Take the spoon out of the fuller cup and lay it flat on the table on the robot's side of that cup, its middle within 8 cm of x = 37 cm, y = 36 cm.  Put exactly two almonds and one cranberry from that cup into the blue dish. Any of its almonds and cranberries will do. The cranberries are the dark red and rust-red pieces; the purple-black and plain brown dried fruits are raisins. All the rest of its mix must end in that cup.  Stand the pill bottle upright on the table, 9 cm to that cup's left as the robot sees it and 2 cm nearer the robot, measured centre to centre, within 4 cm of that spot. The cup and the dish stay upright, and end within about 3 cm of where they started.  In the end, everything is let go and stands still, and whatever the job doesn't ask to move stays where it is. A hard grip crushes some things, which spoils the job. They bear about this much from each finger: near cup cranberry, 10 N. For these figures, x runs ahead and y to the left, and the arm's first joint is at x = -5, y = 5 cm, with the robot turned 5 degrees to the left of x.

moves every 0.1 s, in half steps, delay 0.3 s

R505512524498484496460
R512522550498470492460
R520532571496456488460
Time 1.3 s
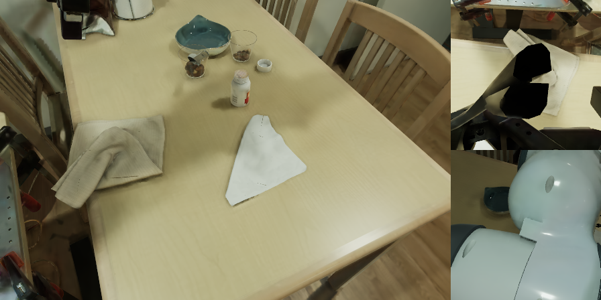C551 R441553344469595491450492586088e361457294

R523538578494450487466
R530540579493446486477
R536536581493446486487
R538534581494446487500
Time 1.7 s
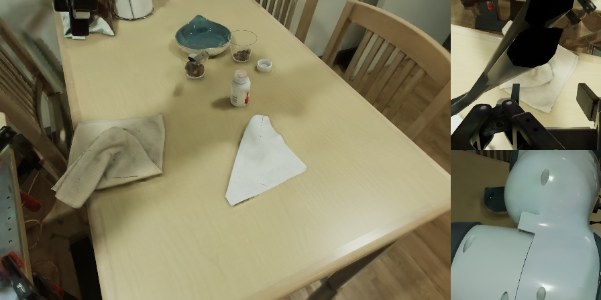C551 R441556351474596488439494579059e363457295

R539532583494446487500
R539532583494446487500
R540532585496446487500
R538532586496446487500
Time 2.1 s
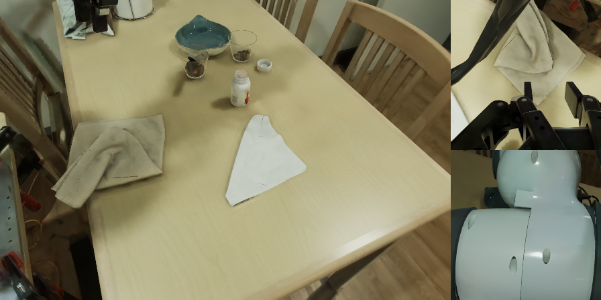C551 R443562363486597480420501560041e368457301

R539532588496446487500
R539532588494446487500
R538532590494446487500
R538532590494446487500
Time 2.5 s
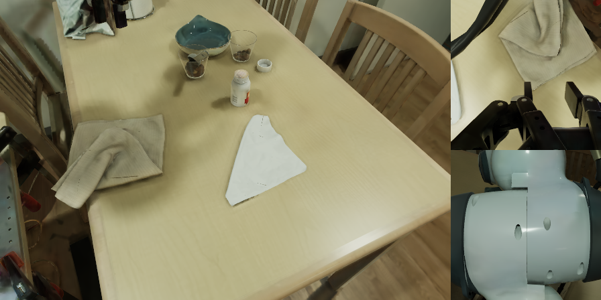C551 R446568374498597476408508538041e374457308

R537534593494446487500
R537534593496446487500
R537534593496446487500
R536534594496446487500
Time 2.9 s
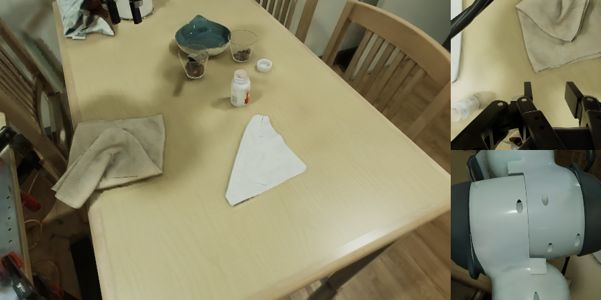C551 R450573386512596475402515512041e379459314

R536532594494446487500
R535532597494446487500
R535532597496446487500
R535534597496446487500
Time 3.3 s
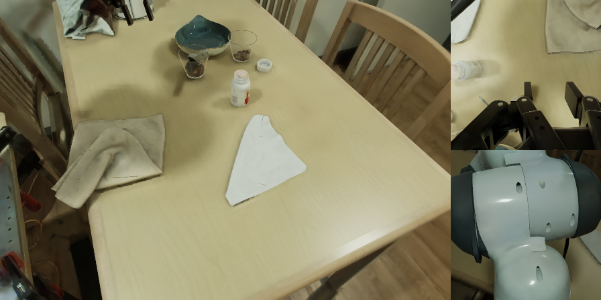C551 R453579398525594478404522486041e384462321

R537536596496446487500
R536538589496448487500
R537540584496448487500
R539544574495456489500
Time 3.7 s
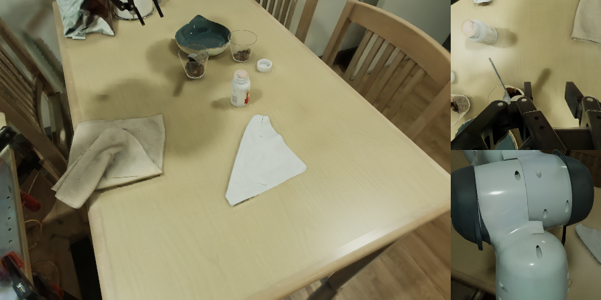C551 R456584411536592484412528460041e388465328

R540546563496464491500
R539540552497474495500
R540536540500482496500
R538530530500488496500
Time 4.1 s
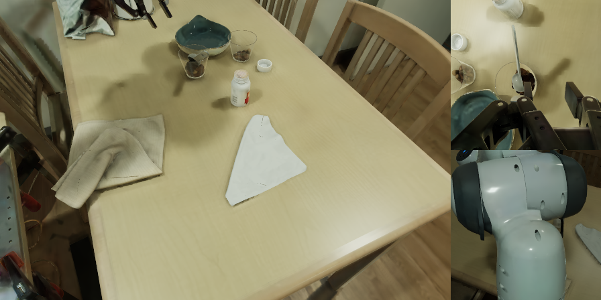C551 R460591421545589491426531441041e393469334

R535524525500492496500
R531518522500494496500
R527516522
R526514521
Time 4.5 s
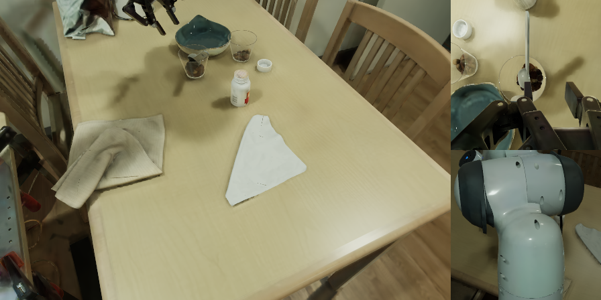C551 R463597424546589494431531435041e397473338

R525514519
R525514519
R522510518
R520506517
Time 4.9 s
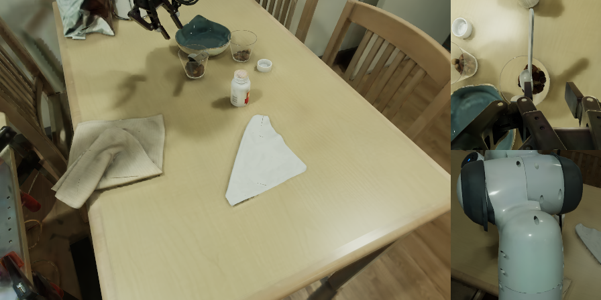C551 R465600425546588494432531434041e399475339

R518500518
R517498516
R513498513
R508500507
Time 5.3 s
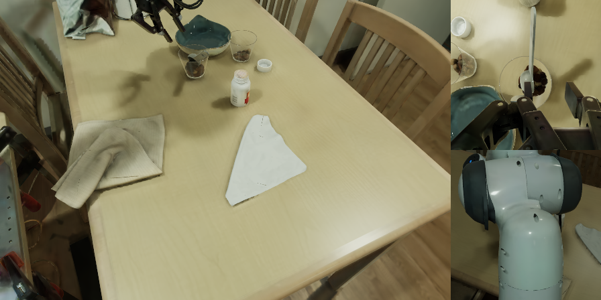C551 R466602426546588494432531434041e400476341

R504500504
hold
hold
hold
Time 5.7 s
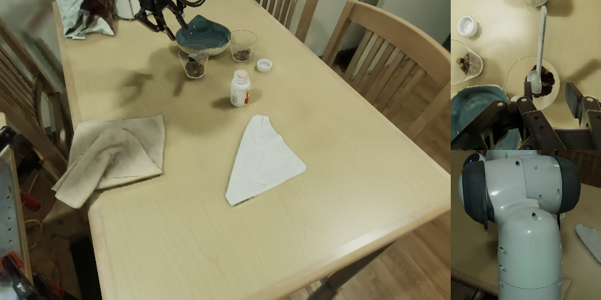C551 R468602427548588495433533433041e400477341

hold
R513506487
R530514474
R545522464501502502500
R548526458
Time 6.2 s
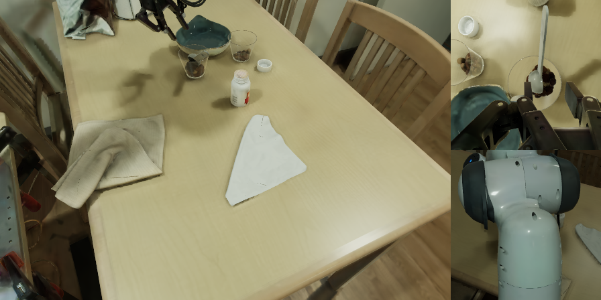C551 R468602428548588495433533433041e400477342

R535522467
R529522472
R524522477
R520518481499498503500
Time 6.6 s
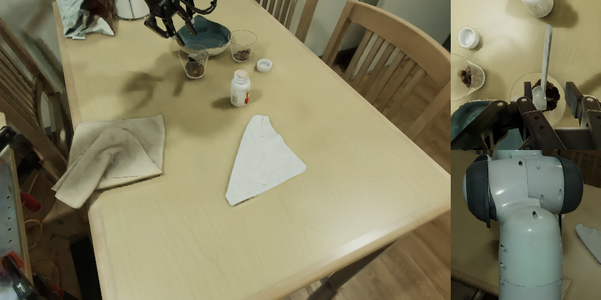C551 R475604424548587495432534435041e402478341

R519520484
R518520487
R516518492
R513512496
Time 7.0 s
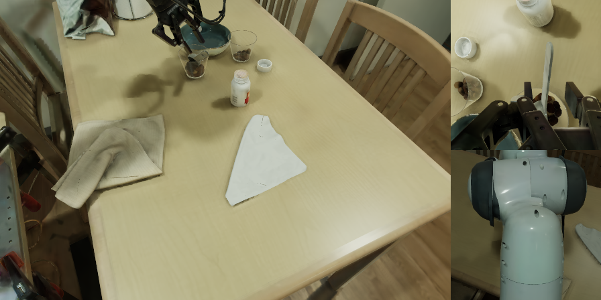C551 R479608420548588495432533435041e405480341

R513512498
R513512498
R513516498
R513516498
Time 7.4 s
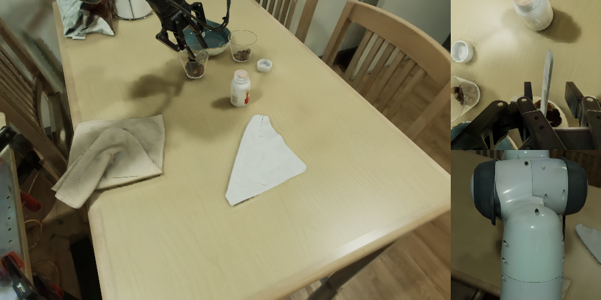C551 R480610419548588494432533435041e406481342

R510512497
R508508498
R506504499
R504500500
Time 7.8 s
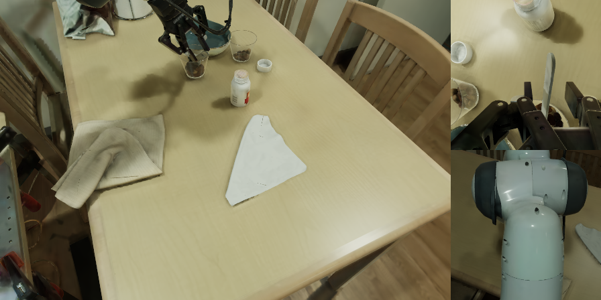C551 R482612419548588494432533435041e407482342

R504500500
hold
hold
hold
hold
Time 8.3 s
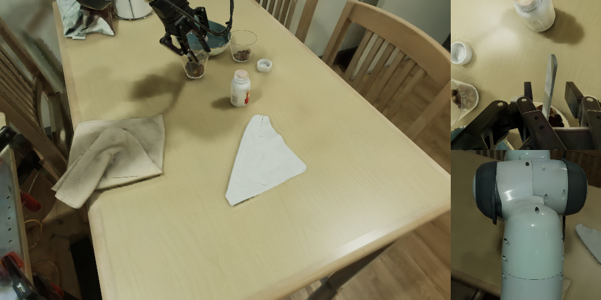C551 R482613419548588494432533435041e407482343

hold
R496500502
hold
hold
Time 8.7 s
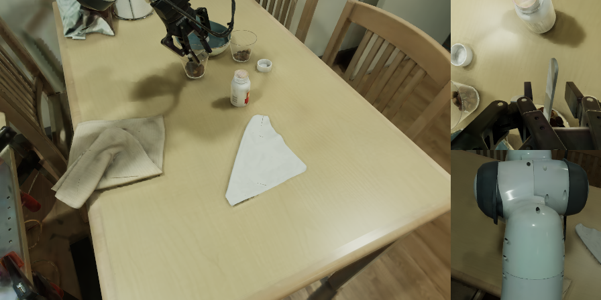C551 R483613418547588495432533435041e408483342

hold
hold
R500500500499502498460
R500500500499502498460
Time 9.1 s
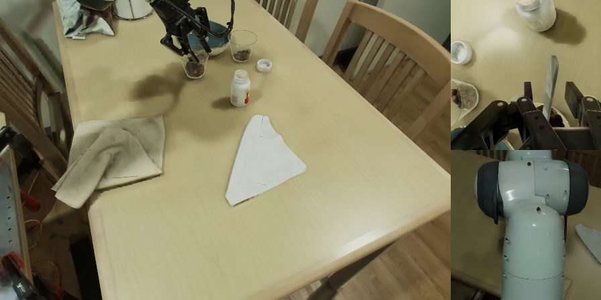C551 R483613419547588495432533434041e408483342

R500500500499502498464
R500500500499502498474
R500498500499502498485
R499498498500502500495
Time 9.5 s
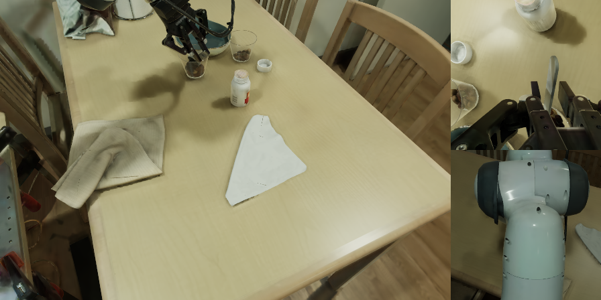C551 R483613419547588495432533434021e408483342

hold
hold
hold
hold
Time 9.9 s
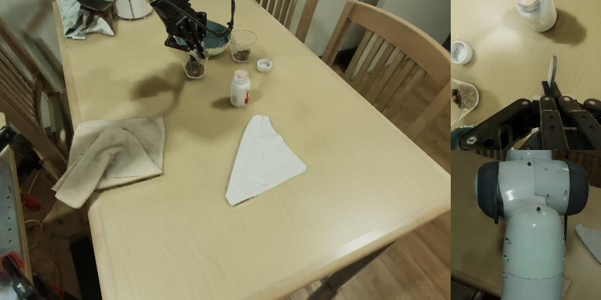C551 R483613419547588495432533434003e408483342

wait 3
R499492498
R499486498
R497478499
R497472499
R496452497
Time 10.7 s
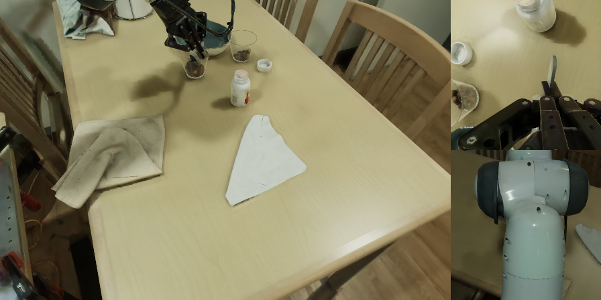C551 R483613419547588495432533434003e408483342

R496436496
R495410494
R493392490
R491416487497496504497
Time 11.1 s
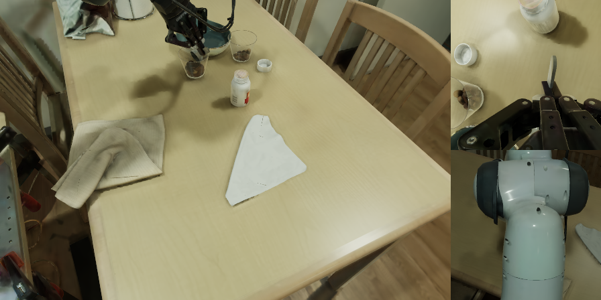C551 R483609419548587495432534435003e407481342

R489446483497496504498
R488480481496496506497
R486500480496496506497
R487504482497496508497
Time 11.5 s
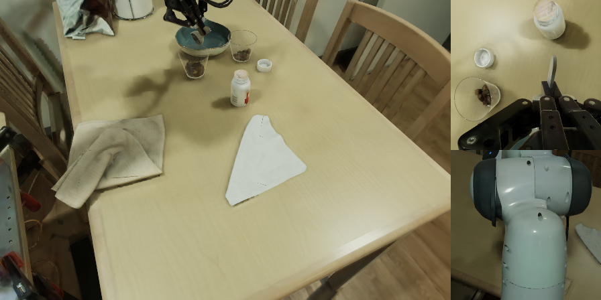C551 R484596421550587495431535436003e404477338

R487502484498494505497
R491498487498496505497
R494494492
R496492496
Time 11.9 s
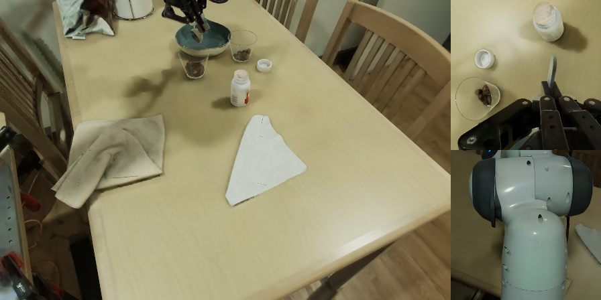C551 R484596420549587494431534436003e403476337

R497494499
hold
hold
R500504504
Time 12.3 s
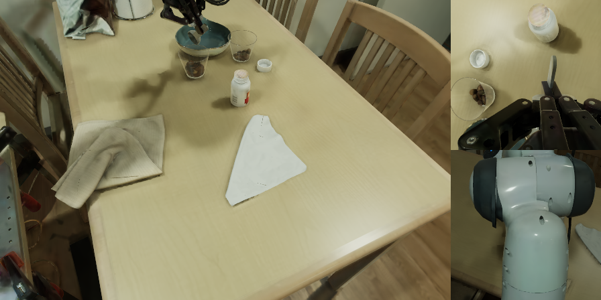C551 R483595418547588493432532434003e403475336

R502504504
R502502504
R502502504
R502502504
R504502503
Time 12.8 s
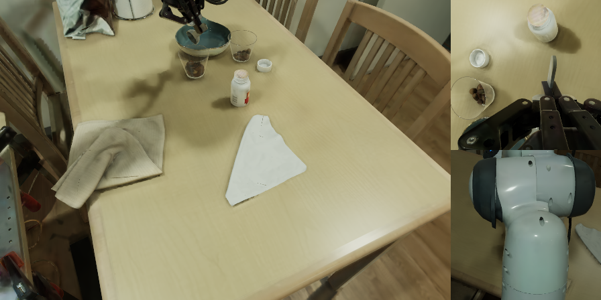C551 R482595418547588494432532434003e402475336

R503502501
R503502501
R501502502
R501504502
R501502502
R501502502
R501502502
R473506495508502507498
R443510488516504514498
R423510480521504519498
R409502469522506522497
R401494462522506522498
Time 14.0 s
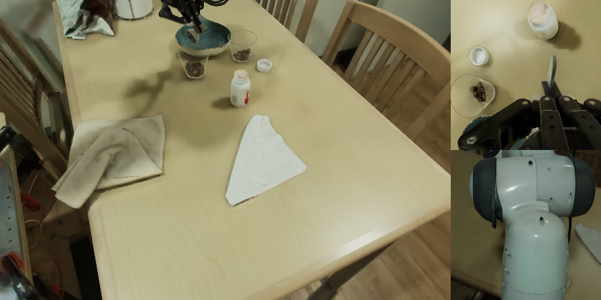C551 R481596419545589496431532435003e402474335

R402488460521504521498
R398490457521504521498
R395492456522504522498
R400494456521502521498
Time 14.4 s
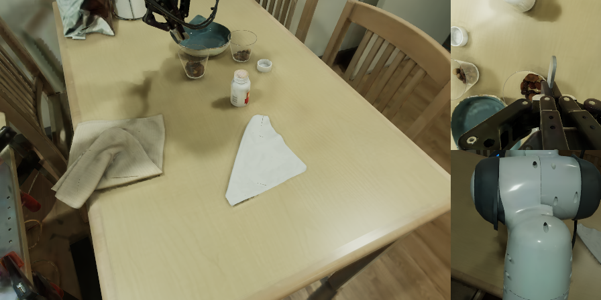C551 R469599418534594506425531442003e400471331

R402494455521502521497
R400496456521502521498
R405496458521502519498
R407506457521502519498
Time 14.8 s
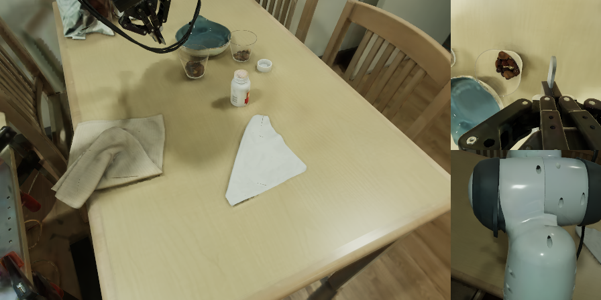C551 R455600415522596518419528449003e396467325

R412516459523502520498
R435514463516502514498
R457512468511500508498
R462530477507498505498
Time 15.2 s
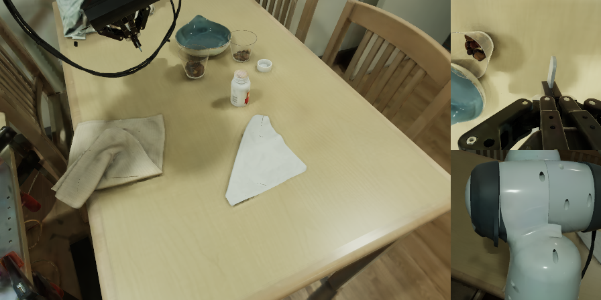C551 R441601412510595531414524455003e393464321

R454552483507498505498
R449566487507496505498
R455582495505496506498
R467590501504496504498
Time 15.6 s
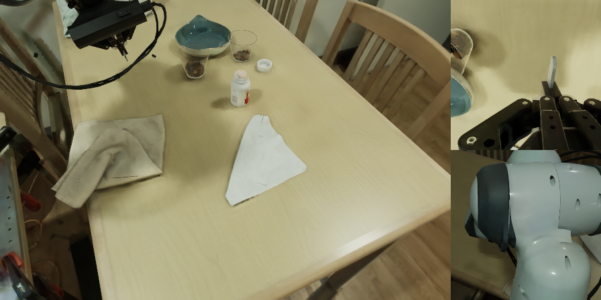C551 R435604408506593537412522459003e394464318

R479592506502496504498
R484580508502494504498
R488568513501494502497
R496556518501494502497
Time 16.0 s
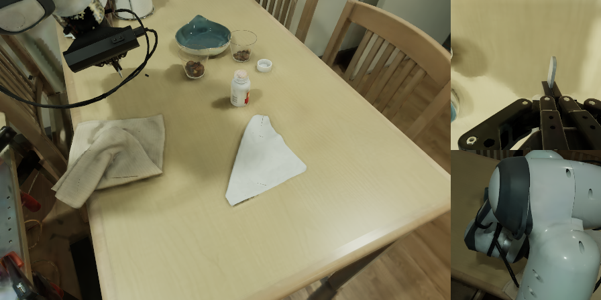C551 R430614405505592539411521460003e403468320

R498548519502494499497
R499540521502494499497
R498534519502494499497
R497530517502494499497
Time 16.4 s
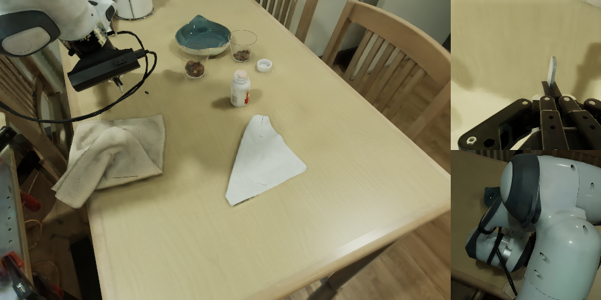C551 R428623404504592539410520460003e411474325

R499526516502492499497
R499526516502492499497
R499526516502492499497
R497522517502494499497
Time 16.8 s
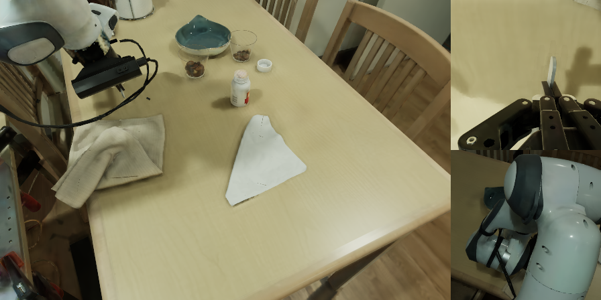C551 R428628404504592539410520461003e414478328

R497516517502494499497
R497510517502492499497
R497508517502492499497
R499506516502492499497
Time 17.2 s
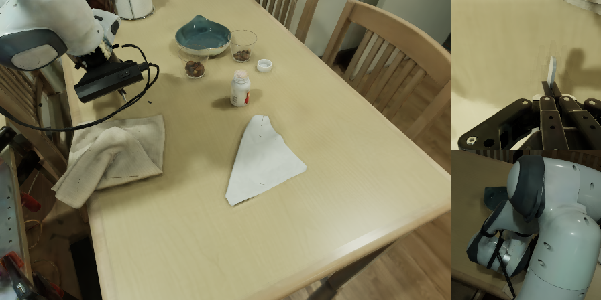C551 R428631404504592539410520461003e417481329

R498506514500494500497
R497506513
R496504509
R496502504
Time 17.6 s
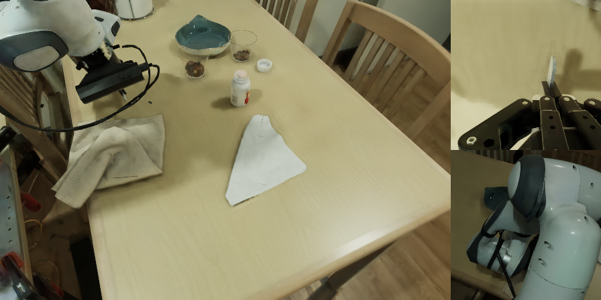C551 R428631405503592539411521460003e417481329

hold
hold
hold
hold
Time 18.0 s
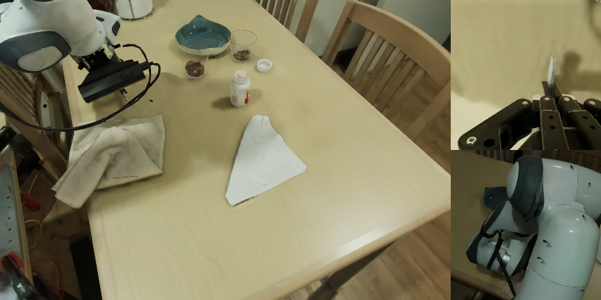C551 R428632406503592540412521458003e417482330

hold
hold
hold
R500496500500500500524
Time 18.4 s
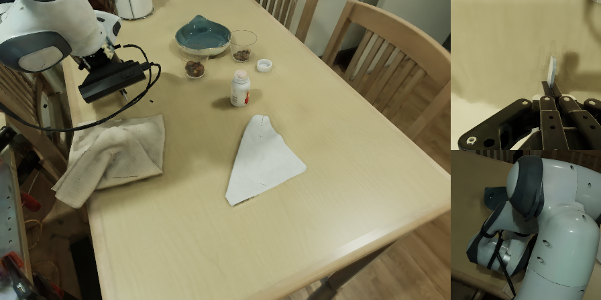C551 R428632406503592539412521458003e417482330

R500496500500500500524
R500496500500500500522
R501496497500500500512
hold
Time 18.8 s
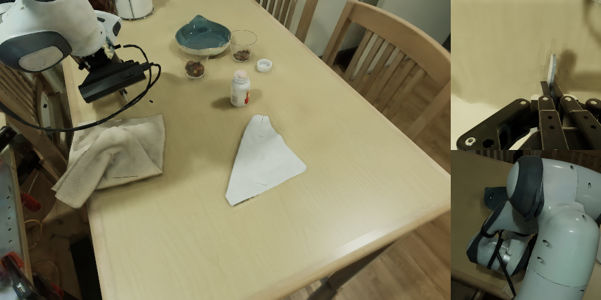C551 R428632406502592539412520458011e417482330

R501496497
R501496497
hold
hold
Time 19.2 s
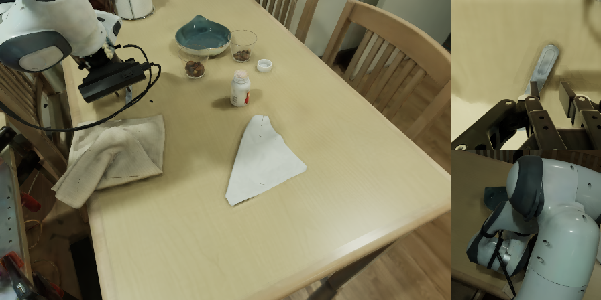C551 R428632406502592539411520458028e417482330

hold
hold
hold
R496472497
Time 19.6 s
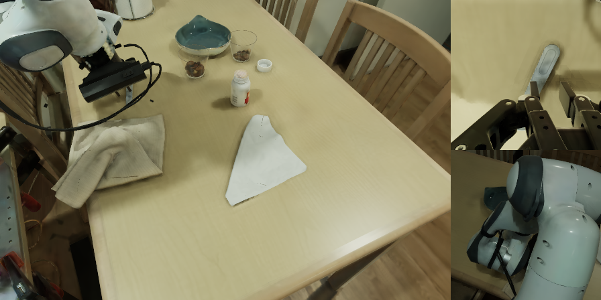C551 R428632406502592539412520458028e417482330

R496442497
R500400500
R504368498
R534370510489496496500
R565382519479492495500
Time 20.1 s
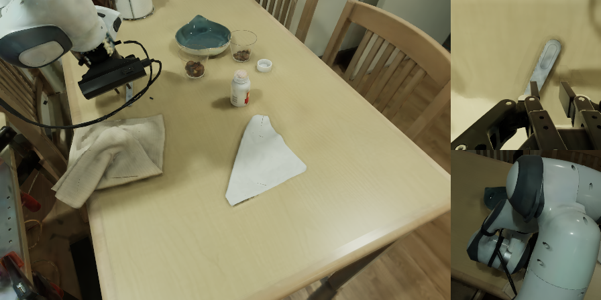C551 R428628407502592540411520458028e415479328

R582420535477490494500
R588448555479490495500
R585480563481490498500
R563504554487494502500
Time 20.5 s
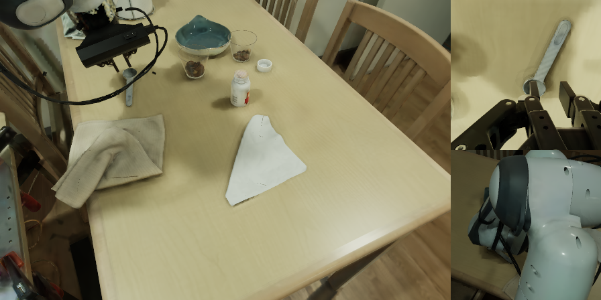C551 R434612408501594534413517455028e402468322

R564518557486494503500
R568526564486492503500
R578526575484490504500
R563526569488492504500
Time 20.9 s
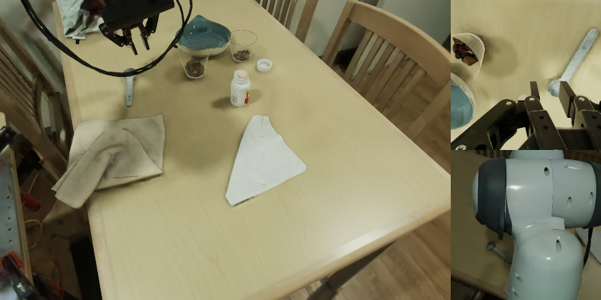C551 R445604413502597524415515449028e398467324

R567528572487492504500
R571532572485490505500
R577530578484490504500
R565530573488492504500
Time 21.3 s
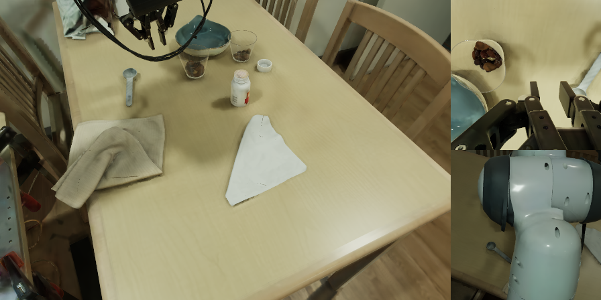C551 R455604418502599515417510445028e403471329

R558538572490492503500
R550542564490492503500
R546544562490492503500
R540542558490492503500
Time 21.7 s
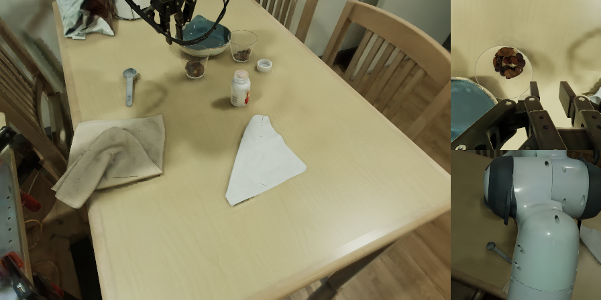C551 R465604423501600507419505442028e408477334

R529540553495492503500
R519544547497494504500
R509546540
R506548535
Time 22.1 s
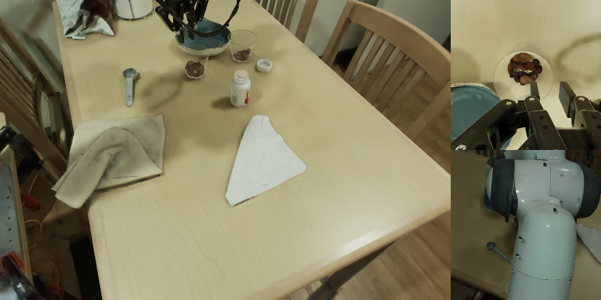C551 R472605427501600501420501440028e413484339

R503548532
R500548531
R500546531
R500542531
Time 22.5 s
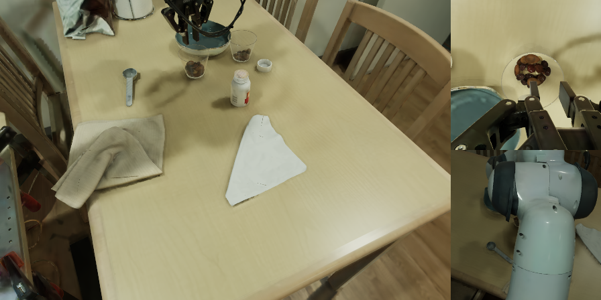C551 R474608429500600499420500439028e415487341

R500536531
R497532530503494501500
R497528530503494501500
R497528530503494501500
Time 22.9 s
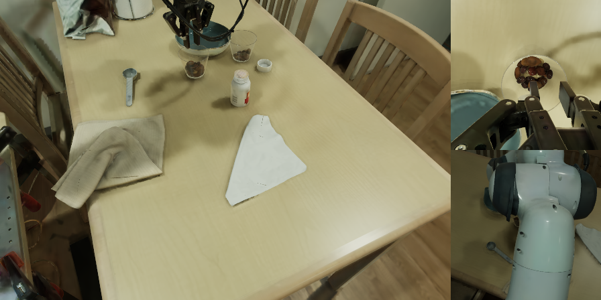C551 R475610429500600499420499439028e416489342

R497526526
R501520520
R504512512
R505502506
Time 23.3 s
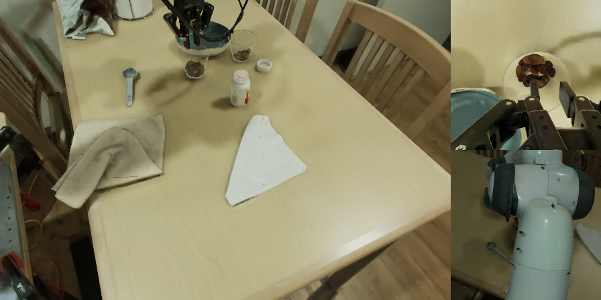C551 R474612431500600499421499439028e416491344

R504496503
R498494501
R496494500
R494496496
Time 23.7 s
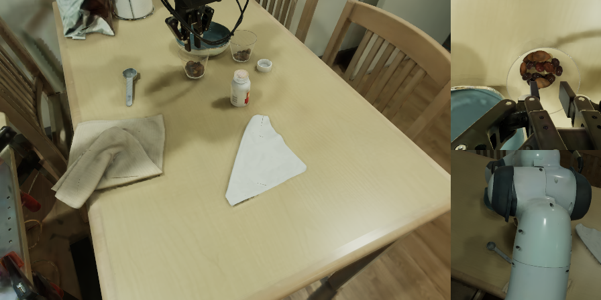C551 R475615433500600499422499437028e417493345

R494496496
R494496496
R494496496
R494496496
R496496496
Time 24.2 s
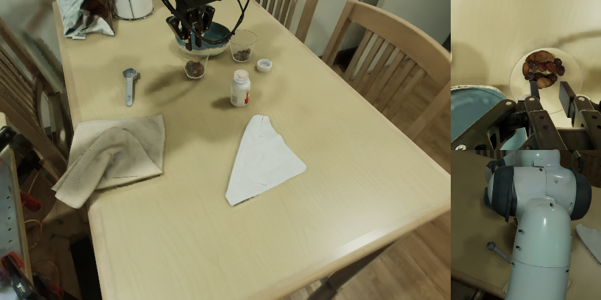C551 R475615433500600500422500437028e417493345

R496496496
R496496496
R496498496
R496498496
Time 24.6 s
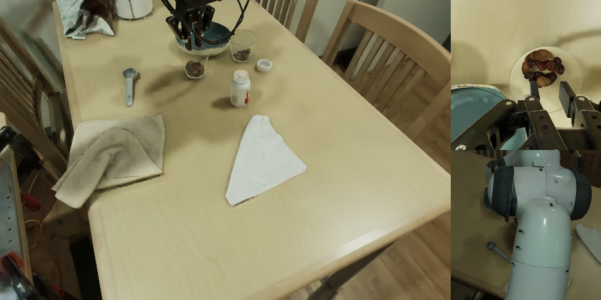C551 R475615433499600500422499437028e417493345

R496500496
hold
hold
hold
hold
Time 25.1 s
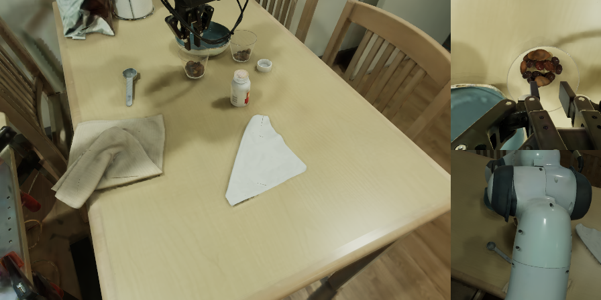C551 R474614433499600500422499437028e416493345

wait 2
R504514503500508500505
R508528503500514500505
R510542502500516500500
R514550502499518498500
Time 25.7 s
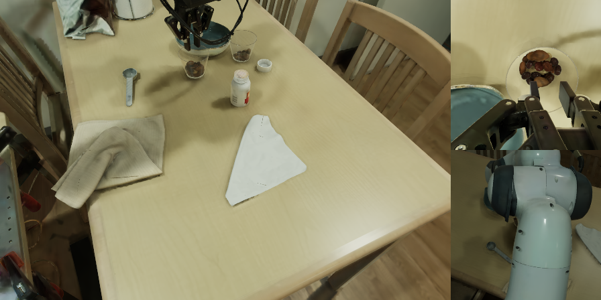C551 R474614432499600500422499437029e416493345

R513546504499516498500
R512544505499512498500
R513540507499508498500
R511536508499506498500
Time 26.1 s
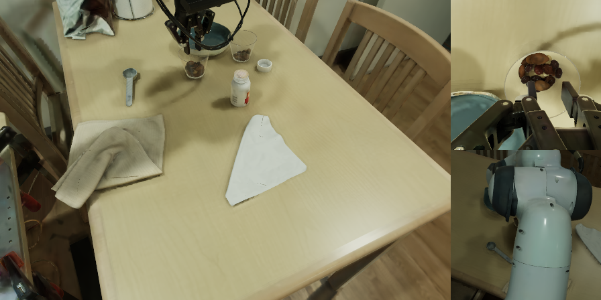C551 R474617432499600500419499441033e417494345

R512534505499506498500
R513532503499506498500
R514528502498506496500
R513526500498506496500
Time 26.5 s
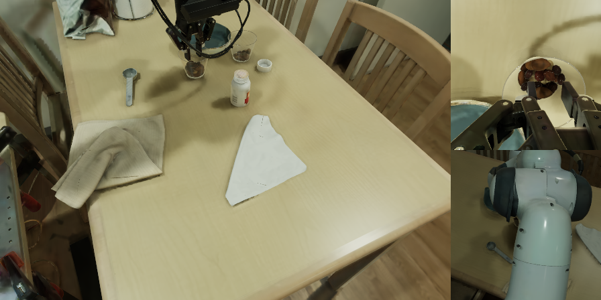C551 R475622431498600500418499442033e418496346

R514526497498506496500
R511522499498506496500
R509520500
R508516503
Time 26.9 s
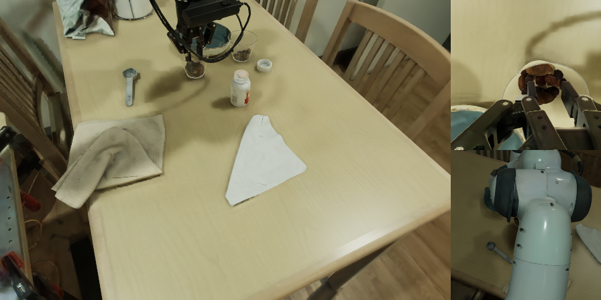C551 R475624431498600501418499443033e419497346

R509516504
R509514504
R509514504
R509514504
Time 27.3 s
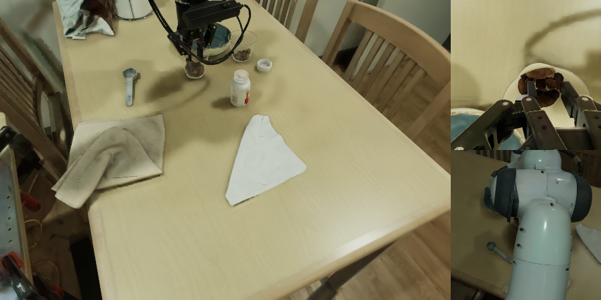C551 R475624430499600501418499443033e419497346

R509510504
R507506505
R507502505
R506502504
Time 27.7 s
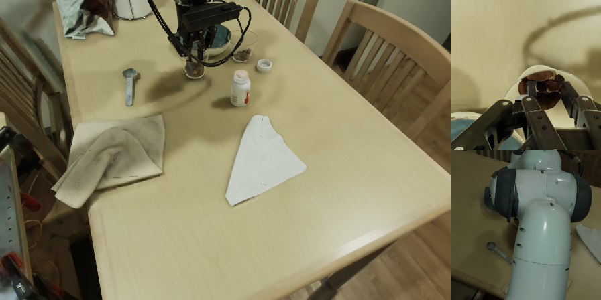C551 R475626430499600501417499445033e419497346

R505502502
hold
hold
hold
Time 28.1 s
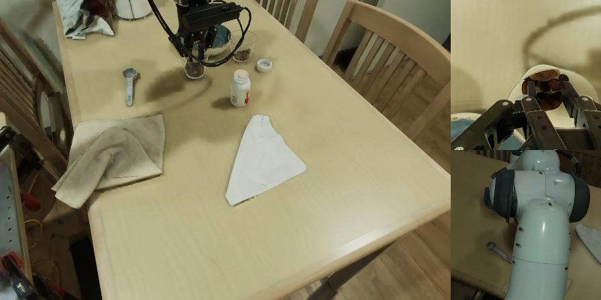C551 R476626431500600500416500445033e419498347

R498496496
R498496496
R498496496
R498496496
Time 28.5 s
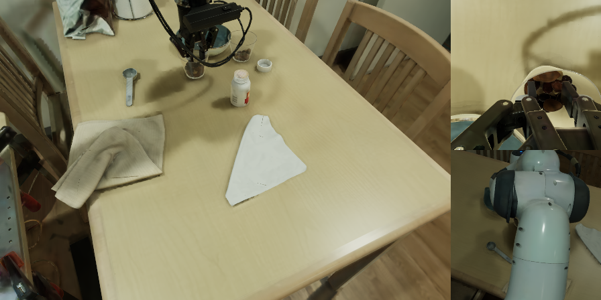C551 R477627431500600500416500445033e419499347

R498496496
R498498496
R498498496
R499498498
R499496498
hold
R498498496501500502494
R500498496501500502494
R501500493
R501500493
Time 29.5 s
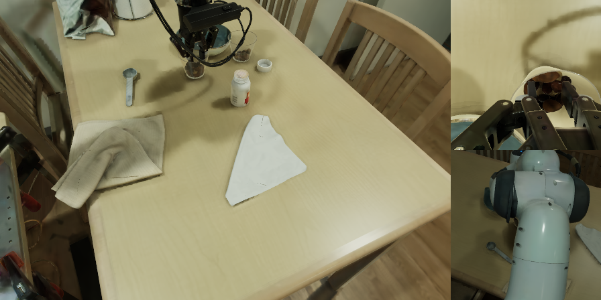C551 R477627431500600500416500445032e419499347

R498500492
R498502492
R496504493
R495508494
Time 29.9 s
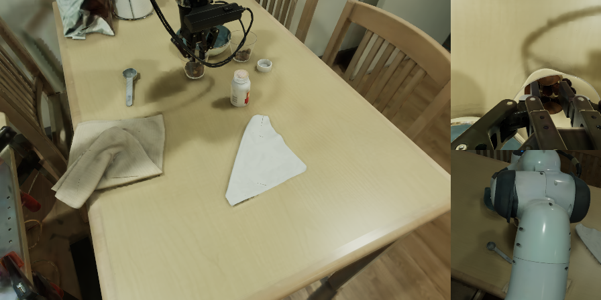C551 R477627430500600500416500446027e419499347

R495510494
R493512495
R493514495
R495516494
R496518496
R496520496
R496518497
R496516497
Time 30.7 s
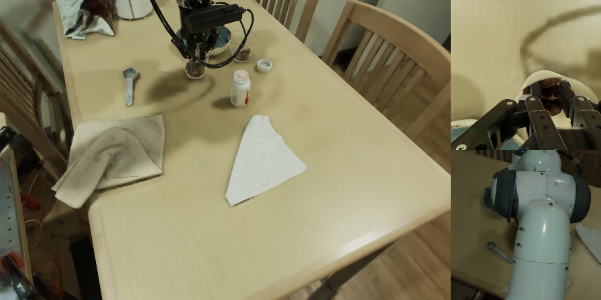C551 R478627430500600499416500446027e420499347

R497514499
R497514499
R497514499
R497514499
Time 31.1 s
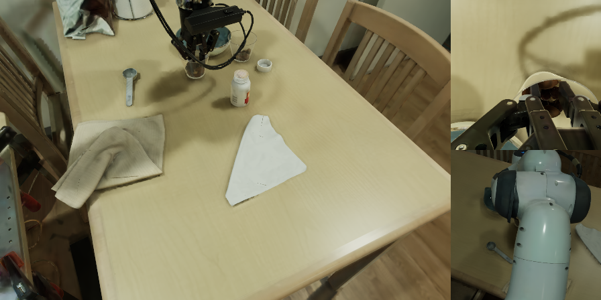C551 R477628429499600499416499446027e420499347

R497514499
R500510500
R501504502
hold
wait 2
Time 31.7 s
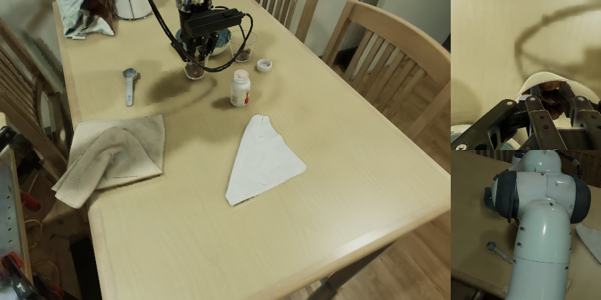C551 R477629429499600499416499446027e420500347

hold
hold
hold
R497502499500500500495
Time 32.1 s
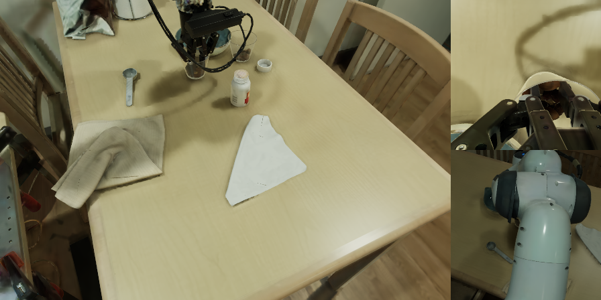C551 R477629429500600500416500445027e420500347

R497502499500500500495
hold
hold
hold
hold
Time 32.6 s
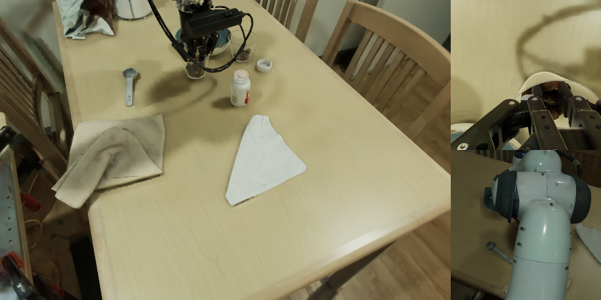C551 R477629429500600500416500445023e420500347

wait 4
R496496497
R496490497
R496478497
R495468498
R495450498
R495432498
R493408499
R489390496
R487410493
R484436490496500504500
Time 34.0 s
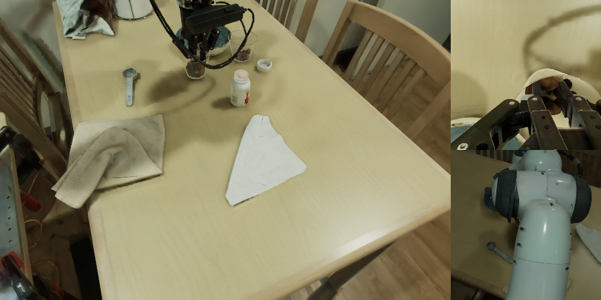C551 R479626430501600501417502445023e420498346

R480462487496500506500
R480480487496500506500
R481484489496500506500
R483482493496502506500
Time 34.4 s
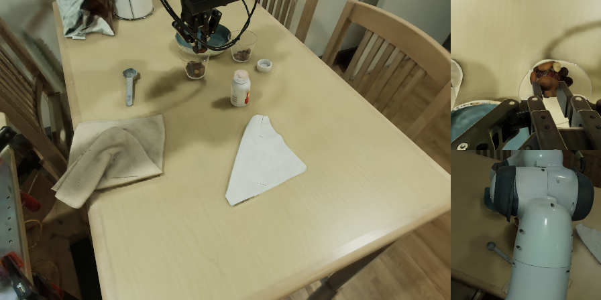C551 R480615431502600501417503445023e418493345

R487480496
R490482498
R495488498
R497496499
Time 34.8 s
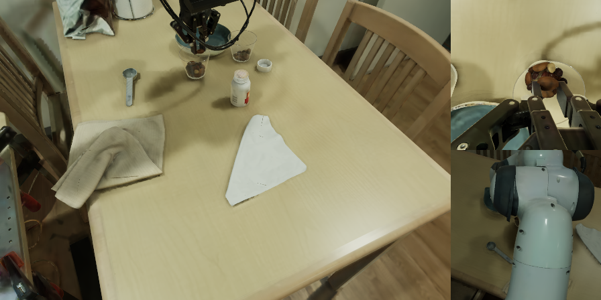C551 R478615430501600500417501444023e417493344

hold
R500504500
R500504500
hold
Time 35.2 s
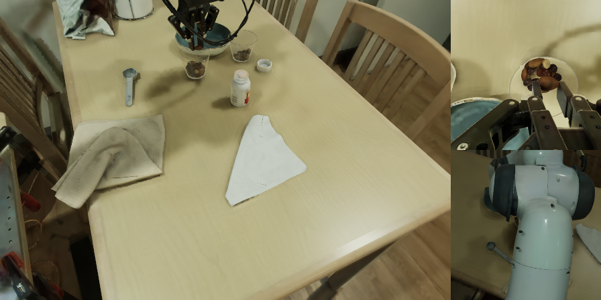C551 R477613430500600500416499445023e417491344

hold
R502502504
R502502504
R502502504
R502502504
R502502504
R502502504
R502502504
R502502504
R502502504
R502502504
R495500531505500497500
R488500562509500496500
R482500585510500493500
R480502599510500493500
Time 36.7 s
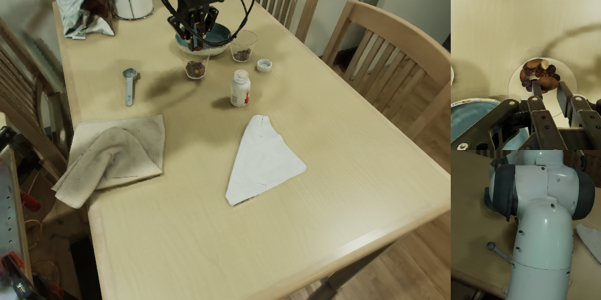C551 R477613430499600500416499445023e416491344

R482504607510504493500
R486506607512506492500
R491510607512506492500
R493512606511506490500
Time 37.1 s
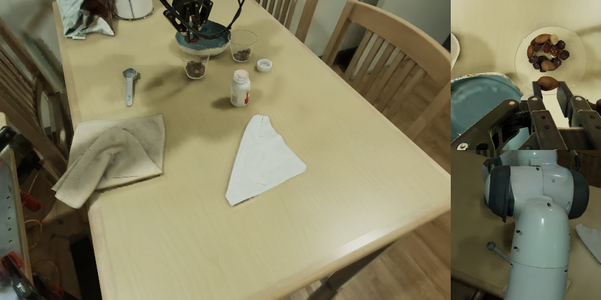C551 R473612440501600504418504443023e415493347

R495514603511506490500
R501534596508506489500
R507552586506506490500
R514564573505506488500
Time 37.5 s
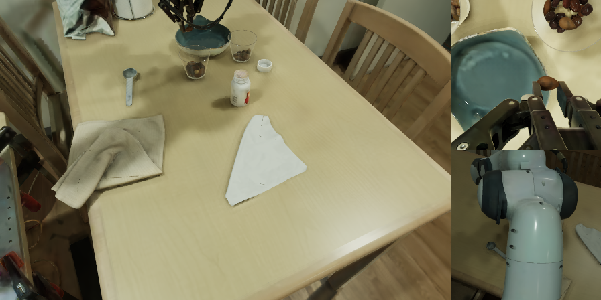C551 R468612454503599510418509443023e414498352

R521556555504506489500
R526554538502506490500
R527548527500506491500
R529542522500506491500
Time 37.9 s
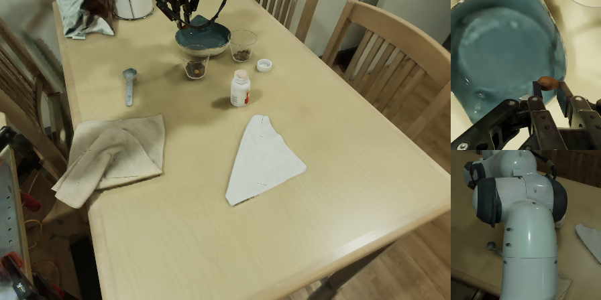C551 R465617465504599515418512444023e413506358

R527538518499506489500
R524532517499506489500
R521528514499504489500
R518526513497504490500
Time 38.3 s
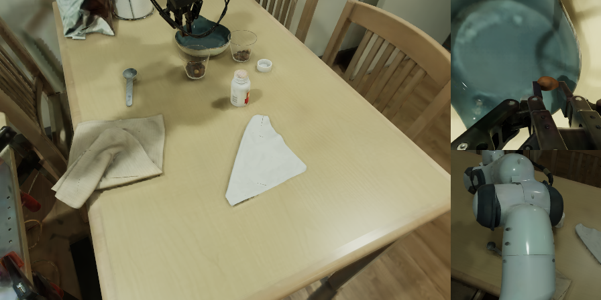C551 R466624468504599515418512444023e414513360

R519524511498504492500
R519524511498504492500
R518522509498504492500
R518518509497504490500
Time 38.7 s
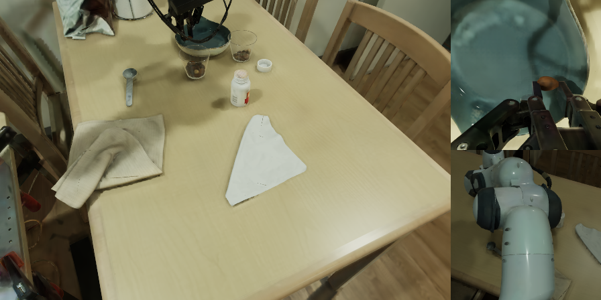C551 R467628468505599515418513444023e414516361

R517512507499504489500
R517508507499504489500
R517504507497504490500
R516504505498504492500
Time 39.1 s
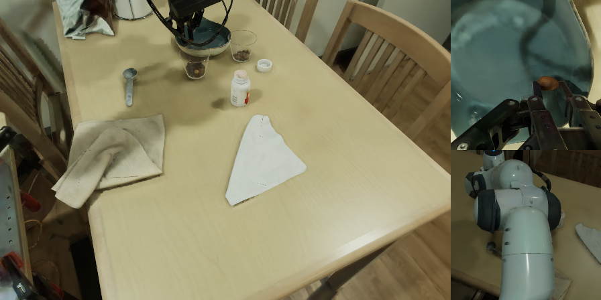C551 R467631469504599515418512444023e415518362

R516504505498504492500
R512506505498504492500
R509504504499504494500
R504504504
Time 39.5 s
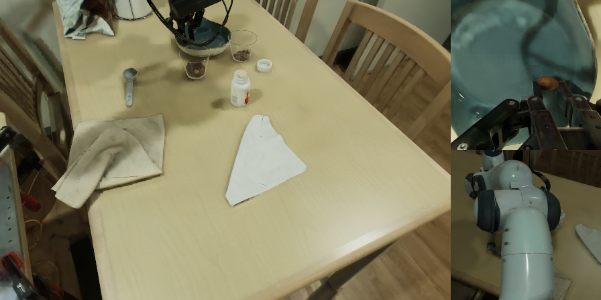C551 R468631469506599515418514445023e414519362

hold
hold
hold
hold
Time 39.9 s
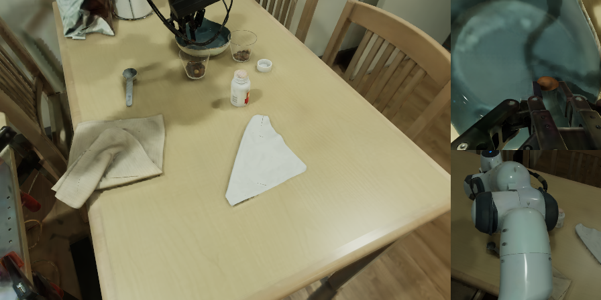C551 R469631470509599514417516446023e414520363

hold
hold
hold
R499500498501500502506
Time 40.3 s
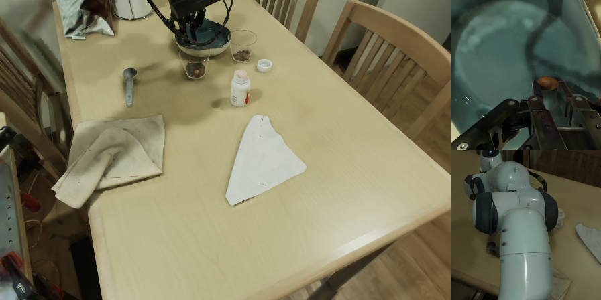C551 R469631470510598515417516446023e414520363

R499500498501500502506
R499500498501500502505
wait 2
R496500500
R496500500
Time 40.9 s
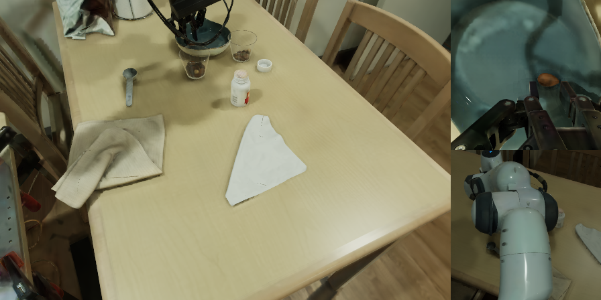C551 R469631470510598515417516446029e414520363

R496500500
R496500500
R496500500
R495472498499504503500
R496446497499510503500
R498426496499526503500
R496414493497540504500
R491416482496550506500
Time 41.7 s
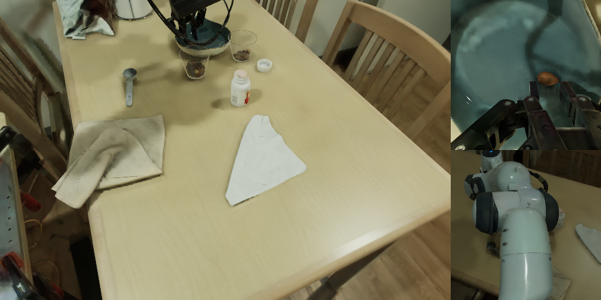C551 R469631470509598515417516447029e414519363

R489422474495554507500
R492434462494556505500
R495444453494558505500
R496454446492558506500
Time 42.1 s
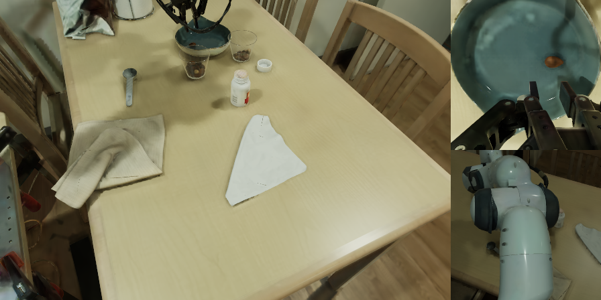C551 R470621472511598517408516463029e413515362

R496462442492558506500
R497466436492558506500
R497470432494558505500
R497476428494560505500
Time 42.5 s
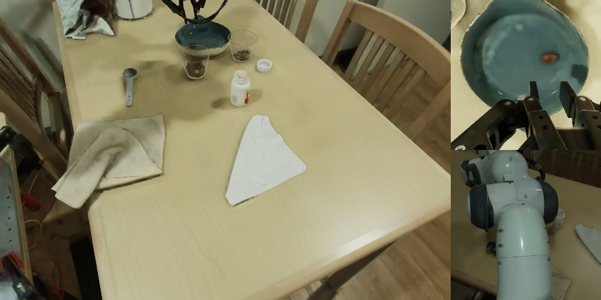C551 R471614469512598514401514490029e410509361

R497478423494560505500
R499480422496560504500
R499480422496558504500
R499480422498558505500
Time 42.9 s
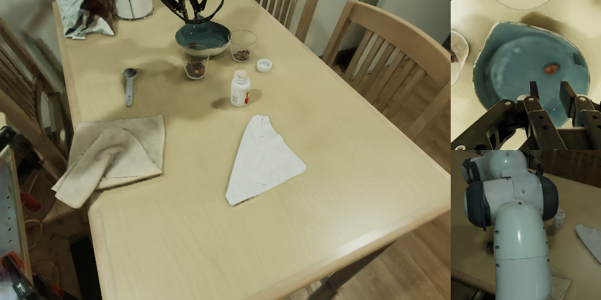C551 R472612463513599510402511518029e409504360

R498480425498560505500
R499480427498560505500
R500480428499560503500
R498482429499558503500
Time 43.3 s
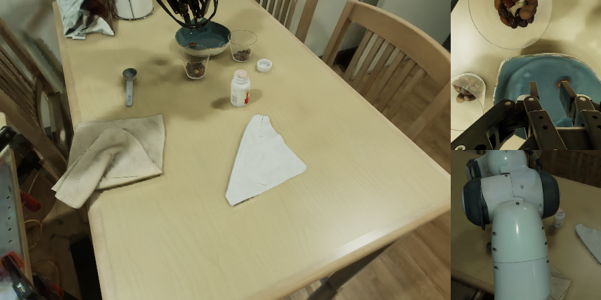C551 R474612454512599505411509545029e407500358

R498482429500558504500
R498482429500558504500
R499480431500558504500
R496480446499544503500
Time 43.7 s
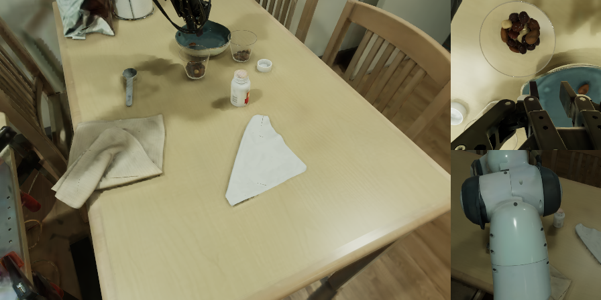C551 R476612446512599502427507568029e406496356

R494484452499544503500
R492488457499544503500
R492490462499538503500
R491496469499526503500
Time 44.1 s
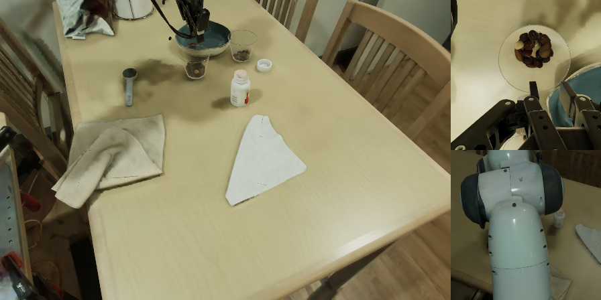C551 R477611438510599499446506584029e405493354

R490498476501516502500
R492502479501510502500
R493504481500508500500
R494504483500506500500
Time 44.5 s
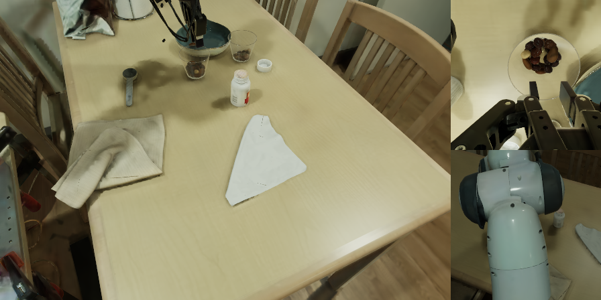C551 R478613435509600498460506591029e405492354

R495504485500506500500
R496500487
R496496488
R497494490
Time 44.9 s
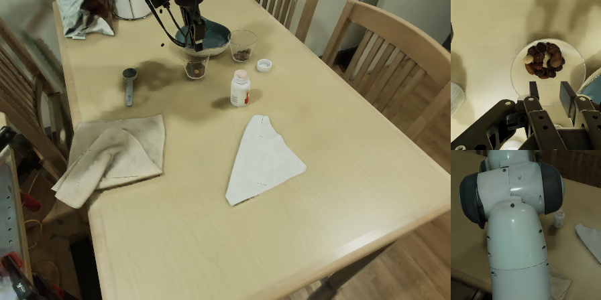C551 R477615433509600498461505592029e405492354

R498492492
R498492492
R496492493
R496492496
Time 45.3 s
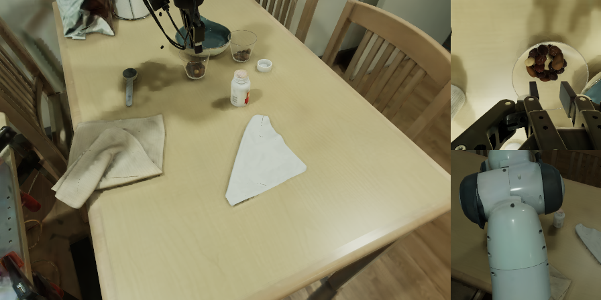C551 R477616433509600498461505592029e405492354

R496492496
R496494497
R498496496
hold
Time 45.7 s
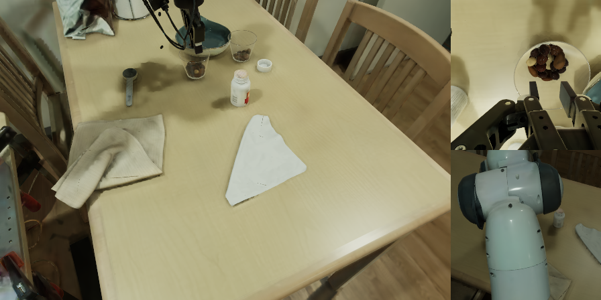C551 R477615432509600498463505593029e404491354

hold
hold
hold
hold
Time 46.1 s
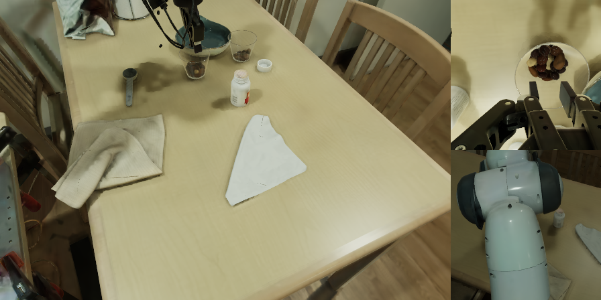C551 R477615432509600498463505593029e403491354

R501516502501492497491
R504532504502484495491
R505544506502482495494
R507550505502482495500
R510544506500486496500
R511540508501488497500
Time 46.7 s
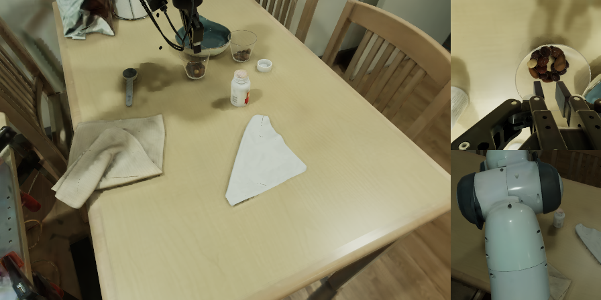C551 R476616431509600498462505592020e403491354

R512536510501490497500
R512532510501490497500
R512532510501490497500
R512532510501492497500
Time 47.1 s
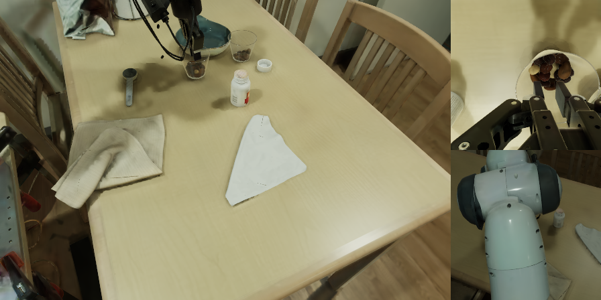C551 R476621431510599499459505591020e404492355

R511534508501492497500
R511530508501492497500
R511524508501492497500
R512518510501492497500
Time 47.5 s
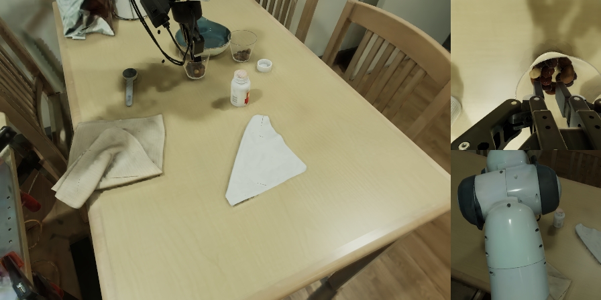C551 R476624431511599499459505591020e404494356

R510514511502492499500
R510512511502492499500
R510512511502492499500
R509512509500494500500
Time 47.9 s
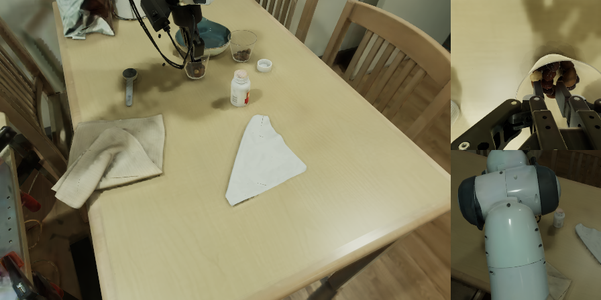C551 R476625430511599499459505591020e405495356

R510510506
R510506506
R508502507
R503500505
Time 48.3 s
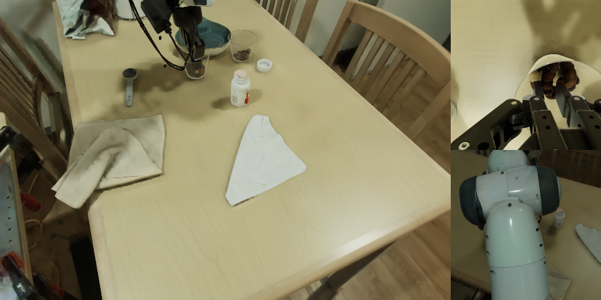C551 R477626431511599500457505590020e405495356

hold
hold
R498498496
R498498496
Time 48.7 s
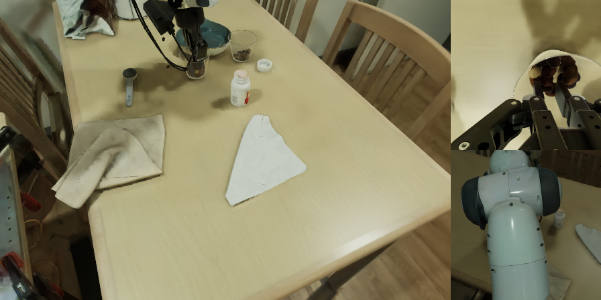C551 R478627432511599500456505589020e406497357

R498498496
R498498496
R498498496
R498498496
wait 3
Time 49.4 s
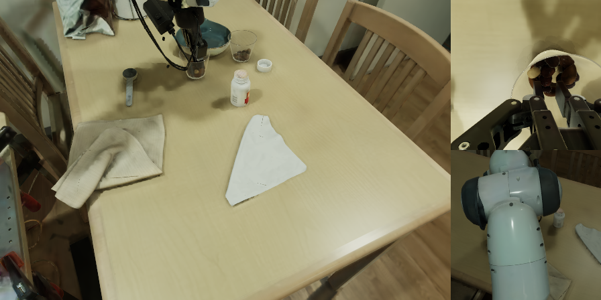C551 R478627432511599500455505589020e406497357

R501500497
R502504499
R502506499
R502510499
R502512499
R504514498
R504516500
R505518502
R505514502
R504512504
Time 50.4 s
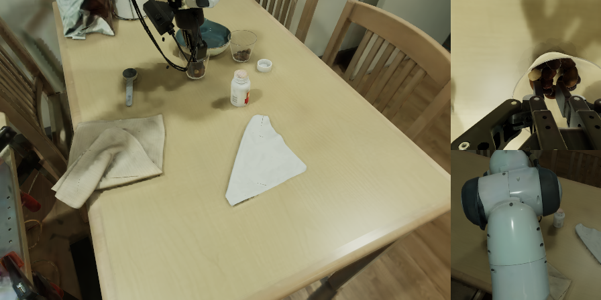C551 R477628431511599499455505589020e407497357

R504508504
R505506506
R505506506
R505506506
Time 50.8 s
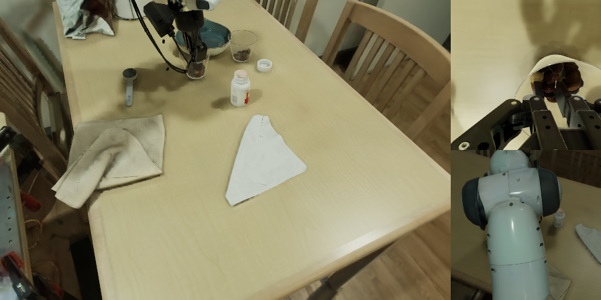C551 R477629431510599499455506589020e407498357

R504506504
R504506504
R504504503
R504502503
hold
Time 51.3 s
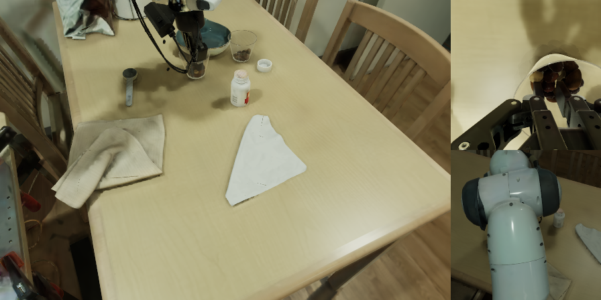C551 R478629431511599499455506589020e407498357

hold
hold
hold
hold
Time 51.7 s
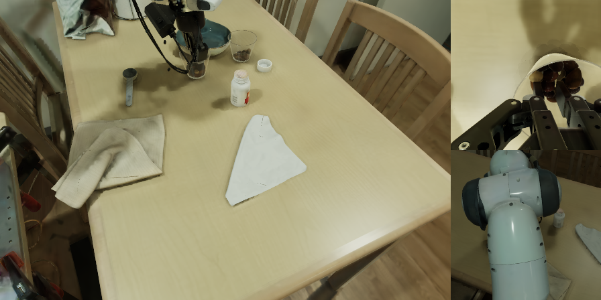C551 R478630432511599499455505589020e407498358

hold
hold
R497502499500500500495
R497502499500500500495
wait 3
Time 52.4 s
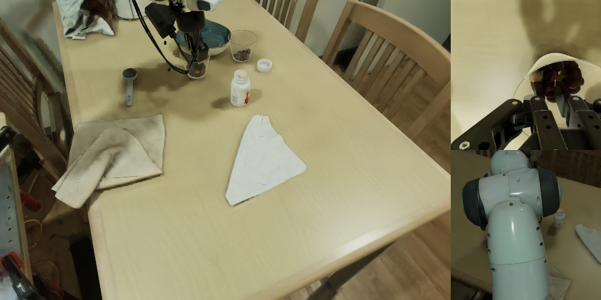C551 R478630432511599500456505589017e407499358

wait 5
R496494497
R495486498
R494478496
R492470497
R489446496
R487422497
R486400494
R481386489
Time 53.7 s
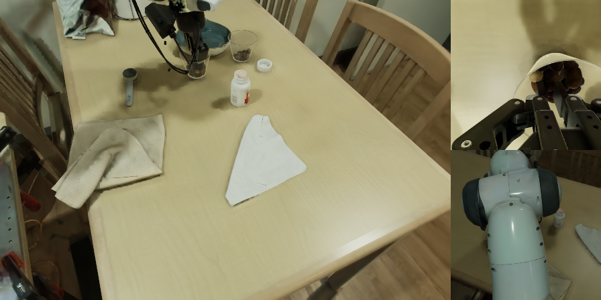C551 R478629432511599500456505589015e407498357

R480406483
R482434478
R485460474
R488478475
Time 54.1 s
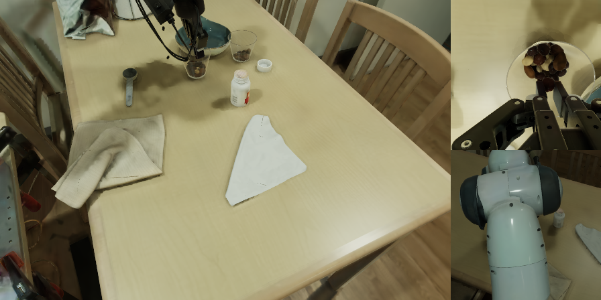C551 R478620435512599502456504590015e405494356

R488482477
R490480480
R492478484
R494480487
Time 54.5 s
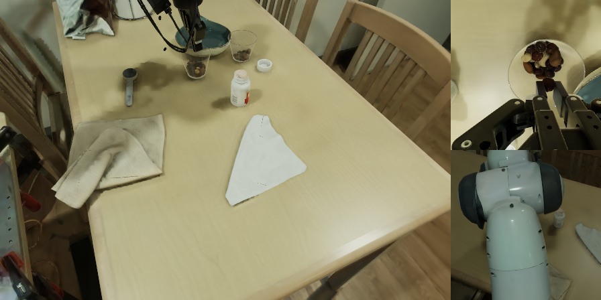C551 R477616434512599502456503590015e404491354

R496486493
R498496496
hold
R501506502
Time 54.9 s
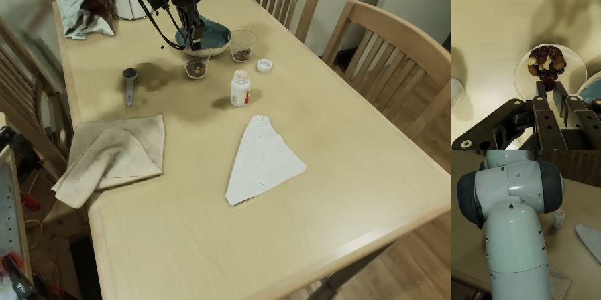C551 R476613432511599500456505589015e403489353

R504506503
R504504504
R504504504
R504504504
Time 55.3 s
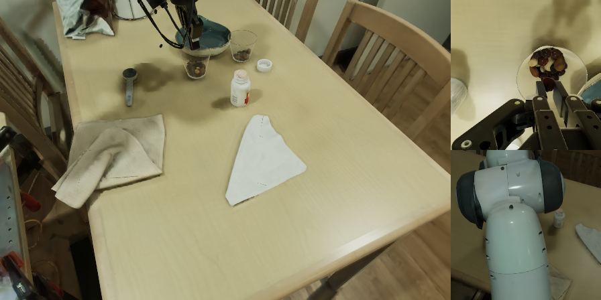C551 R476613431511599499456505589015e403488352

R504504504
R504504504
R504504504
R504504504
R504502504
R504502504
R504502504
R505500506
R503500505
R503500505
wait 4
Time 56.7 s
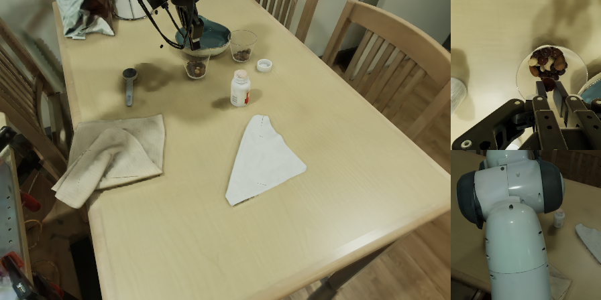C551 R476613432511599499456505589015e403489353

hold
R504500530504500500500
R507498559509500500500
R507500586511500499500
R503502572510500502500
R502506580511500504500
R504506585512500505500
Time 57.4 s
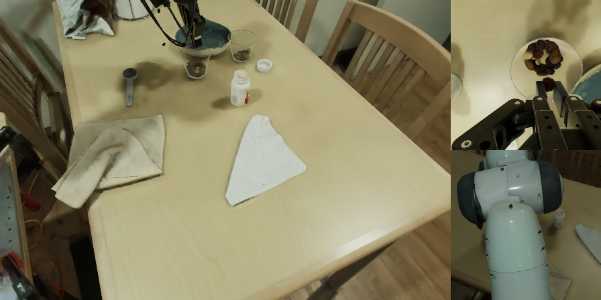C551 R477612435513599501455504589015e403490354

R506504598512500505500
R503504577510502506500
R502506580509502509500
R502506584511502508500
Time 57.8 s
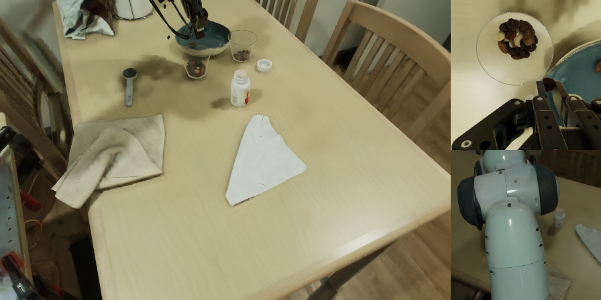C551 R479612447515599506454501589015e404496357

R503504597512502510500
R502504575509502509500
R504524572509502509500
R506542571509502509500
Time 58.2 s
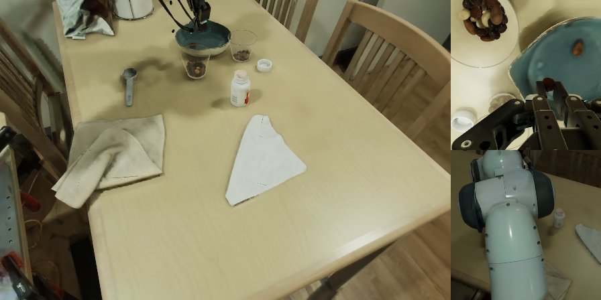C551 R480613458515598511454497589015e406503361

R505554573509500509500
R504546558507500510500
R504546543507502510500
R505542529504502509500
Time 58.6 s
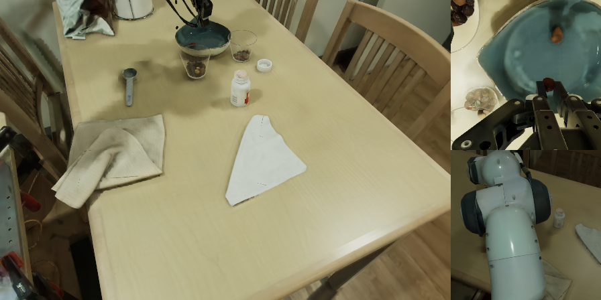C551 R481615468515598515454494588015e408513364

R504538521504502509500
R502532517504502509500
R498528514503502510500
R496516511503502510500
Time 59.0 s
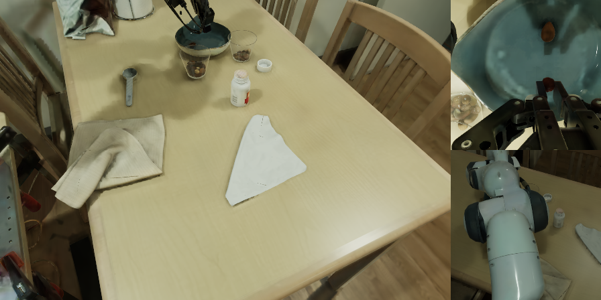C551 R482623473515598516453493588015e409525367

R496510509503502510500
R495510507504502509500
R494510505503502510500
R493514504503502510500
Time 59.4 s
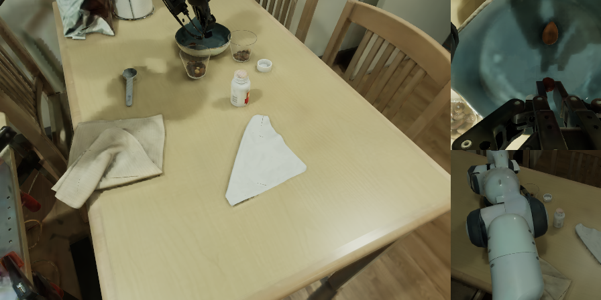C551 R483628474515598516453493588015e410531367

R494514505503502510500
R493510504503502510500
R493504504503502510500
R493498504503502510500
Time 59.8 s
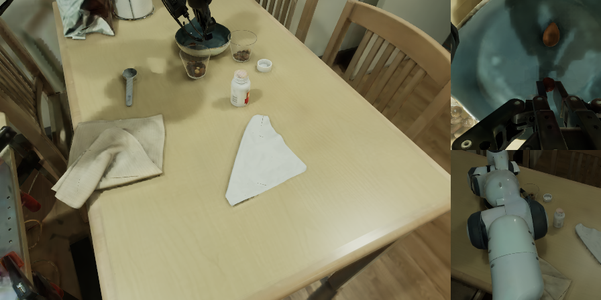C551 R483630475515598516453493588015e410534368

R493496504503502510500
R493494504503502510500
R494496501503502510500
R496496500504502507500
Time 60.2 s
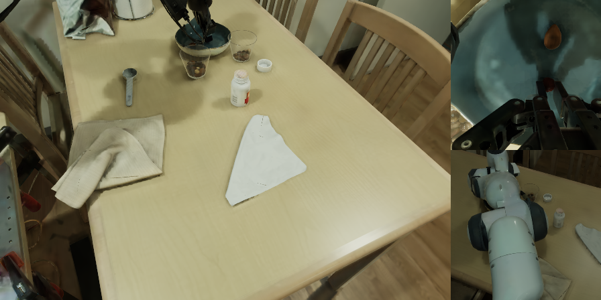C551 R483632475515597516453493588015e410535368

R498498501503500505500
hold
hold
hold
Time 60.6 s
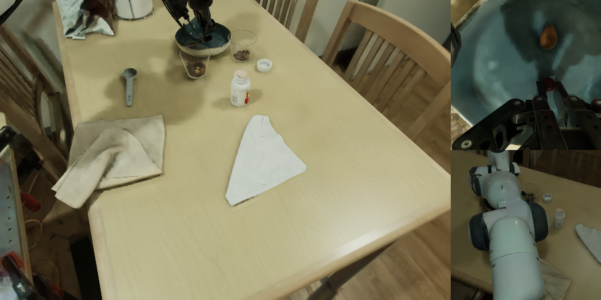C551 R483631475512598517455490589015e411536367

hold
hold
hold
hold
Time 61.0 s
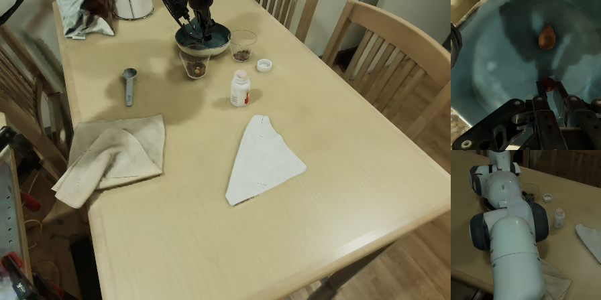C551 R482631475511598518455489589015e411536367

R500500500500500500511
R500500500500500500511
R500500500500500500508
hold
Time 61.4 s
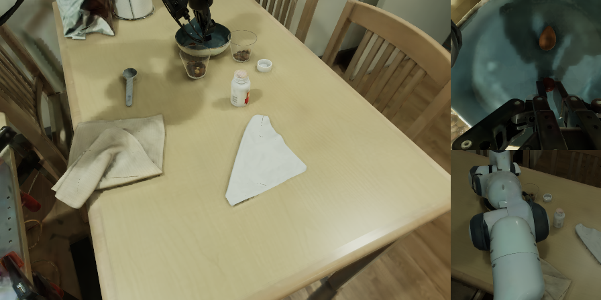C551 R482631475511598518454489588017e411536367

hold
hold
hold
hold
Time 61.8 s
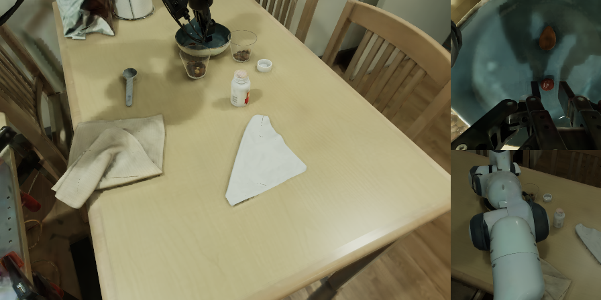C551 R482631475511598518454489588026e411535367

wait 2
R500472500
R500444500501502502500
R498406492499506507500
R495374480498508514500
R488384450497510517500
R482406424496512520500
R474438403495510521500
R463466386495510521500
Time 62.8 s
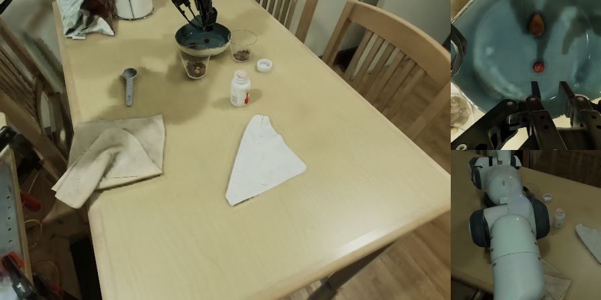C551 R483620476509598519456487589026e412530366

R457482378495508521500
R455488377496508518500
R455490375498508514500
R455488375498508514500
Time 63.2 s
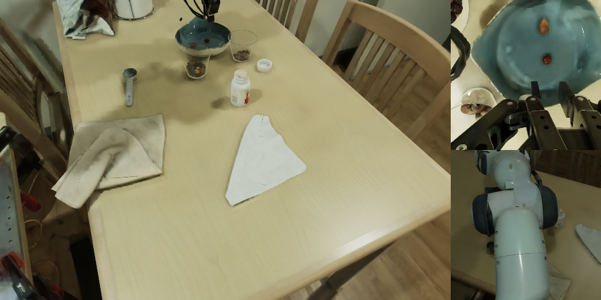C551 R484611467501598519463483591026e413516362

R455488377500508513500
R459486404500506509500
R460488415499506507500
R461492426499504507500
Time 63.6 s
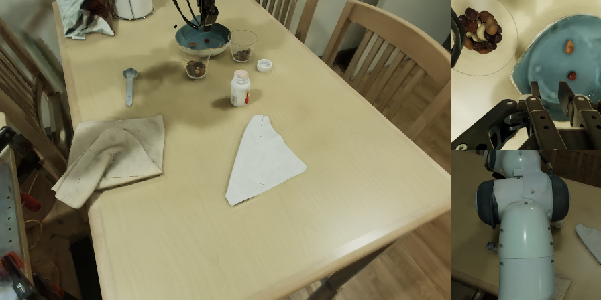C551 R482611453494598518468481593026e414504356

R463496431501504506500
R471498436500504504500
R475496445
R477500458
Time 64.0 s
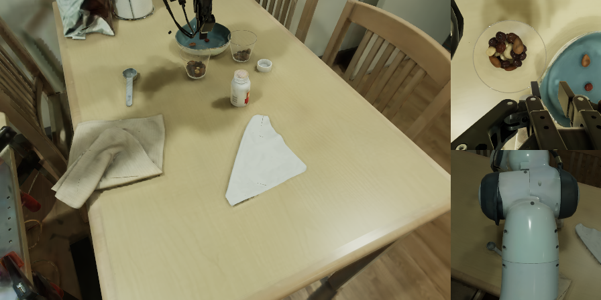C551 R480611443489598517471480594026e414497351

R477504467
R478508473
R479512475
R481512476
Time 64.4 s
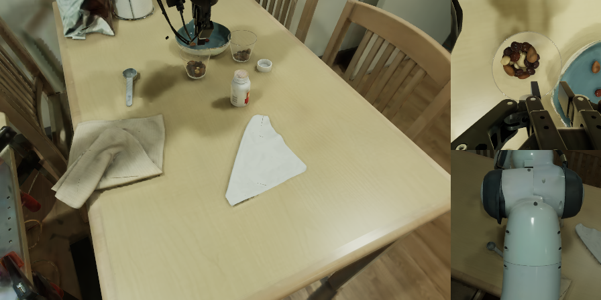C551 R479612438487598517472480594026e414494349

R485510479
R486506480
R487502482
R487500484
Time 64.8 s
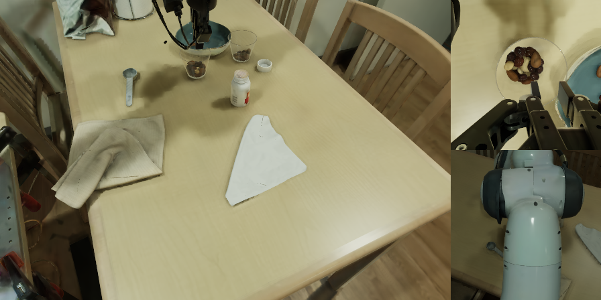C551 R477614436487598517472480594026e414494348

R487498484
R488498486
R488498486
R487498482
R487498482
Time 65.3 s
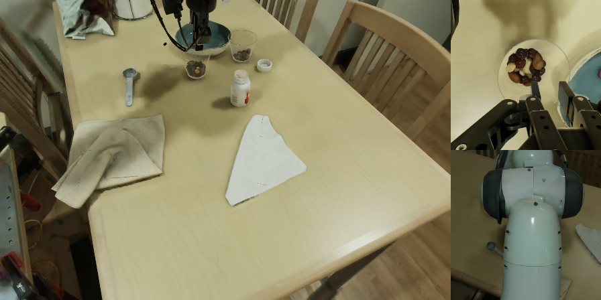C551 R477615436487598517472480594026e414494348

R487500484
R490502489
R495502494
hold
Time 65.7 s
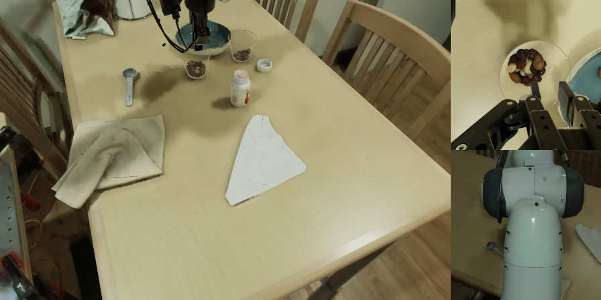C551 R477614435488598518473479594026e414492347

R503504501
R504502503
R504502503
R504502503
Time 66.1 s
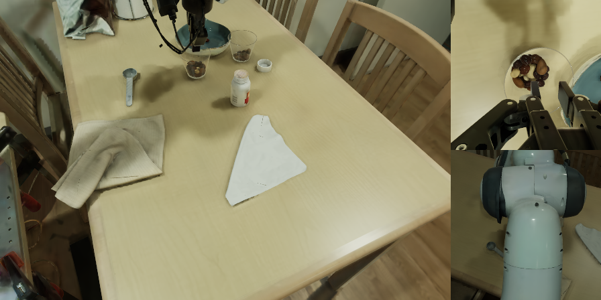C551 R475614434488598517473480594026e413491347

R504502504
R504502504
R504502504
R504502504
R504502504
R504502504
R504502503
R504502503
R504504503
R501504502
R501504502
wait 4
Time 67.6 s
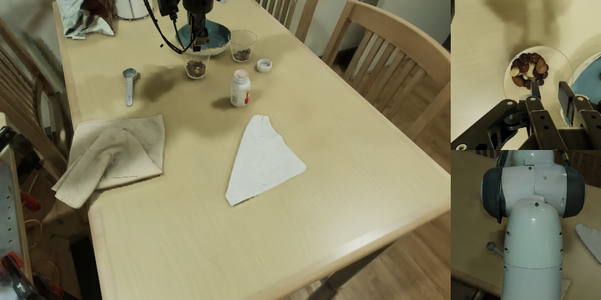C551 R476614434488598518473480594026e413491347

hold
R497514504498502501492
R497530508497504499492
R496542511497504499495
R496546513
R498536514
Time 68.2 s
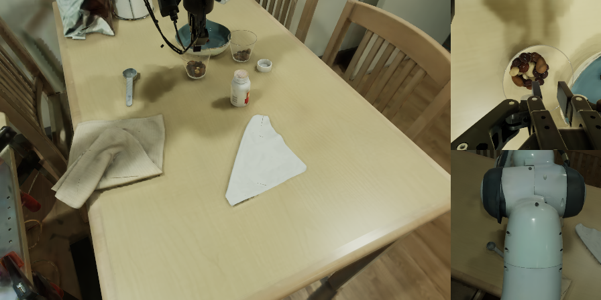C551 R476615434488598518473480594021e413492347

R500530513
R501522511
R500520509
R500518509
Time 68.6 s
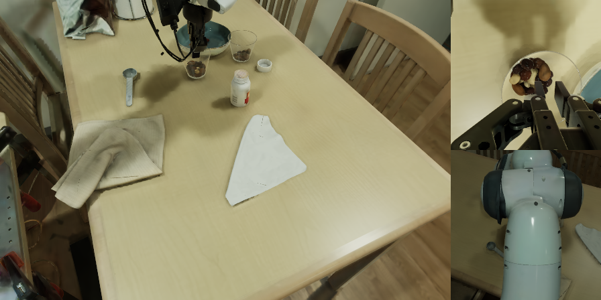C551 R475621435487598517473480594018e414495349

R497518508
R497518508
R496516506
R496510506
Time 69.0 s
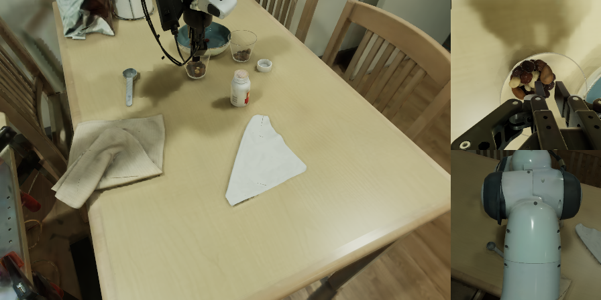C551 R475624435487598516473481594018e415497350

R499504507
R499502507
R499500507
R499500507
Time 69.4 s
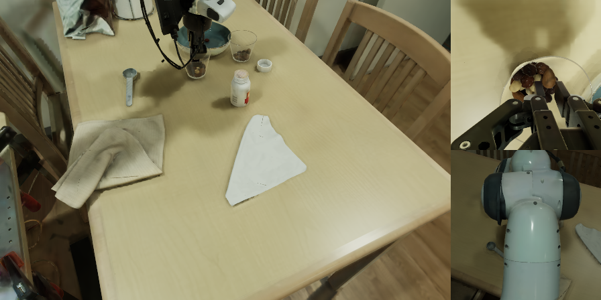C551 R474627436487598516473481594018e415498351

R498500505
hold
hold
hold
R503500496
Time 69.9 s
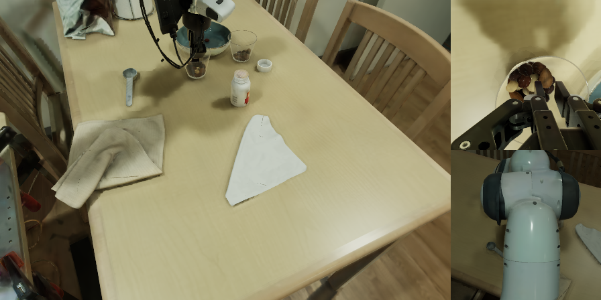C551 R474626437488598517474480594018e415498351

R502500495
R502500495
R502500495
R502500495
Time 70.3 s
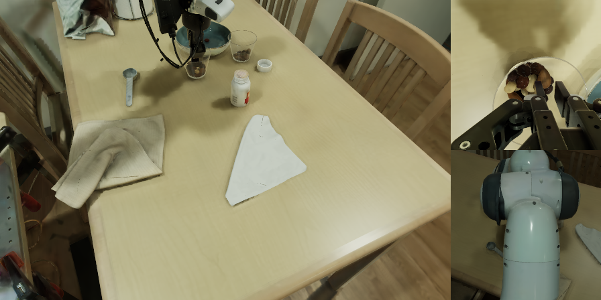C551 R474627437488598517475480595018e415498351

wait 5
R497502499
R497506499
R497508499
R498510501
R497512504
R497512504
R498512505
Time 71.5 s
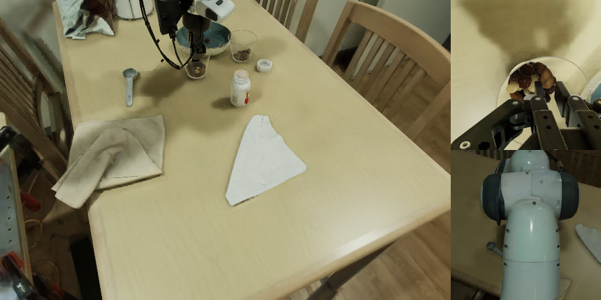C551 R474627436488598517475481595018e415499351

R498512505
R499510507
R499506507
R501504506
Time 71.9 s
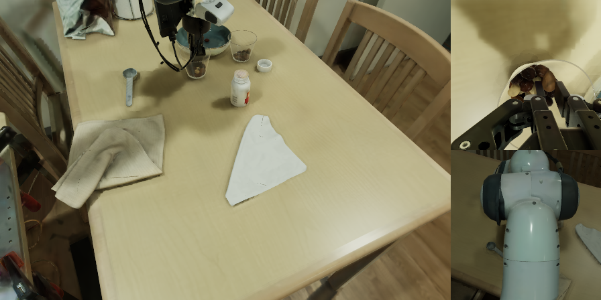C551 R474629436488598516475481595018e415499352

R501502506
R501502506
R501502506
R501502506
R502500504
R502500504
R502500504
R502500504
R502500504
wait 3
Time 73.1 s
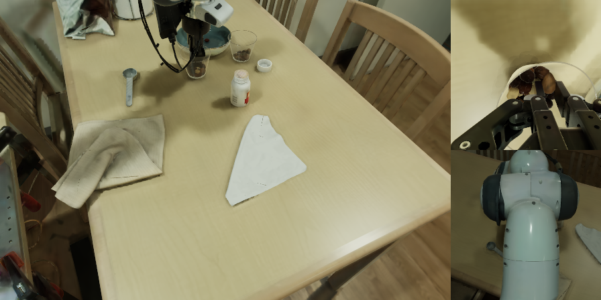C551 R474630437489598517475481595018e415500352

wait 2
R497500499498500501493
R497500499498500501493
R497500499498500501495
hold
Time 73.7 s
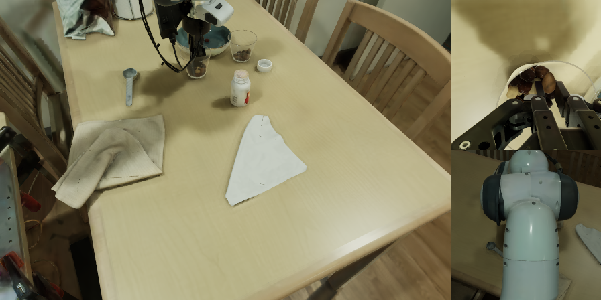C551 R474630437489598517475481595017e415500352

hold
R500500500500500500500
hold
hold
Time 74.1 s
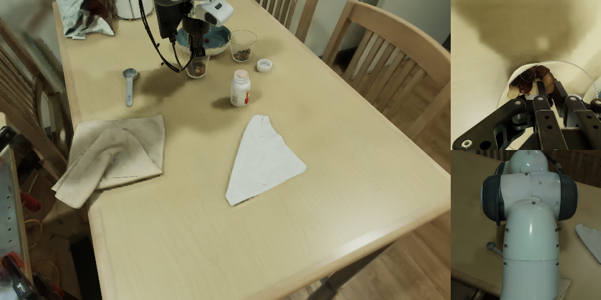C551 R474630437489598517475481595014e415500352

hold
R501492497
R500486496
R502478495
R501470493
R503448487
R504426482
R508406476
R508394471
R504418471
R497446472
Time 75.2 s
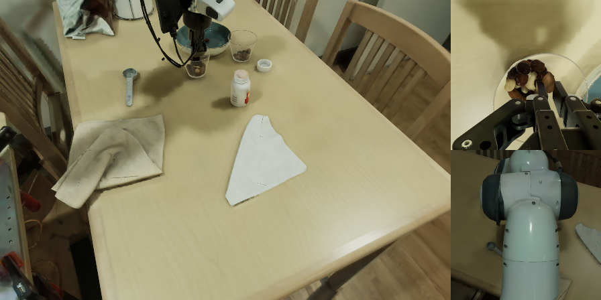C551 R475625438489598517474480595014e415498351

R493474472
R488492472
R489494474
R491492478
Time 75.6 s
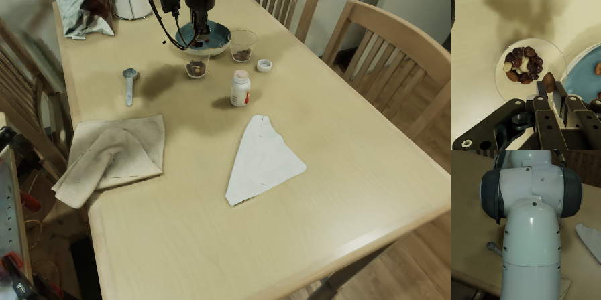C551 R477614438489598518474479594014e413493349

R496488484
R498490492
R501494497
hold
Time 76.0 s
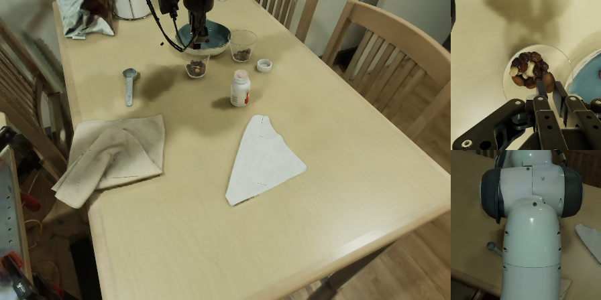C551 R476614435488598517474481595014e413492348

R502504504
R503504505
R503504505
R504504507
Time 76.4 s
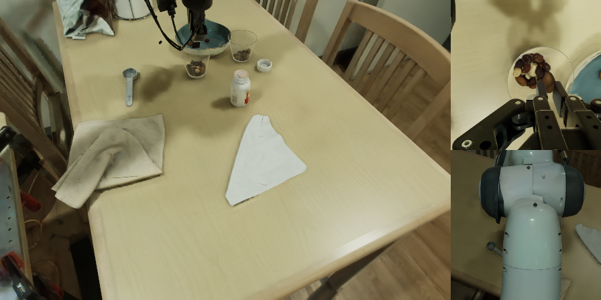C551 R476613434488598516474481595014e412490347

R504504507
R503504505
R503504505
R501504506
R500504504
R500504504
R500504504
R500502504
R502502504
hold
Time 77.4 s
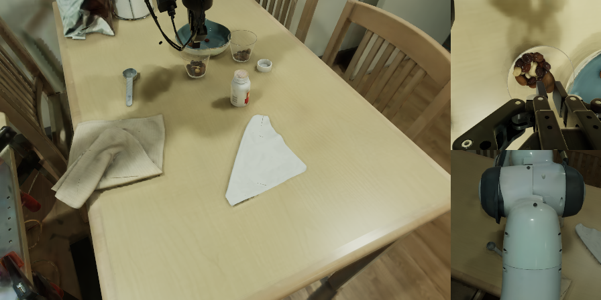C551 R476613434489598517475481595014e412490347

R502500504
R502498504
R501498533500500496500
R500498563499500489500
R498498581498500487500
R499502592497500486500
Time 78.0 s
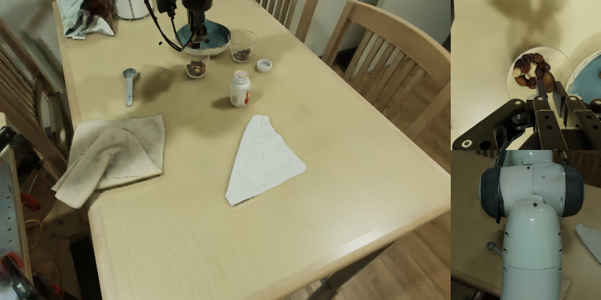C551 R476613434489598517475481595014e412491348

R504504594496502484500
R511504589496502484500
R513508589498502483500
R514510591497502481500
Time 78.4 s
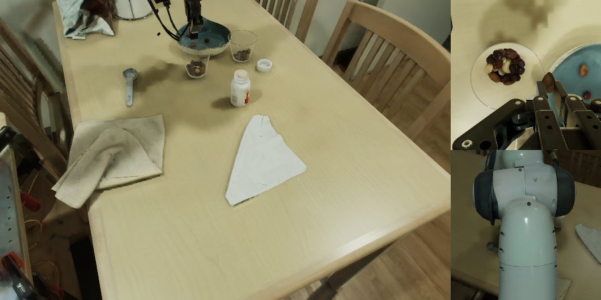C551 R474612446494598517473482595014e410494352

R516512586496500482500
R516534577496500487500
R517552565495500489500
R521562550496500493500
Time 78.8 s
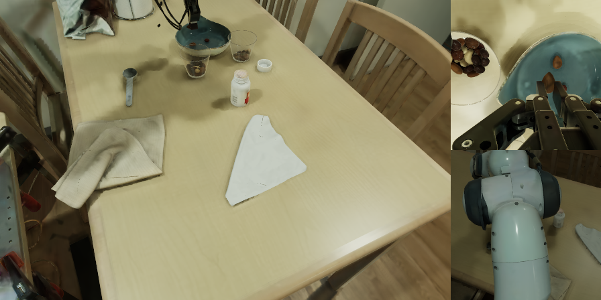C551 R473612460503599517473485595014e408502359

R521550534496500496500
R520546521
R519536511
R514532506
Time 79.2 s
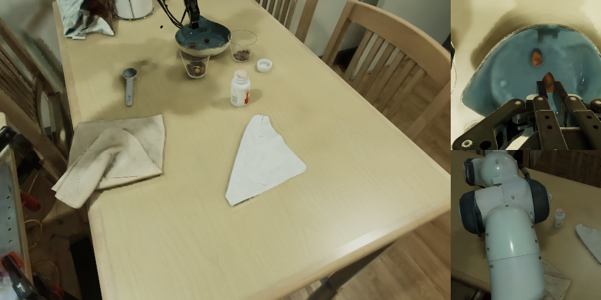C551 R473619470508598517472486595014e407512365

R513526503
R511520499
R510516497
R509514496
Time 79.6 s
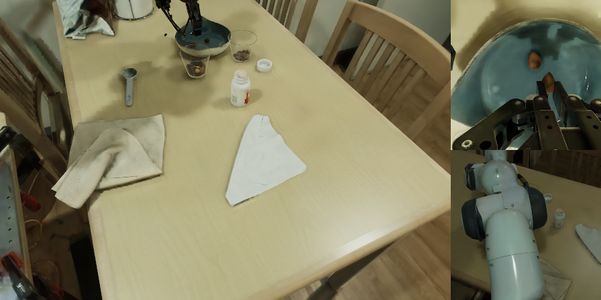C551 R475626472509598517472486595014e408520367

R508516494
R508516494
R508514494
R508508494
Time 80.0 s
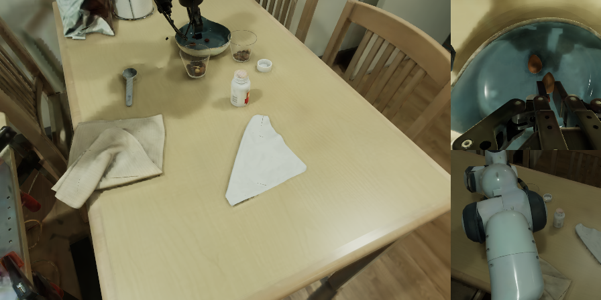C551 R475629473509598517472486595014e408524367

R508502494
R508498494
R508496494
R507498492
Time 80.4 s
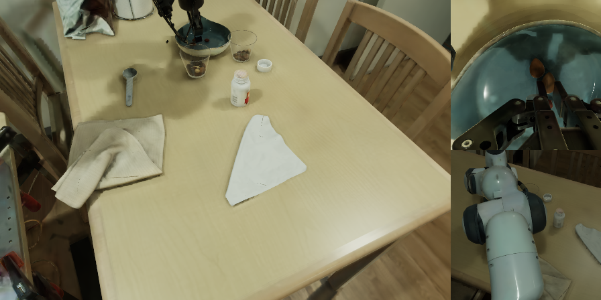C551 R475631473509598516472487595014e408526368

R505498493
R503500496
hold
hold
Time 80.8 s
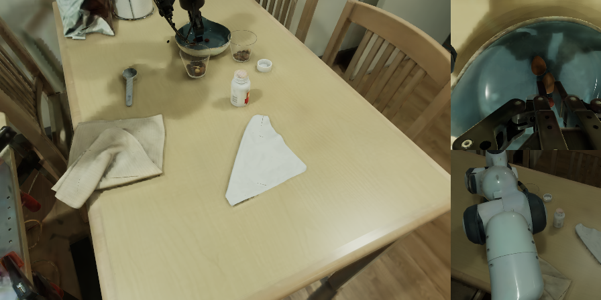C551 R476631472509598516472488595014e409526368

hold
hold
hold
hold
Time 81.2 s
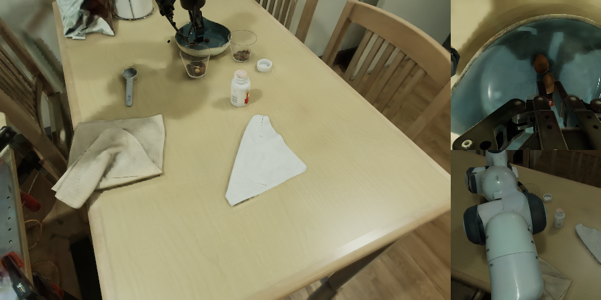C551 R476631472509599515472489595014e409527368

hold
R499496498500500500540
R497496499500500500540
R497478499500500500540
R497462499500500500540
R497422499498502501535
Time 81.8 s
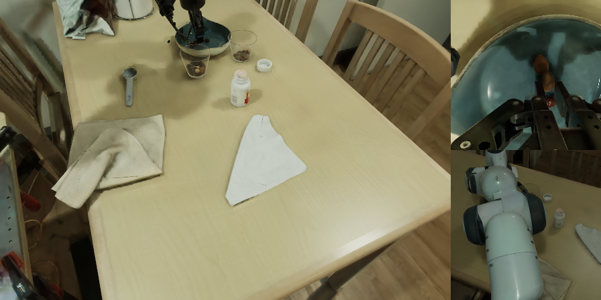C551 R476631472509599514472489595022e408527368

R496388496497502504525
R503362474496502504515
R510352453494502505505
R516384425494502505500
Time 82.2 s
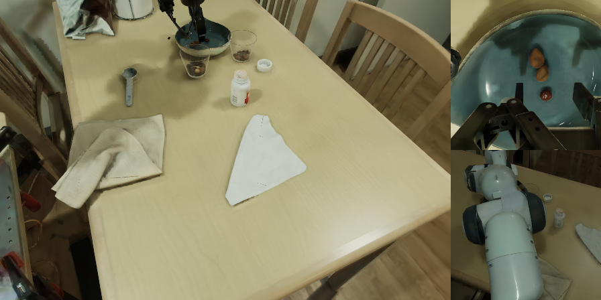C551 R477627473510598515472489595062e408525368

R521424403493500508500
R521456389491498509500
R508480409493496508500
R505490411495494507500
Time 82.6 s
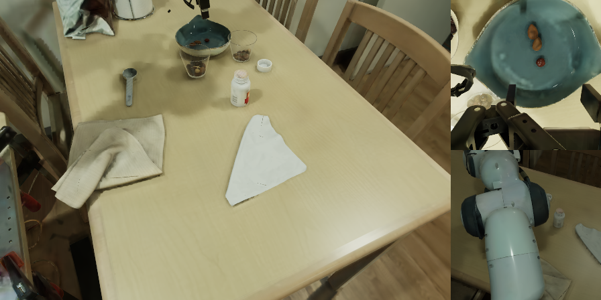C551 R481607470510599513474490596072e408515365

R504492409495494507500
R509490402496494506500
R505488420498494505500
R507486416498494505500
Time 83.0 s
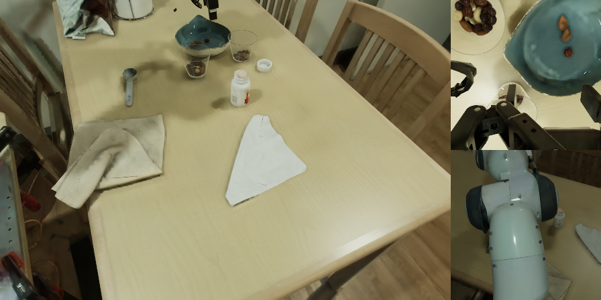C551 R486604458508599509475493597072e410507360

R509486415500494504500
R514488406500494504500
R505488424500494504500
R506488423502494504500
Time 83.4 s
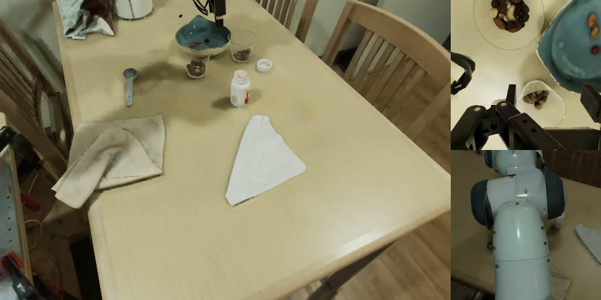C551 R491603447506600506476496597072e411502357

R507488420502494504500
R511488410500494504500
R505490428502494504500
R505488426502494504500
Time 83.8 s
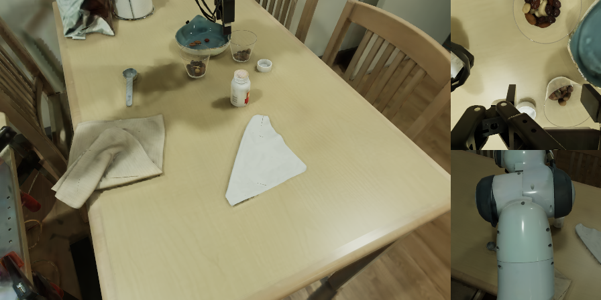C551 R496603436505600503476498597072e413498353

R505488421502492504500
R510488412500492504500
R503490429503494505500
R503490429503494505500
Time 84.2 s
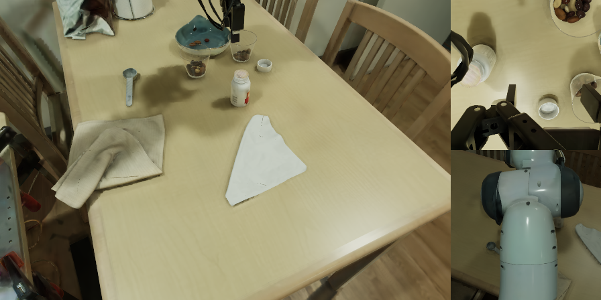C551 R501602425504600501476499597072e414495349

R498490434503494505500
R497490436503494505500
R495490440503494505500
R490492449503494505500
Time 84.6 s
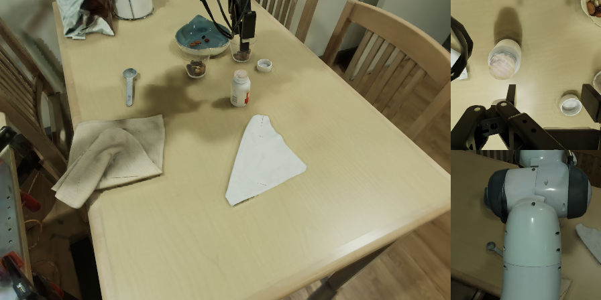C551 R506601415503600500476501597072e416493345

R483500462503494505500
R479506472503494505500
R476510479503494505500
R478512482504494503500
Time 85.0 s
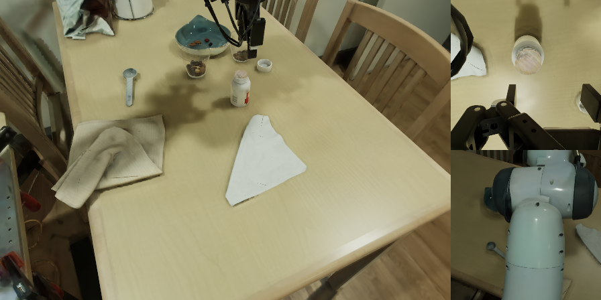C551 R510601407502600499476501597072e417492343

R480512483504494503500
R483514484504494503500
R487514487505494502500
R488510490505494502500
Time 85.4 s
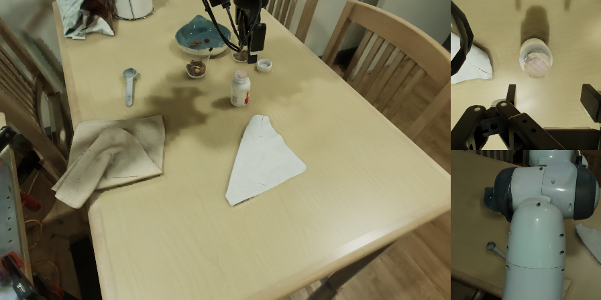C551 R509603405501600498476502597072e418491342

R488508495505494502500
R489506496507494501500
R488506499507494501500
R488506499507494501500
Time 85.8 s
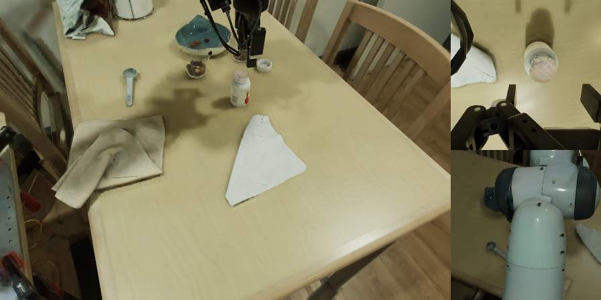C551 R509604403500600497476503597072e418491342

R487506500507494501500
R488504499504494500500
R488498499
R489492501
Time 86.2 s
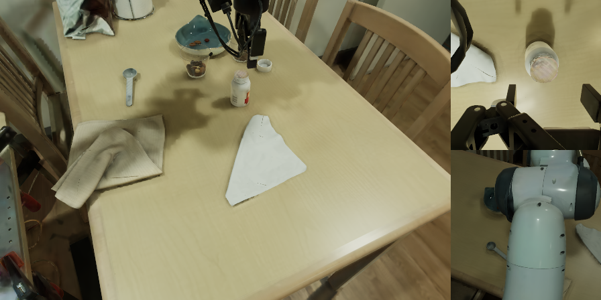C551 R509605403500600498475502597072e418491342

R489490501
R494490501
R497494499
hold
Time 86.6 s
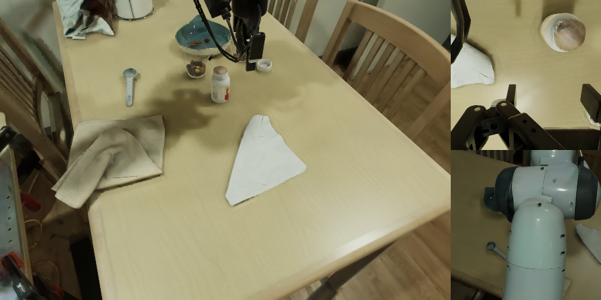C551 R508606403500600499473501596072e418491342

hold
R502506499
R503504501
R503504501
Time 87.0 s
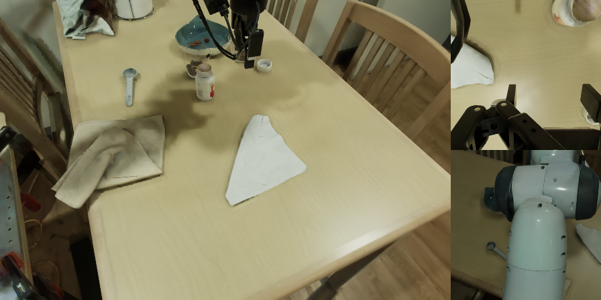C551 R508604403500600500473500596072e417489341

R504502503
R504502503
R504502503
R504502503
R504502503
R504502503
R504502503
R504502503
R478504509500516500500
R452506515500534500500
R427508519500548500500
R407506520500554500500
R399500512500558500500
R397492504499560498500
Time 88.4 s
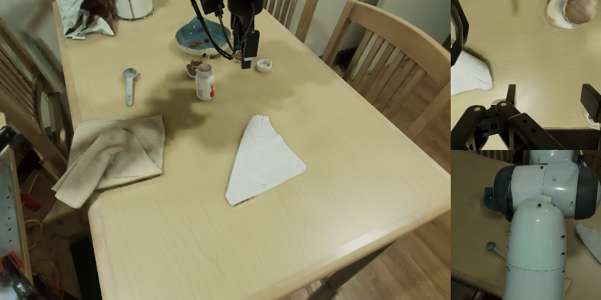C551 R505606404500600500481500598072e416489342

R404496496499556498500
R411504493498552501500
R437526487500538500500
R460542482500524500500
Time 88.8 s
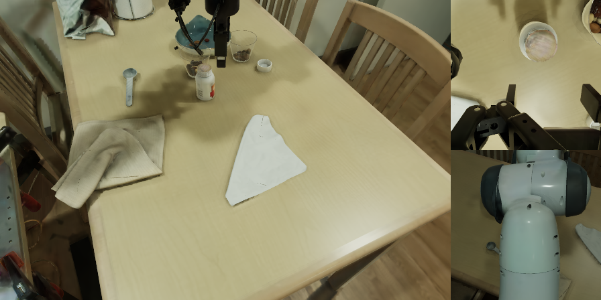C551 R493609410500600500506500600072e411486344

R480534479500516500500
R490536480498512501500
R496536487500510500500
R497538490499508498500
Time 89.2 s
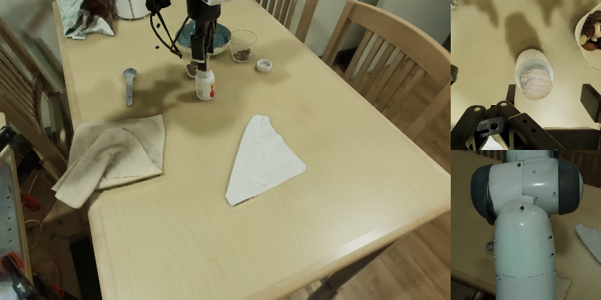C551 R484613411500600500521500598072e407484345

R496536493499508498500
R496532493500506500500
R496526496500506500500
R496522496500506500500
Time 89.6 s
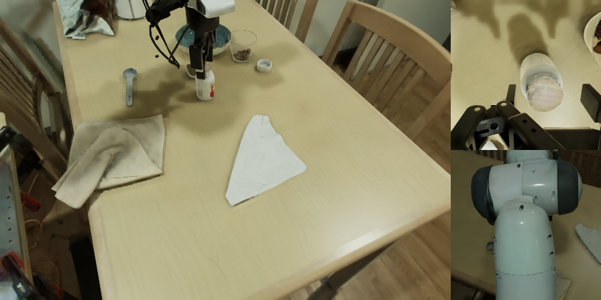C551 R484618409500600500523500597072e408486346

R495520498
R495520498
R496518500
R496512500
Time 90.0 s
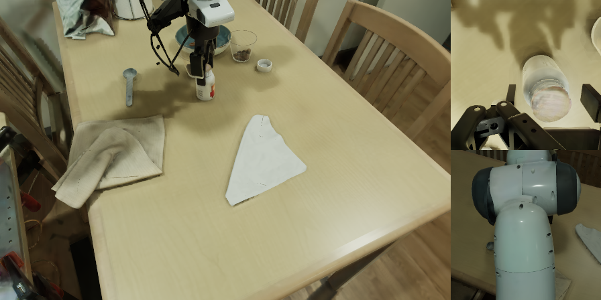C551 R484622409500600500523500597072e409488348

R496508502
R495502503
R495500503
R495500503
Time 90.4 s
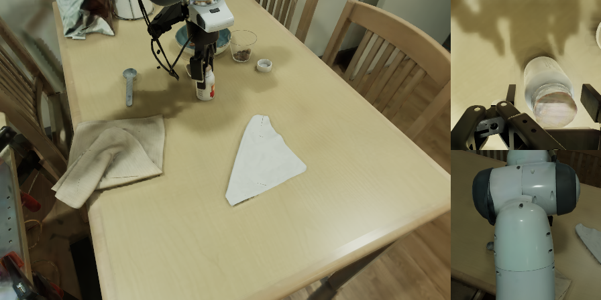C551 R484624408501600500523500597072e409489348

R496500502
R496500502
hold
hold
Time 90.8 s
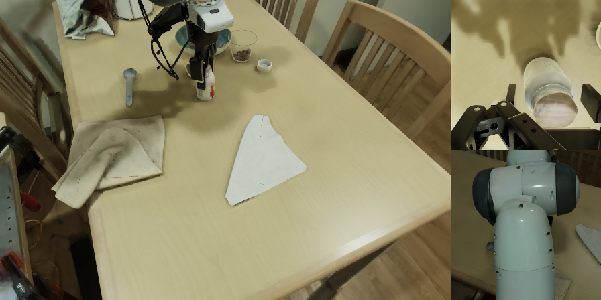C551 R484625409500600500524500597072e409489348

hold
hold
hold
hold
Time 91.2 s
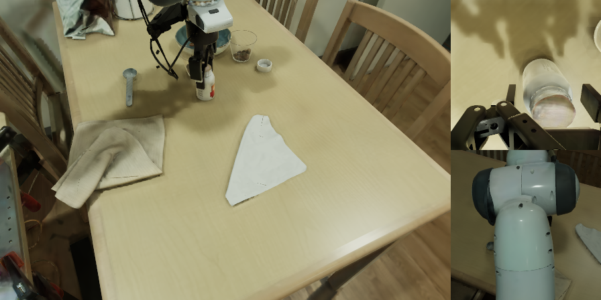C551 R483625409500600500525500597072e409489349

hold
R501500497500500500460
R501500497500500500460
R501500497500500500462
R501500497500500500473
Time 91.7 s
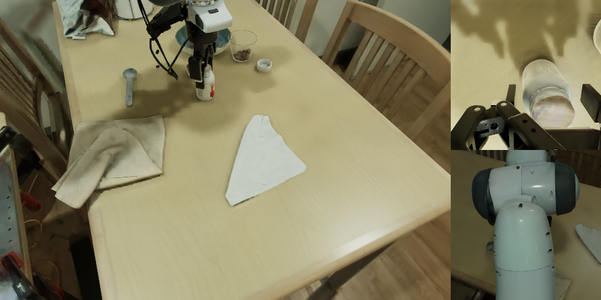C551 R483625409500600500525500597070e409489349

R501502497500500500479
R501500497500500500479
R501500497500500500479
hold
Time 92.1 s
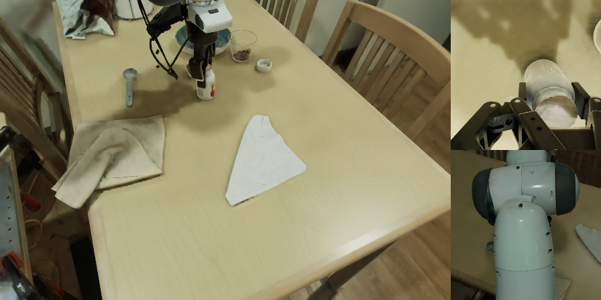C551 R483624409500600500526500597051e409489348

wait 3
R496484500
R493466499
R483442502
R475418504
R471426501
R473444495
R479464488
R484480486495500503490
R487486487495500503490
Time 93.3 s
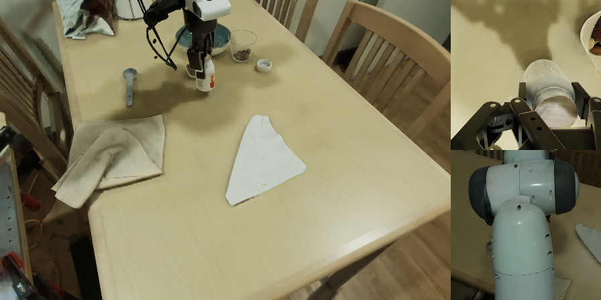C551 R483618411501600502525498597051e406486347

R488486490495500503490
R492484493
R495486494
R497490495
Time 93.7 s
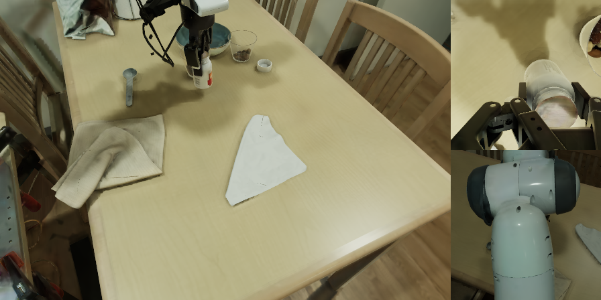C551 R481616410501600502526498597051e405484346

R500496496
hold
R502504499
R501504502
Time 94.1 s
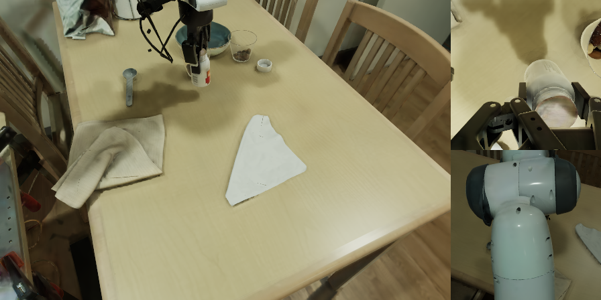C551 R480614410500600500526500597051e404483345

R502504504
R504502503
R504502503
R504502503
R504502503
R504502503
R504502503
R504502503
R504502503
R504502503
R504502503
R504502503
R474502511500494500490
R444500517500486500490
R417498521500480500490
R423496516500484500490
R419490520502482499490
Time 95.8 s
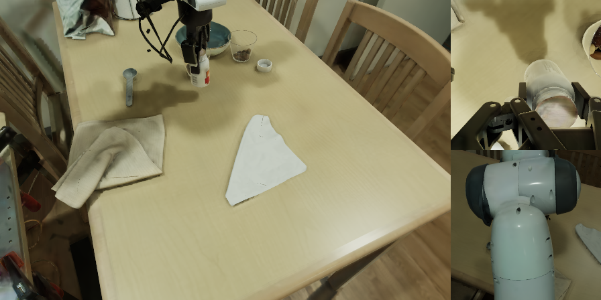C551 R479614410500600500525500597051e404482345

R418486523504482498490
R419486525504482500490
R421486539504480500490
R425488551504478500490
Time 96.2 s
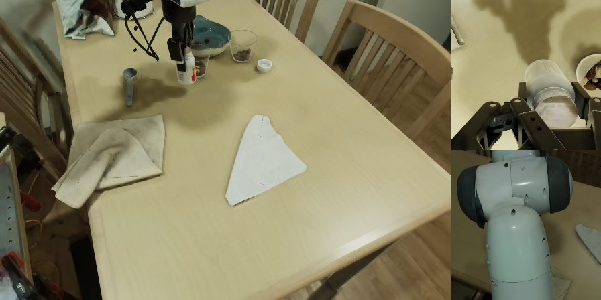C551 R469615414500600498516502599051e400481347

R438488551504480498490
R451490563504480498490
R466490575502480499490
R478492576503482501490
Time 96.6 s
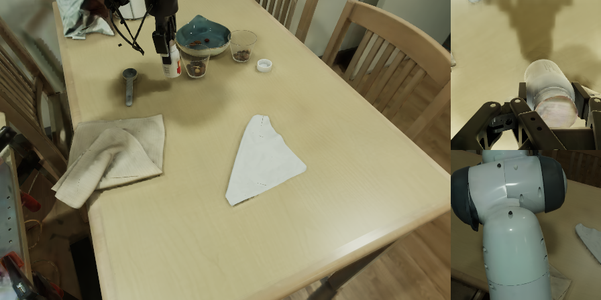C551 R458615421500600499507501600051e397480348

R493498584501480502490
R507506590499478503490
R513508585499478503490
R522522581499478503490
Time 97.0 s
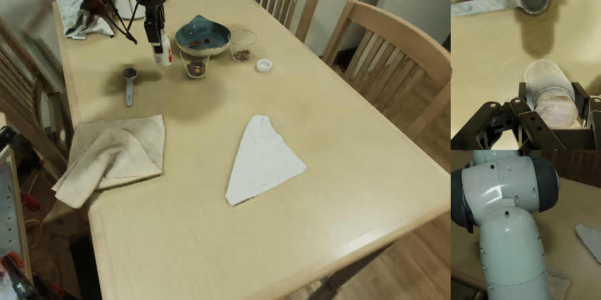C551 R452613431501600500498500600051e395481350

R524530571499478503490
R526534561499480503490
R520540544499484503490
R512540530500488504490
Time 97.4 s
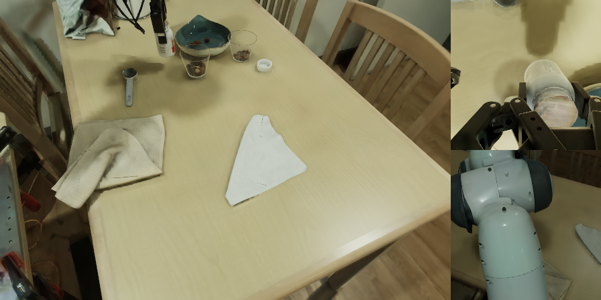C551 R454613442501600500490500600051e397487355

R507538519500492504490
R503530514500492504490
R502520513500494504490
R501516511502494504490
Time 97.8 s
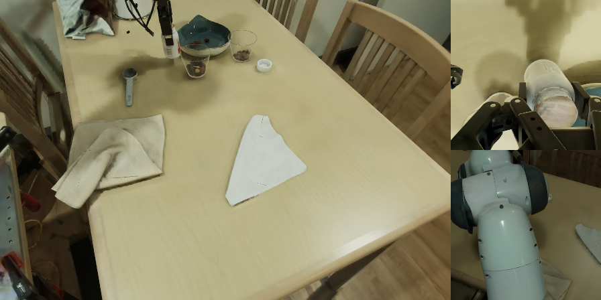C551 R456618447502600500485501599051e399494359

R500516509502494504490
R499518507502494504490
R500520509502494504490
R501516511504494503490
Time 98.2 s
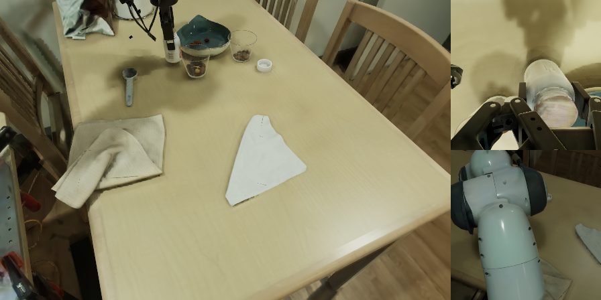C551 R457622448502600499485501599051e400497361

R501510511504494503490
R502506513504494503490
R502502513504494503490
R502502513504494503490
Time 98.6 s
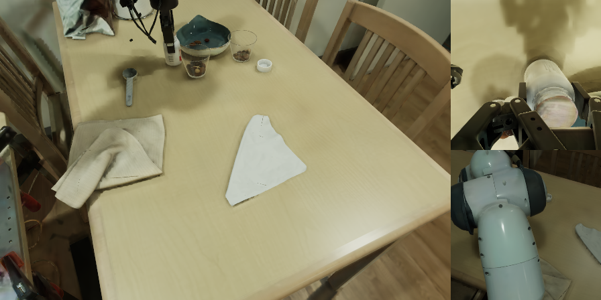C551 R456624447501600498485502599051e400498361

R501502511504494503490
R500504509504494503490
R501502506
R500502504
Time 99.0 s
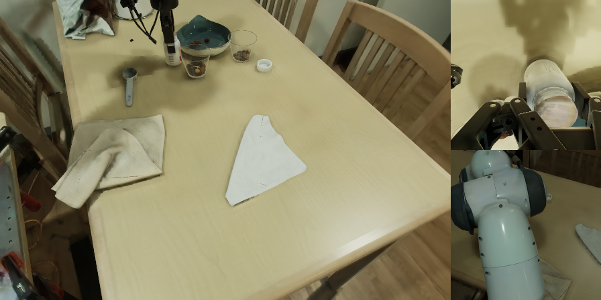C551 R457624448501600498484502599051e400499362

hold
hold
hold
hold
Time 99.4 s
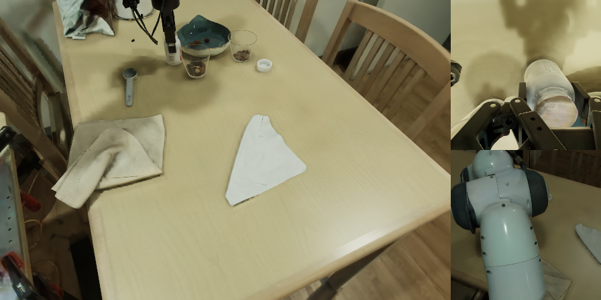C551 R457625449500600499482501598051e402499361

hold
hold
R499502498500502500514
R499502498500502500513
R499500498500502500513
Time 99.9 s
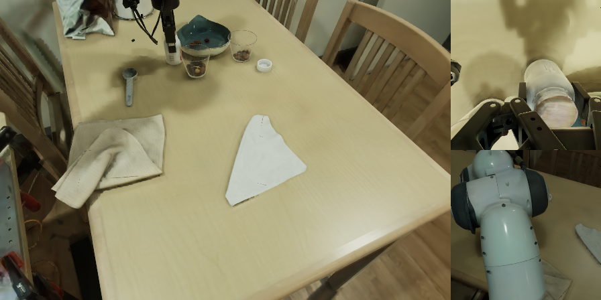C551 R457625449500600500482500598051e402499361

R499500498500502500505
hold
hold
hold
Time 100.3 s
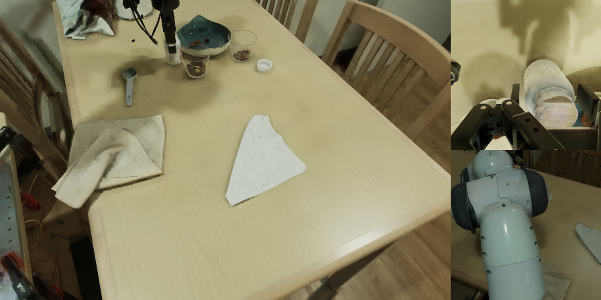C551 R457625449500600500482500598064e401499361

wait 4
R499460498
R499420498
R496376497
R494346492
R490328485
R488324481
R490374480495500503500
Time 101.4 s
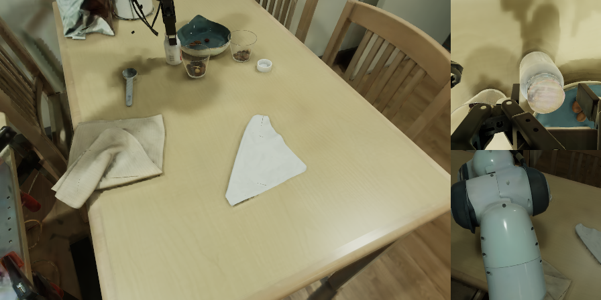C551 R458616451501600502482498598064e401496359

R490428480494500501500
R493474481494500501500
R494500483494500501500
R496504482494500501500
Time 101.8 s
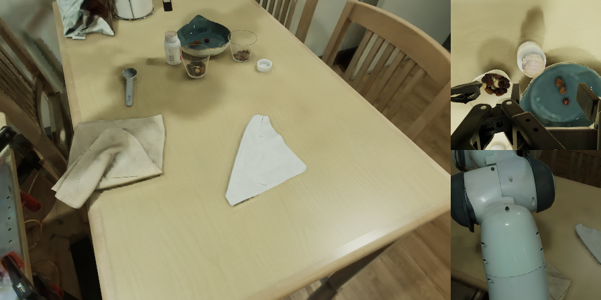C551 R457593451500600503482497598064e397486354

R497502486494500501500
R498500487
R499498494
R500496496
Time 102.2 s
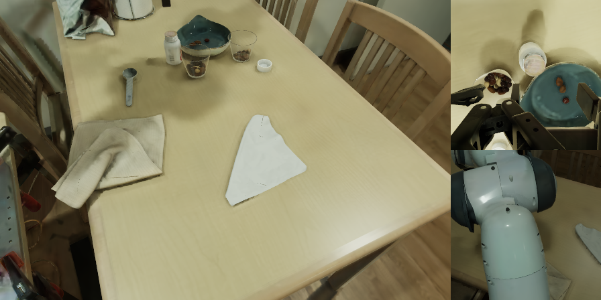C551 R457591450500600502483498598064e397485353

R502496499
R502496499
R502496499
R502496499
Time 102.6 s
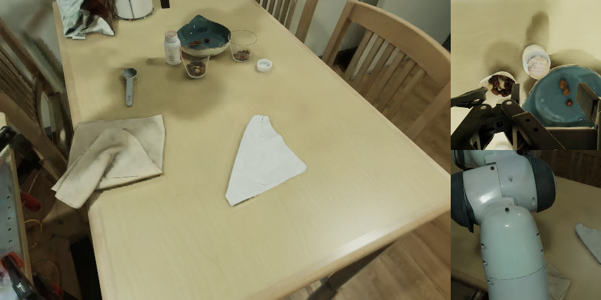C551 R456592449499600500483499598064e397485353

R503496501
R501496502
R501496502
hold
hold
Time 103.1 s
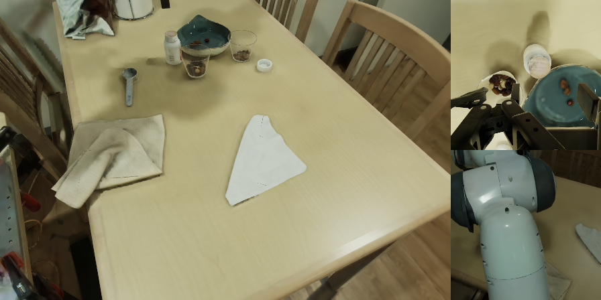C551 R457592449500600500483500598064e397485353

hold
hold
hold
hold
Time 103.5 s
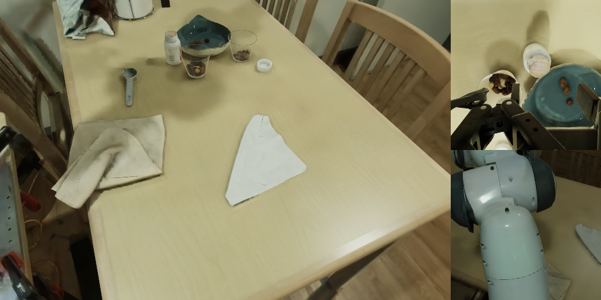C551 R457591449500600500482500598064e397485353

hold
hold
hold
hold
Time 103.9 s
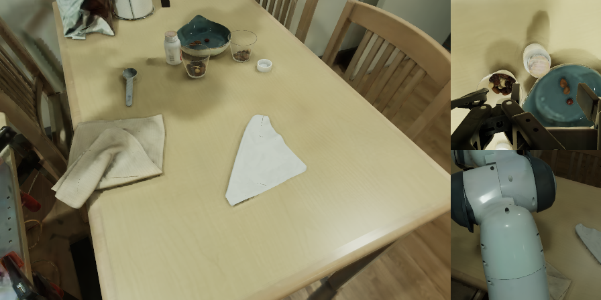C551 R457591449500600500482500598064e397485353

hold
hold
hold
hold
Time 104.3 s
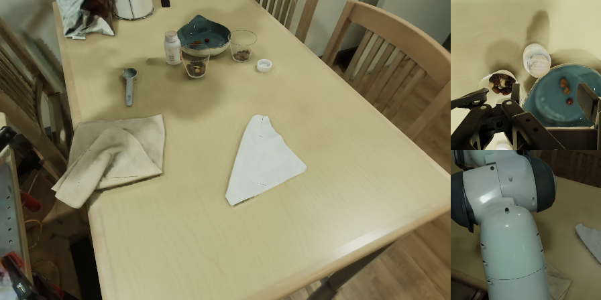C551 R457591449500600500482500598064e397485353

hold
hold
hold
hold
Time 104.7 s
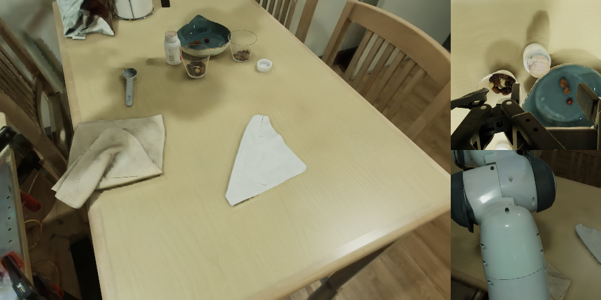C551 R457591449500600500482500598064e397485353

done
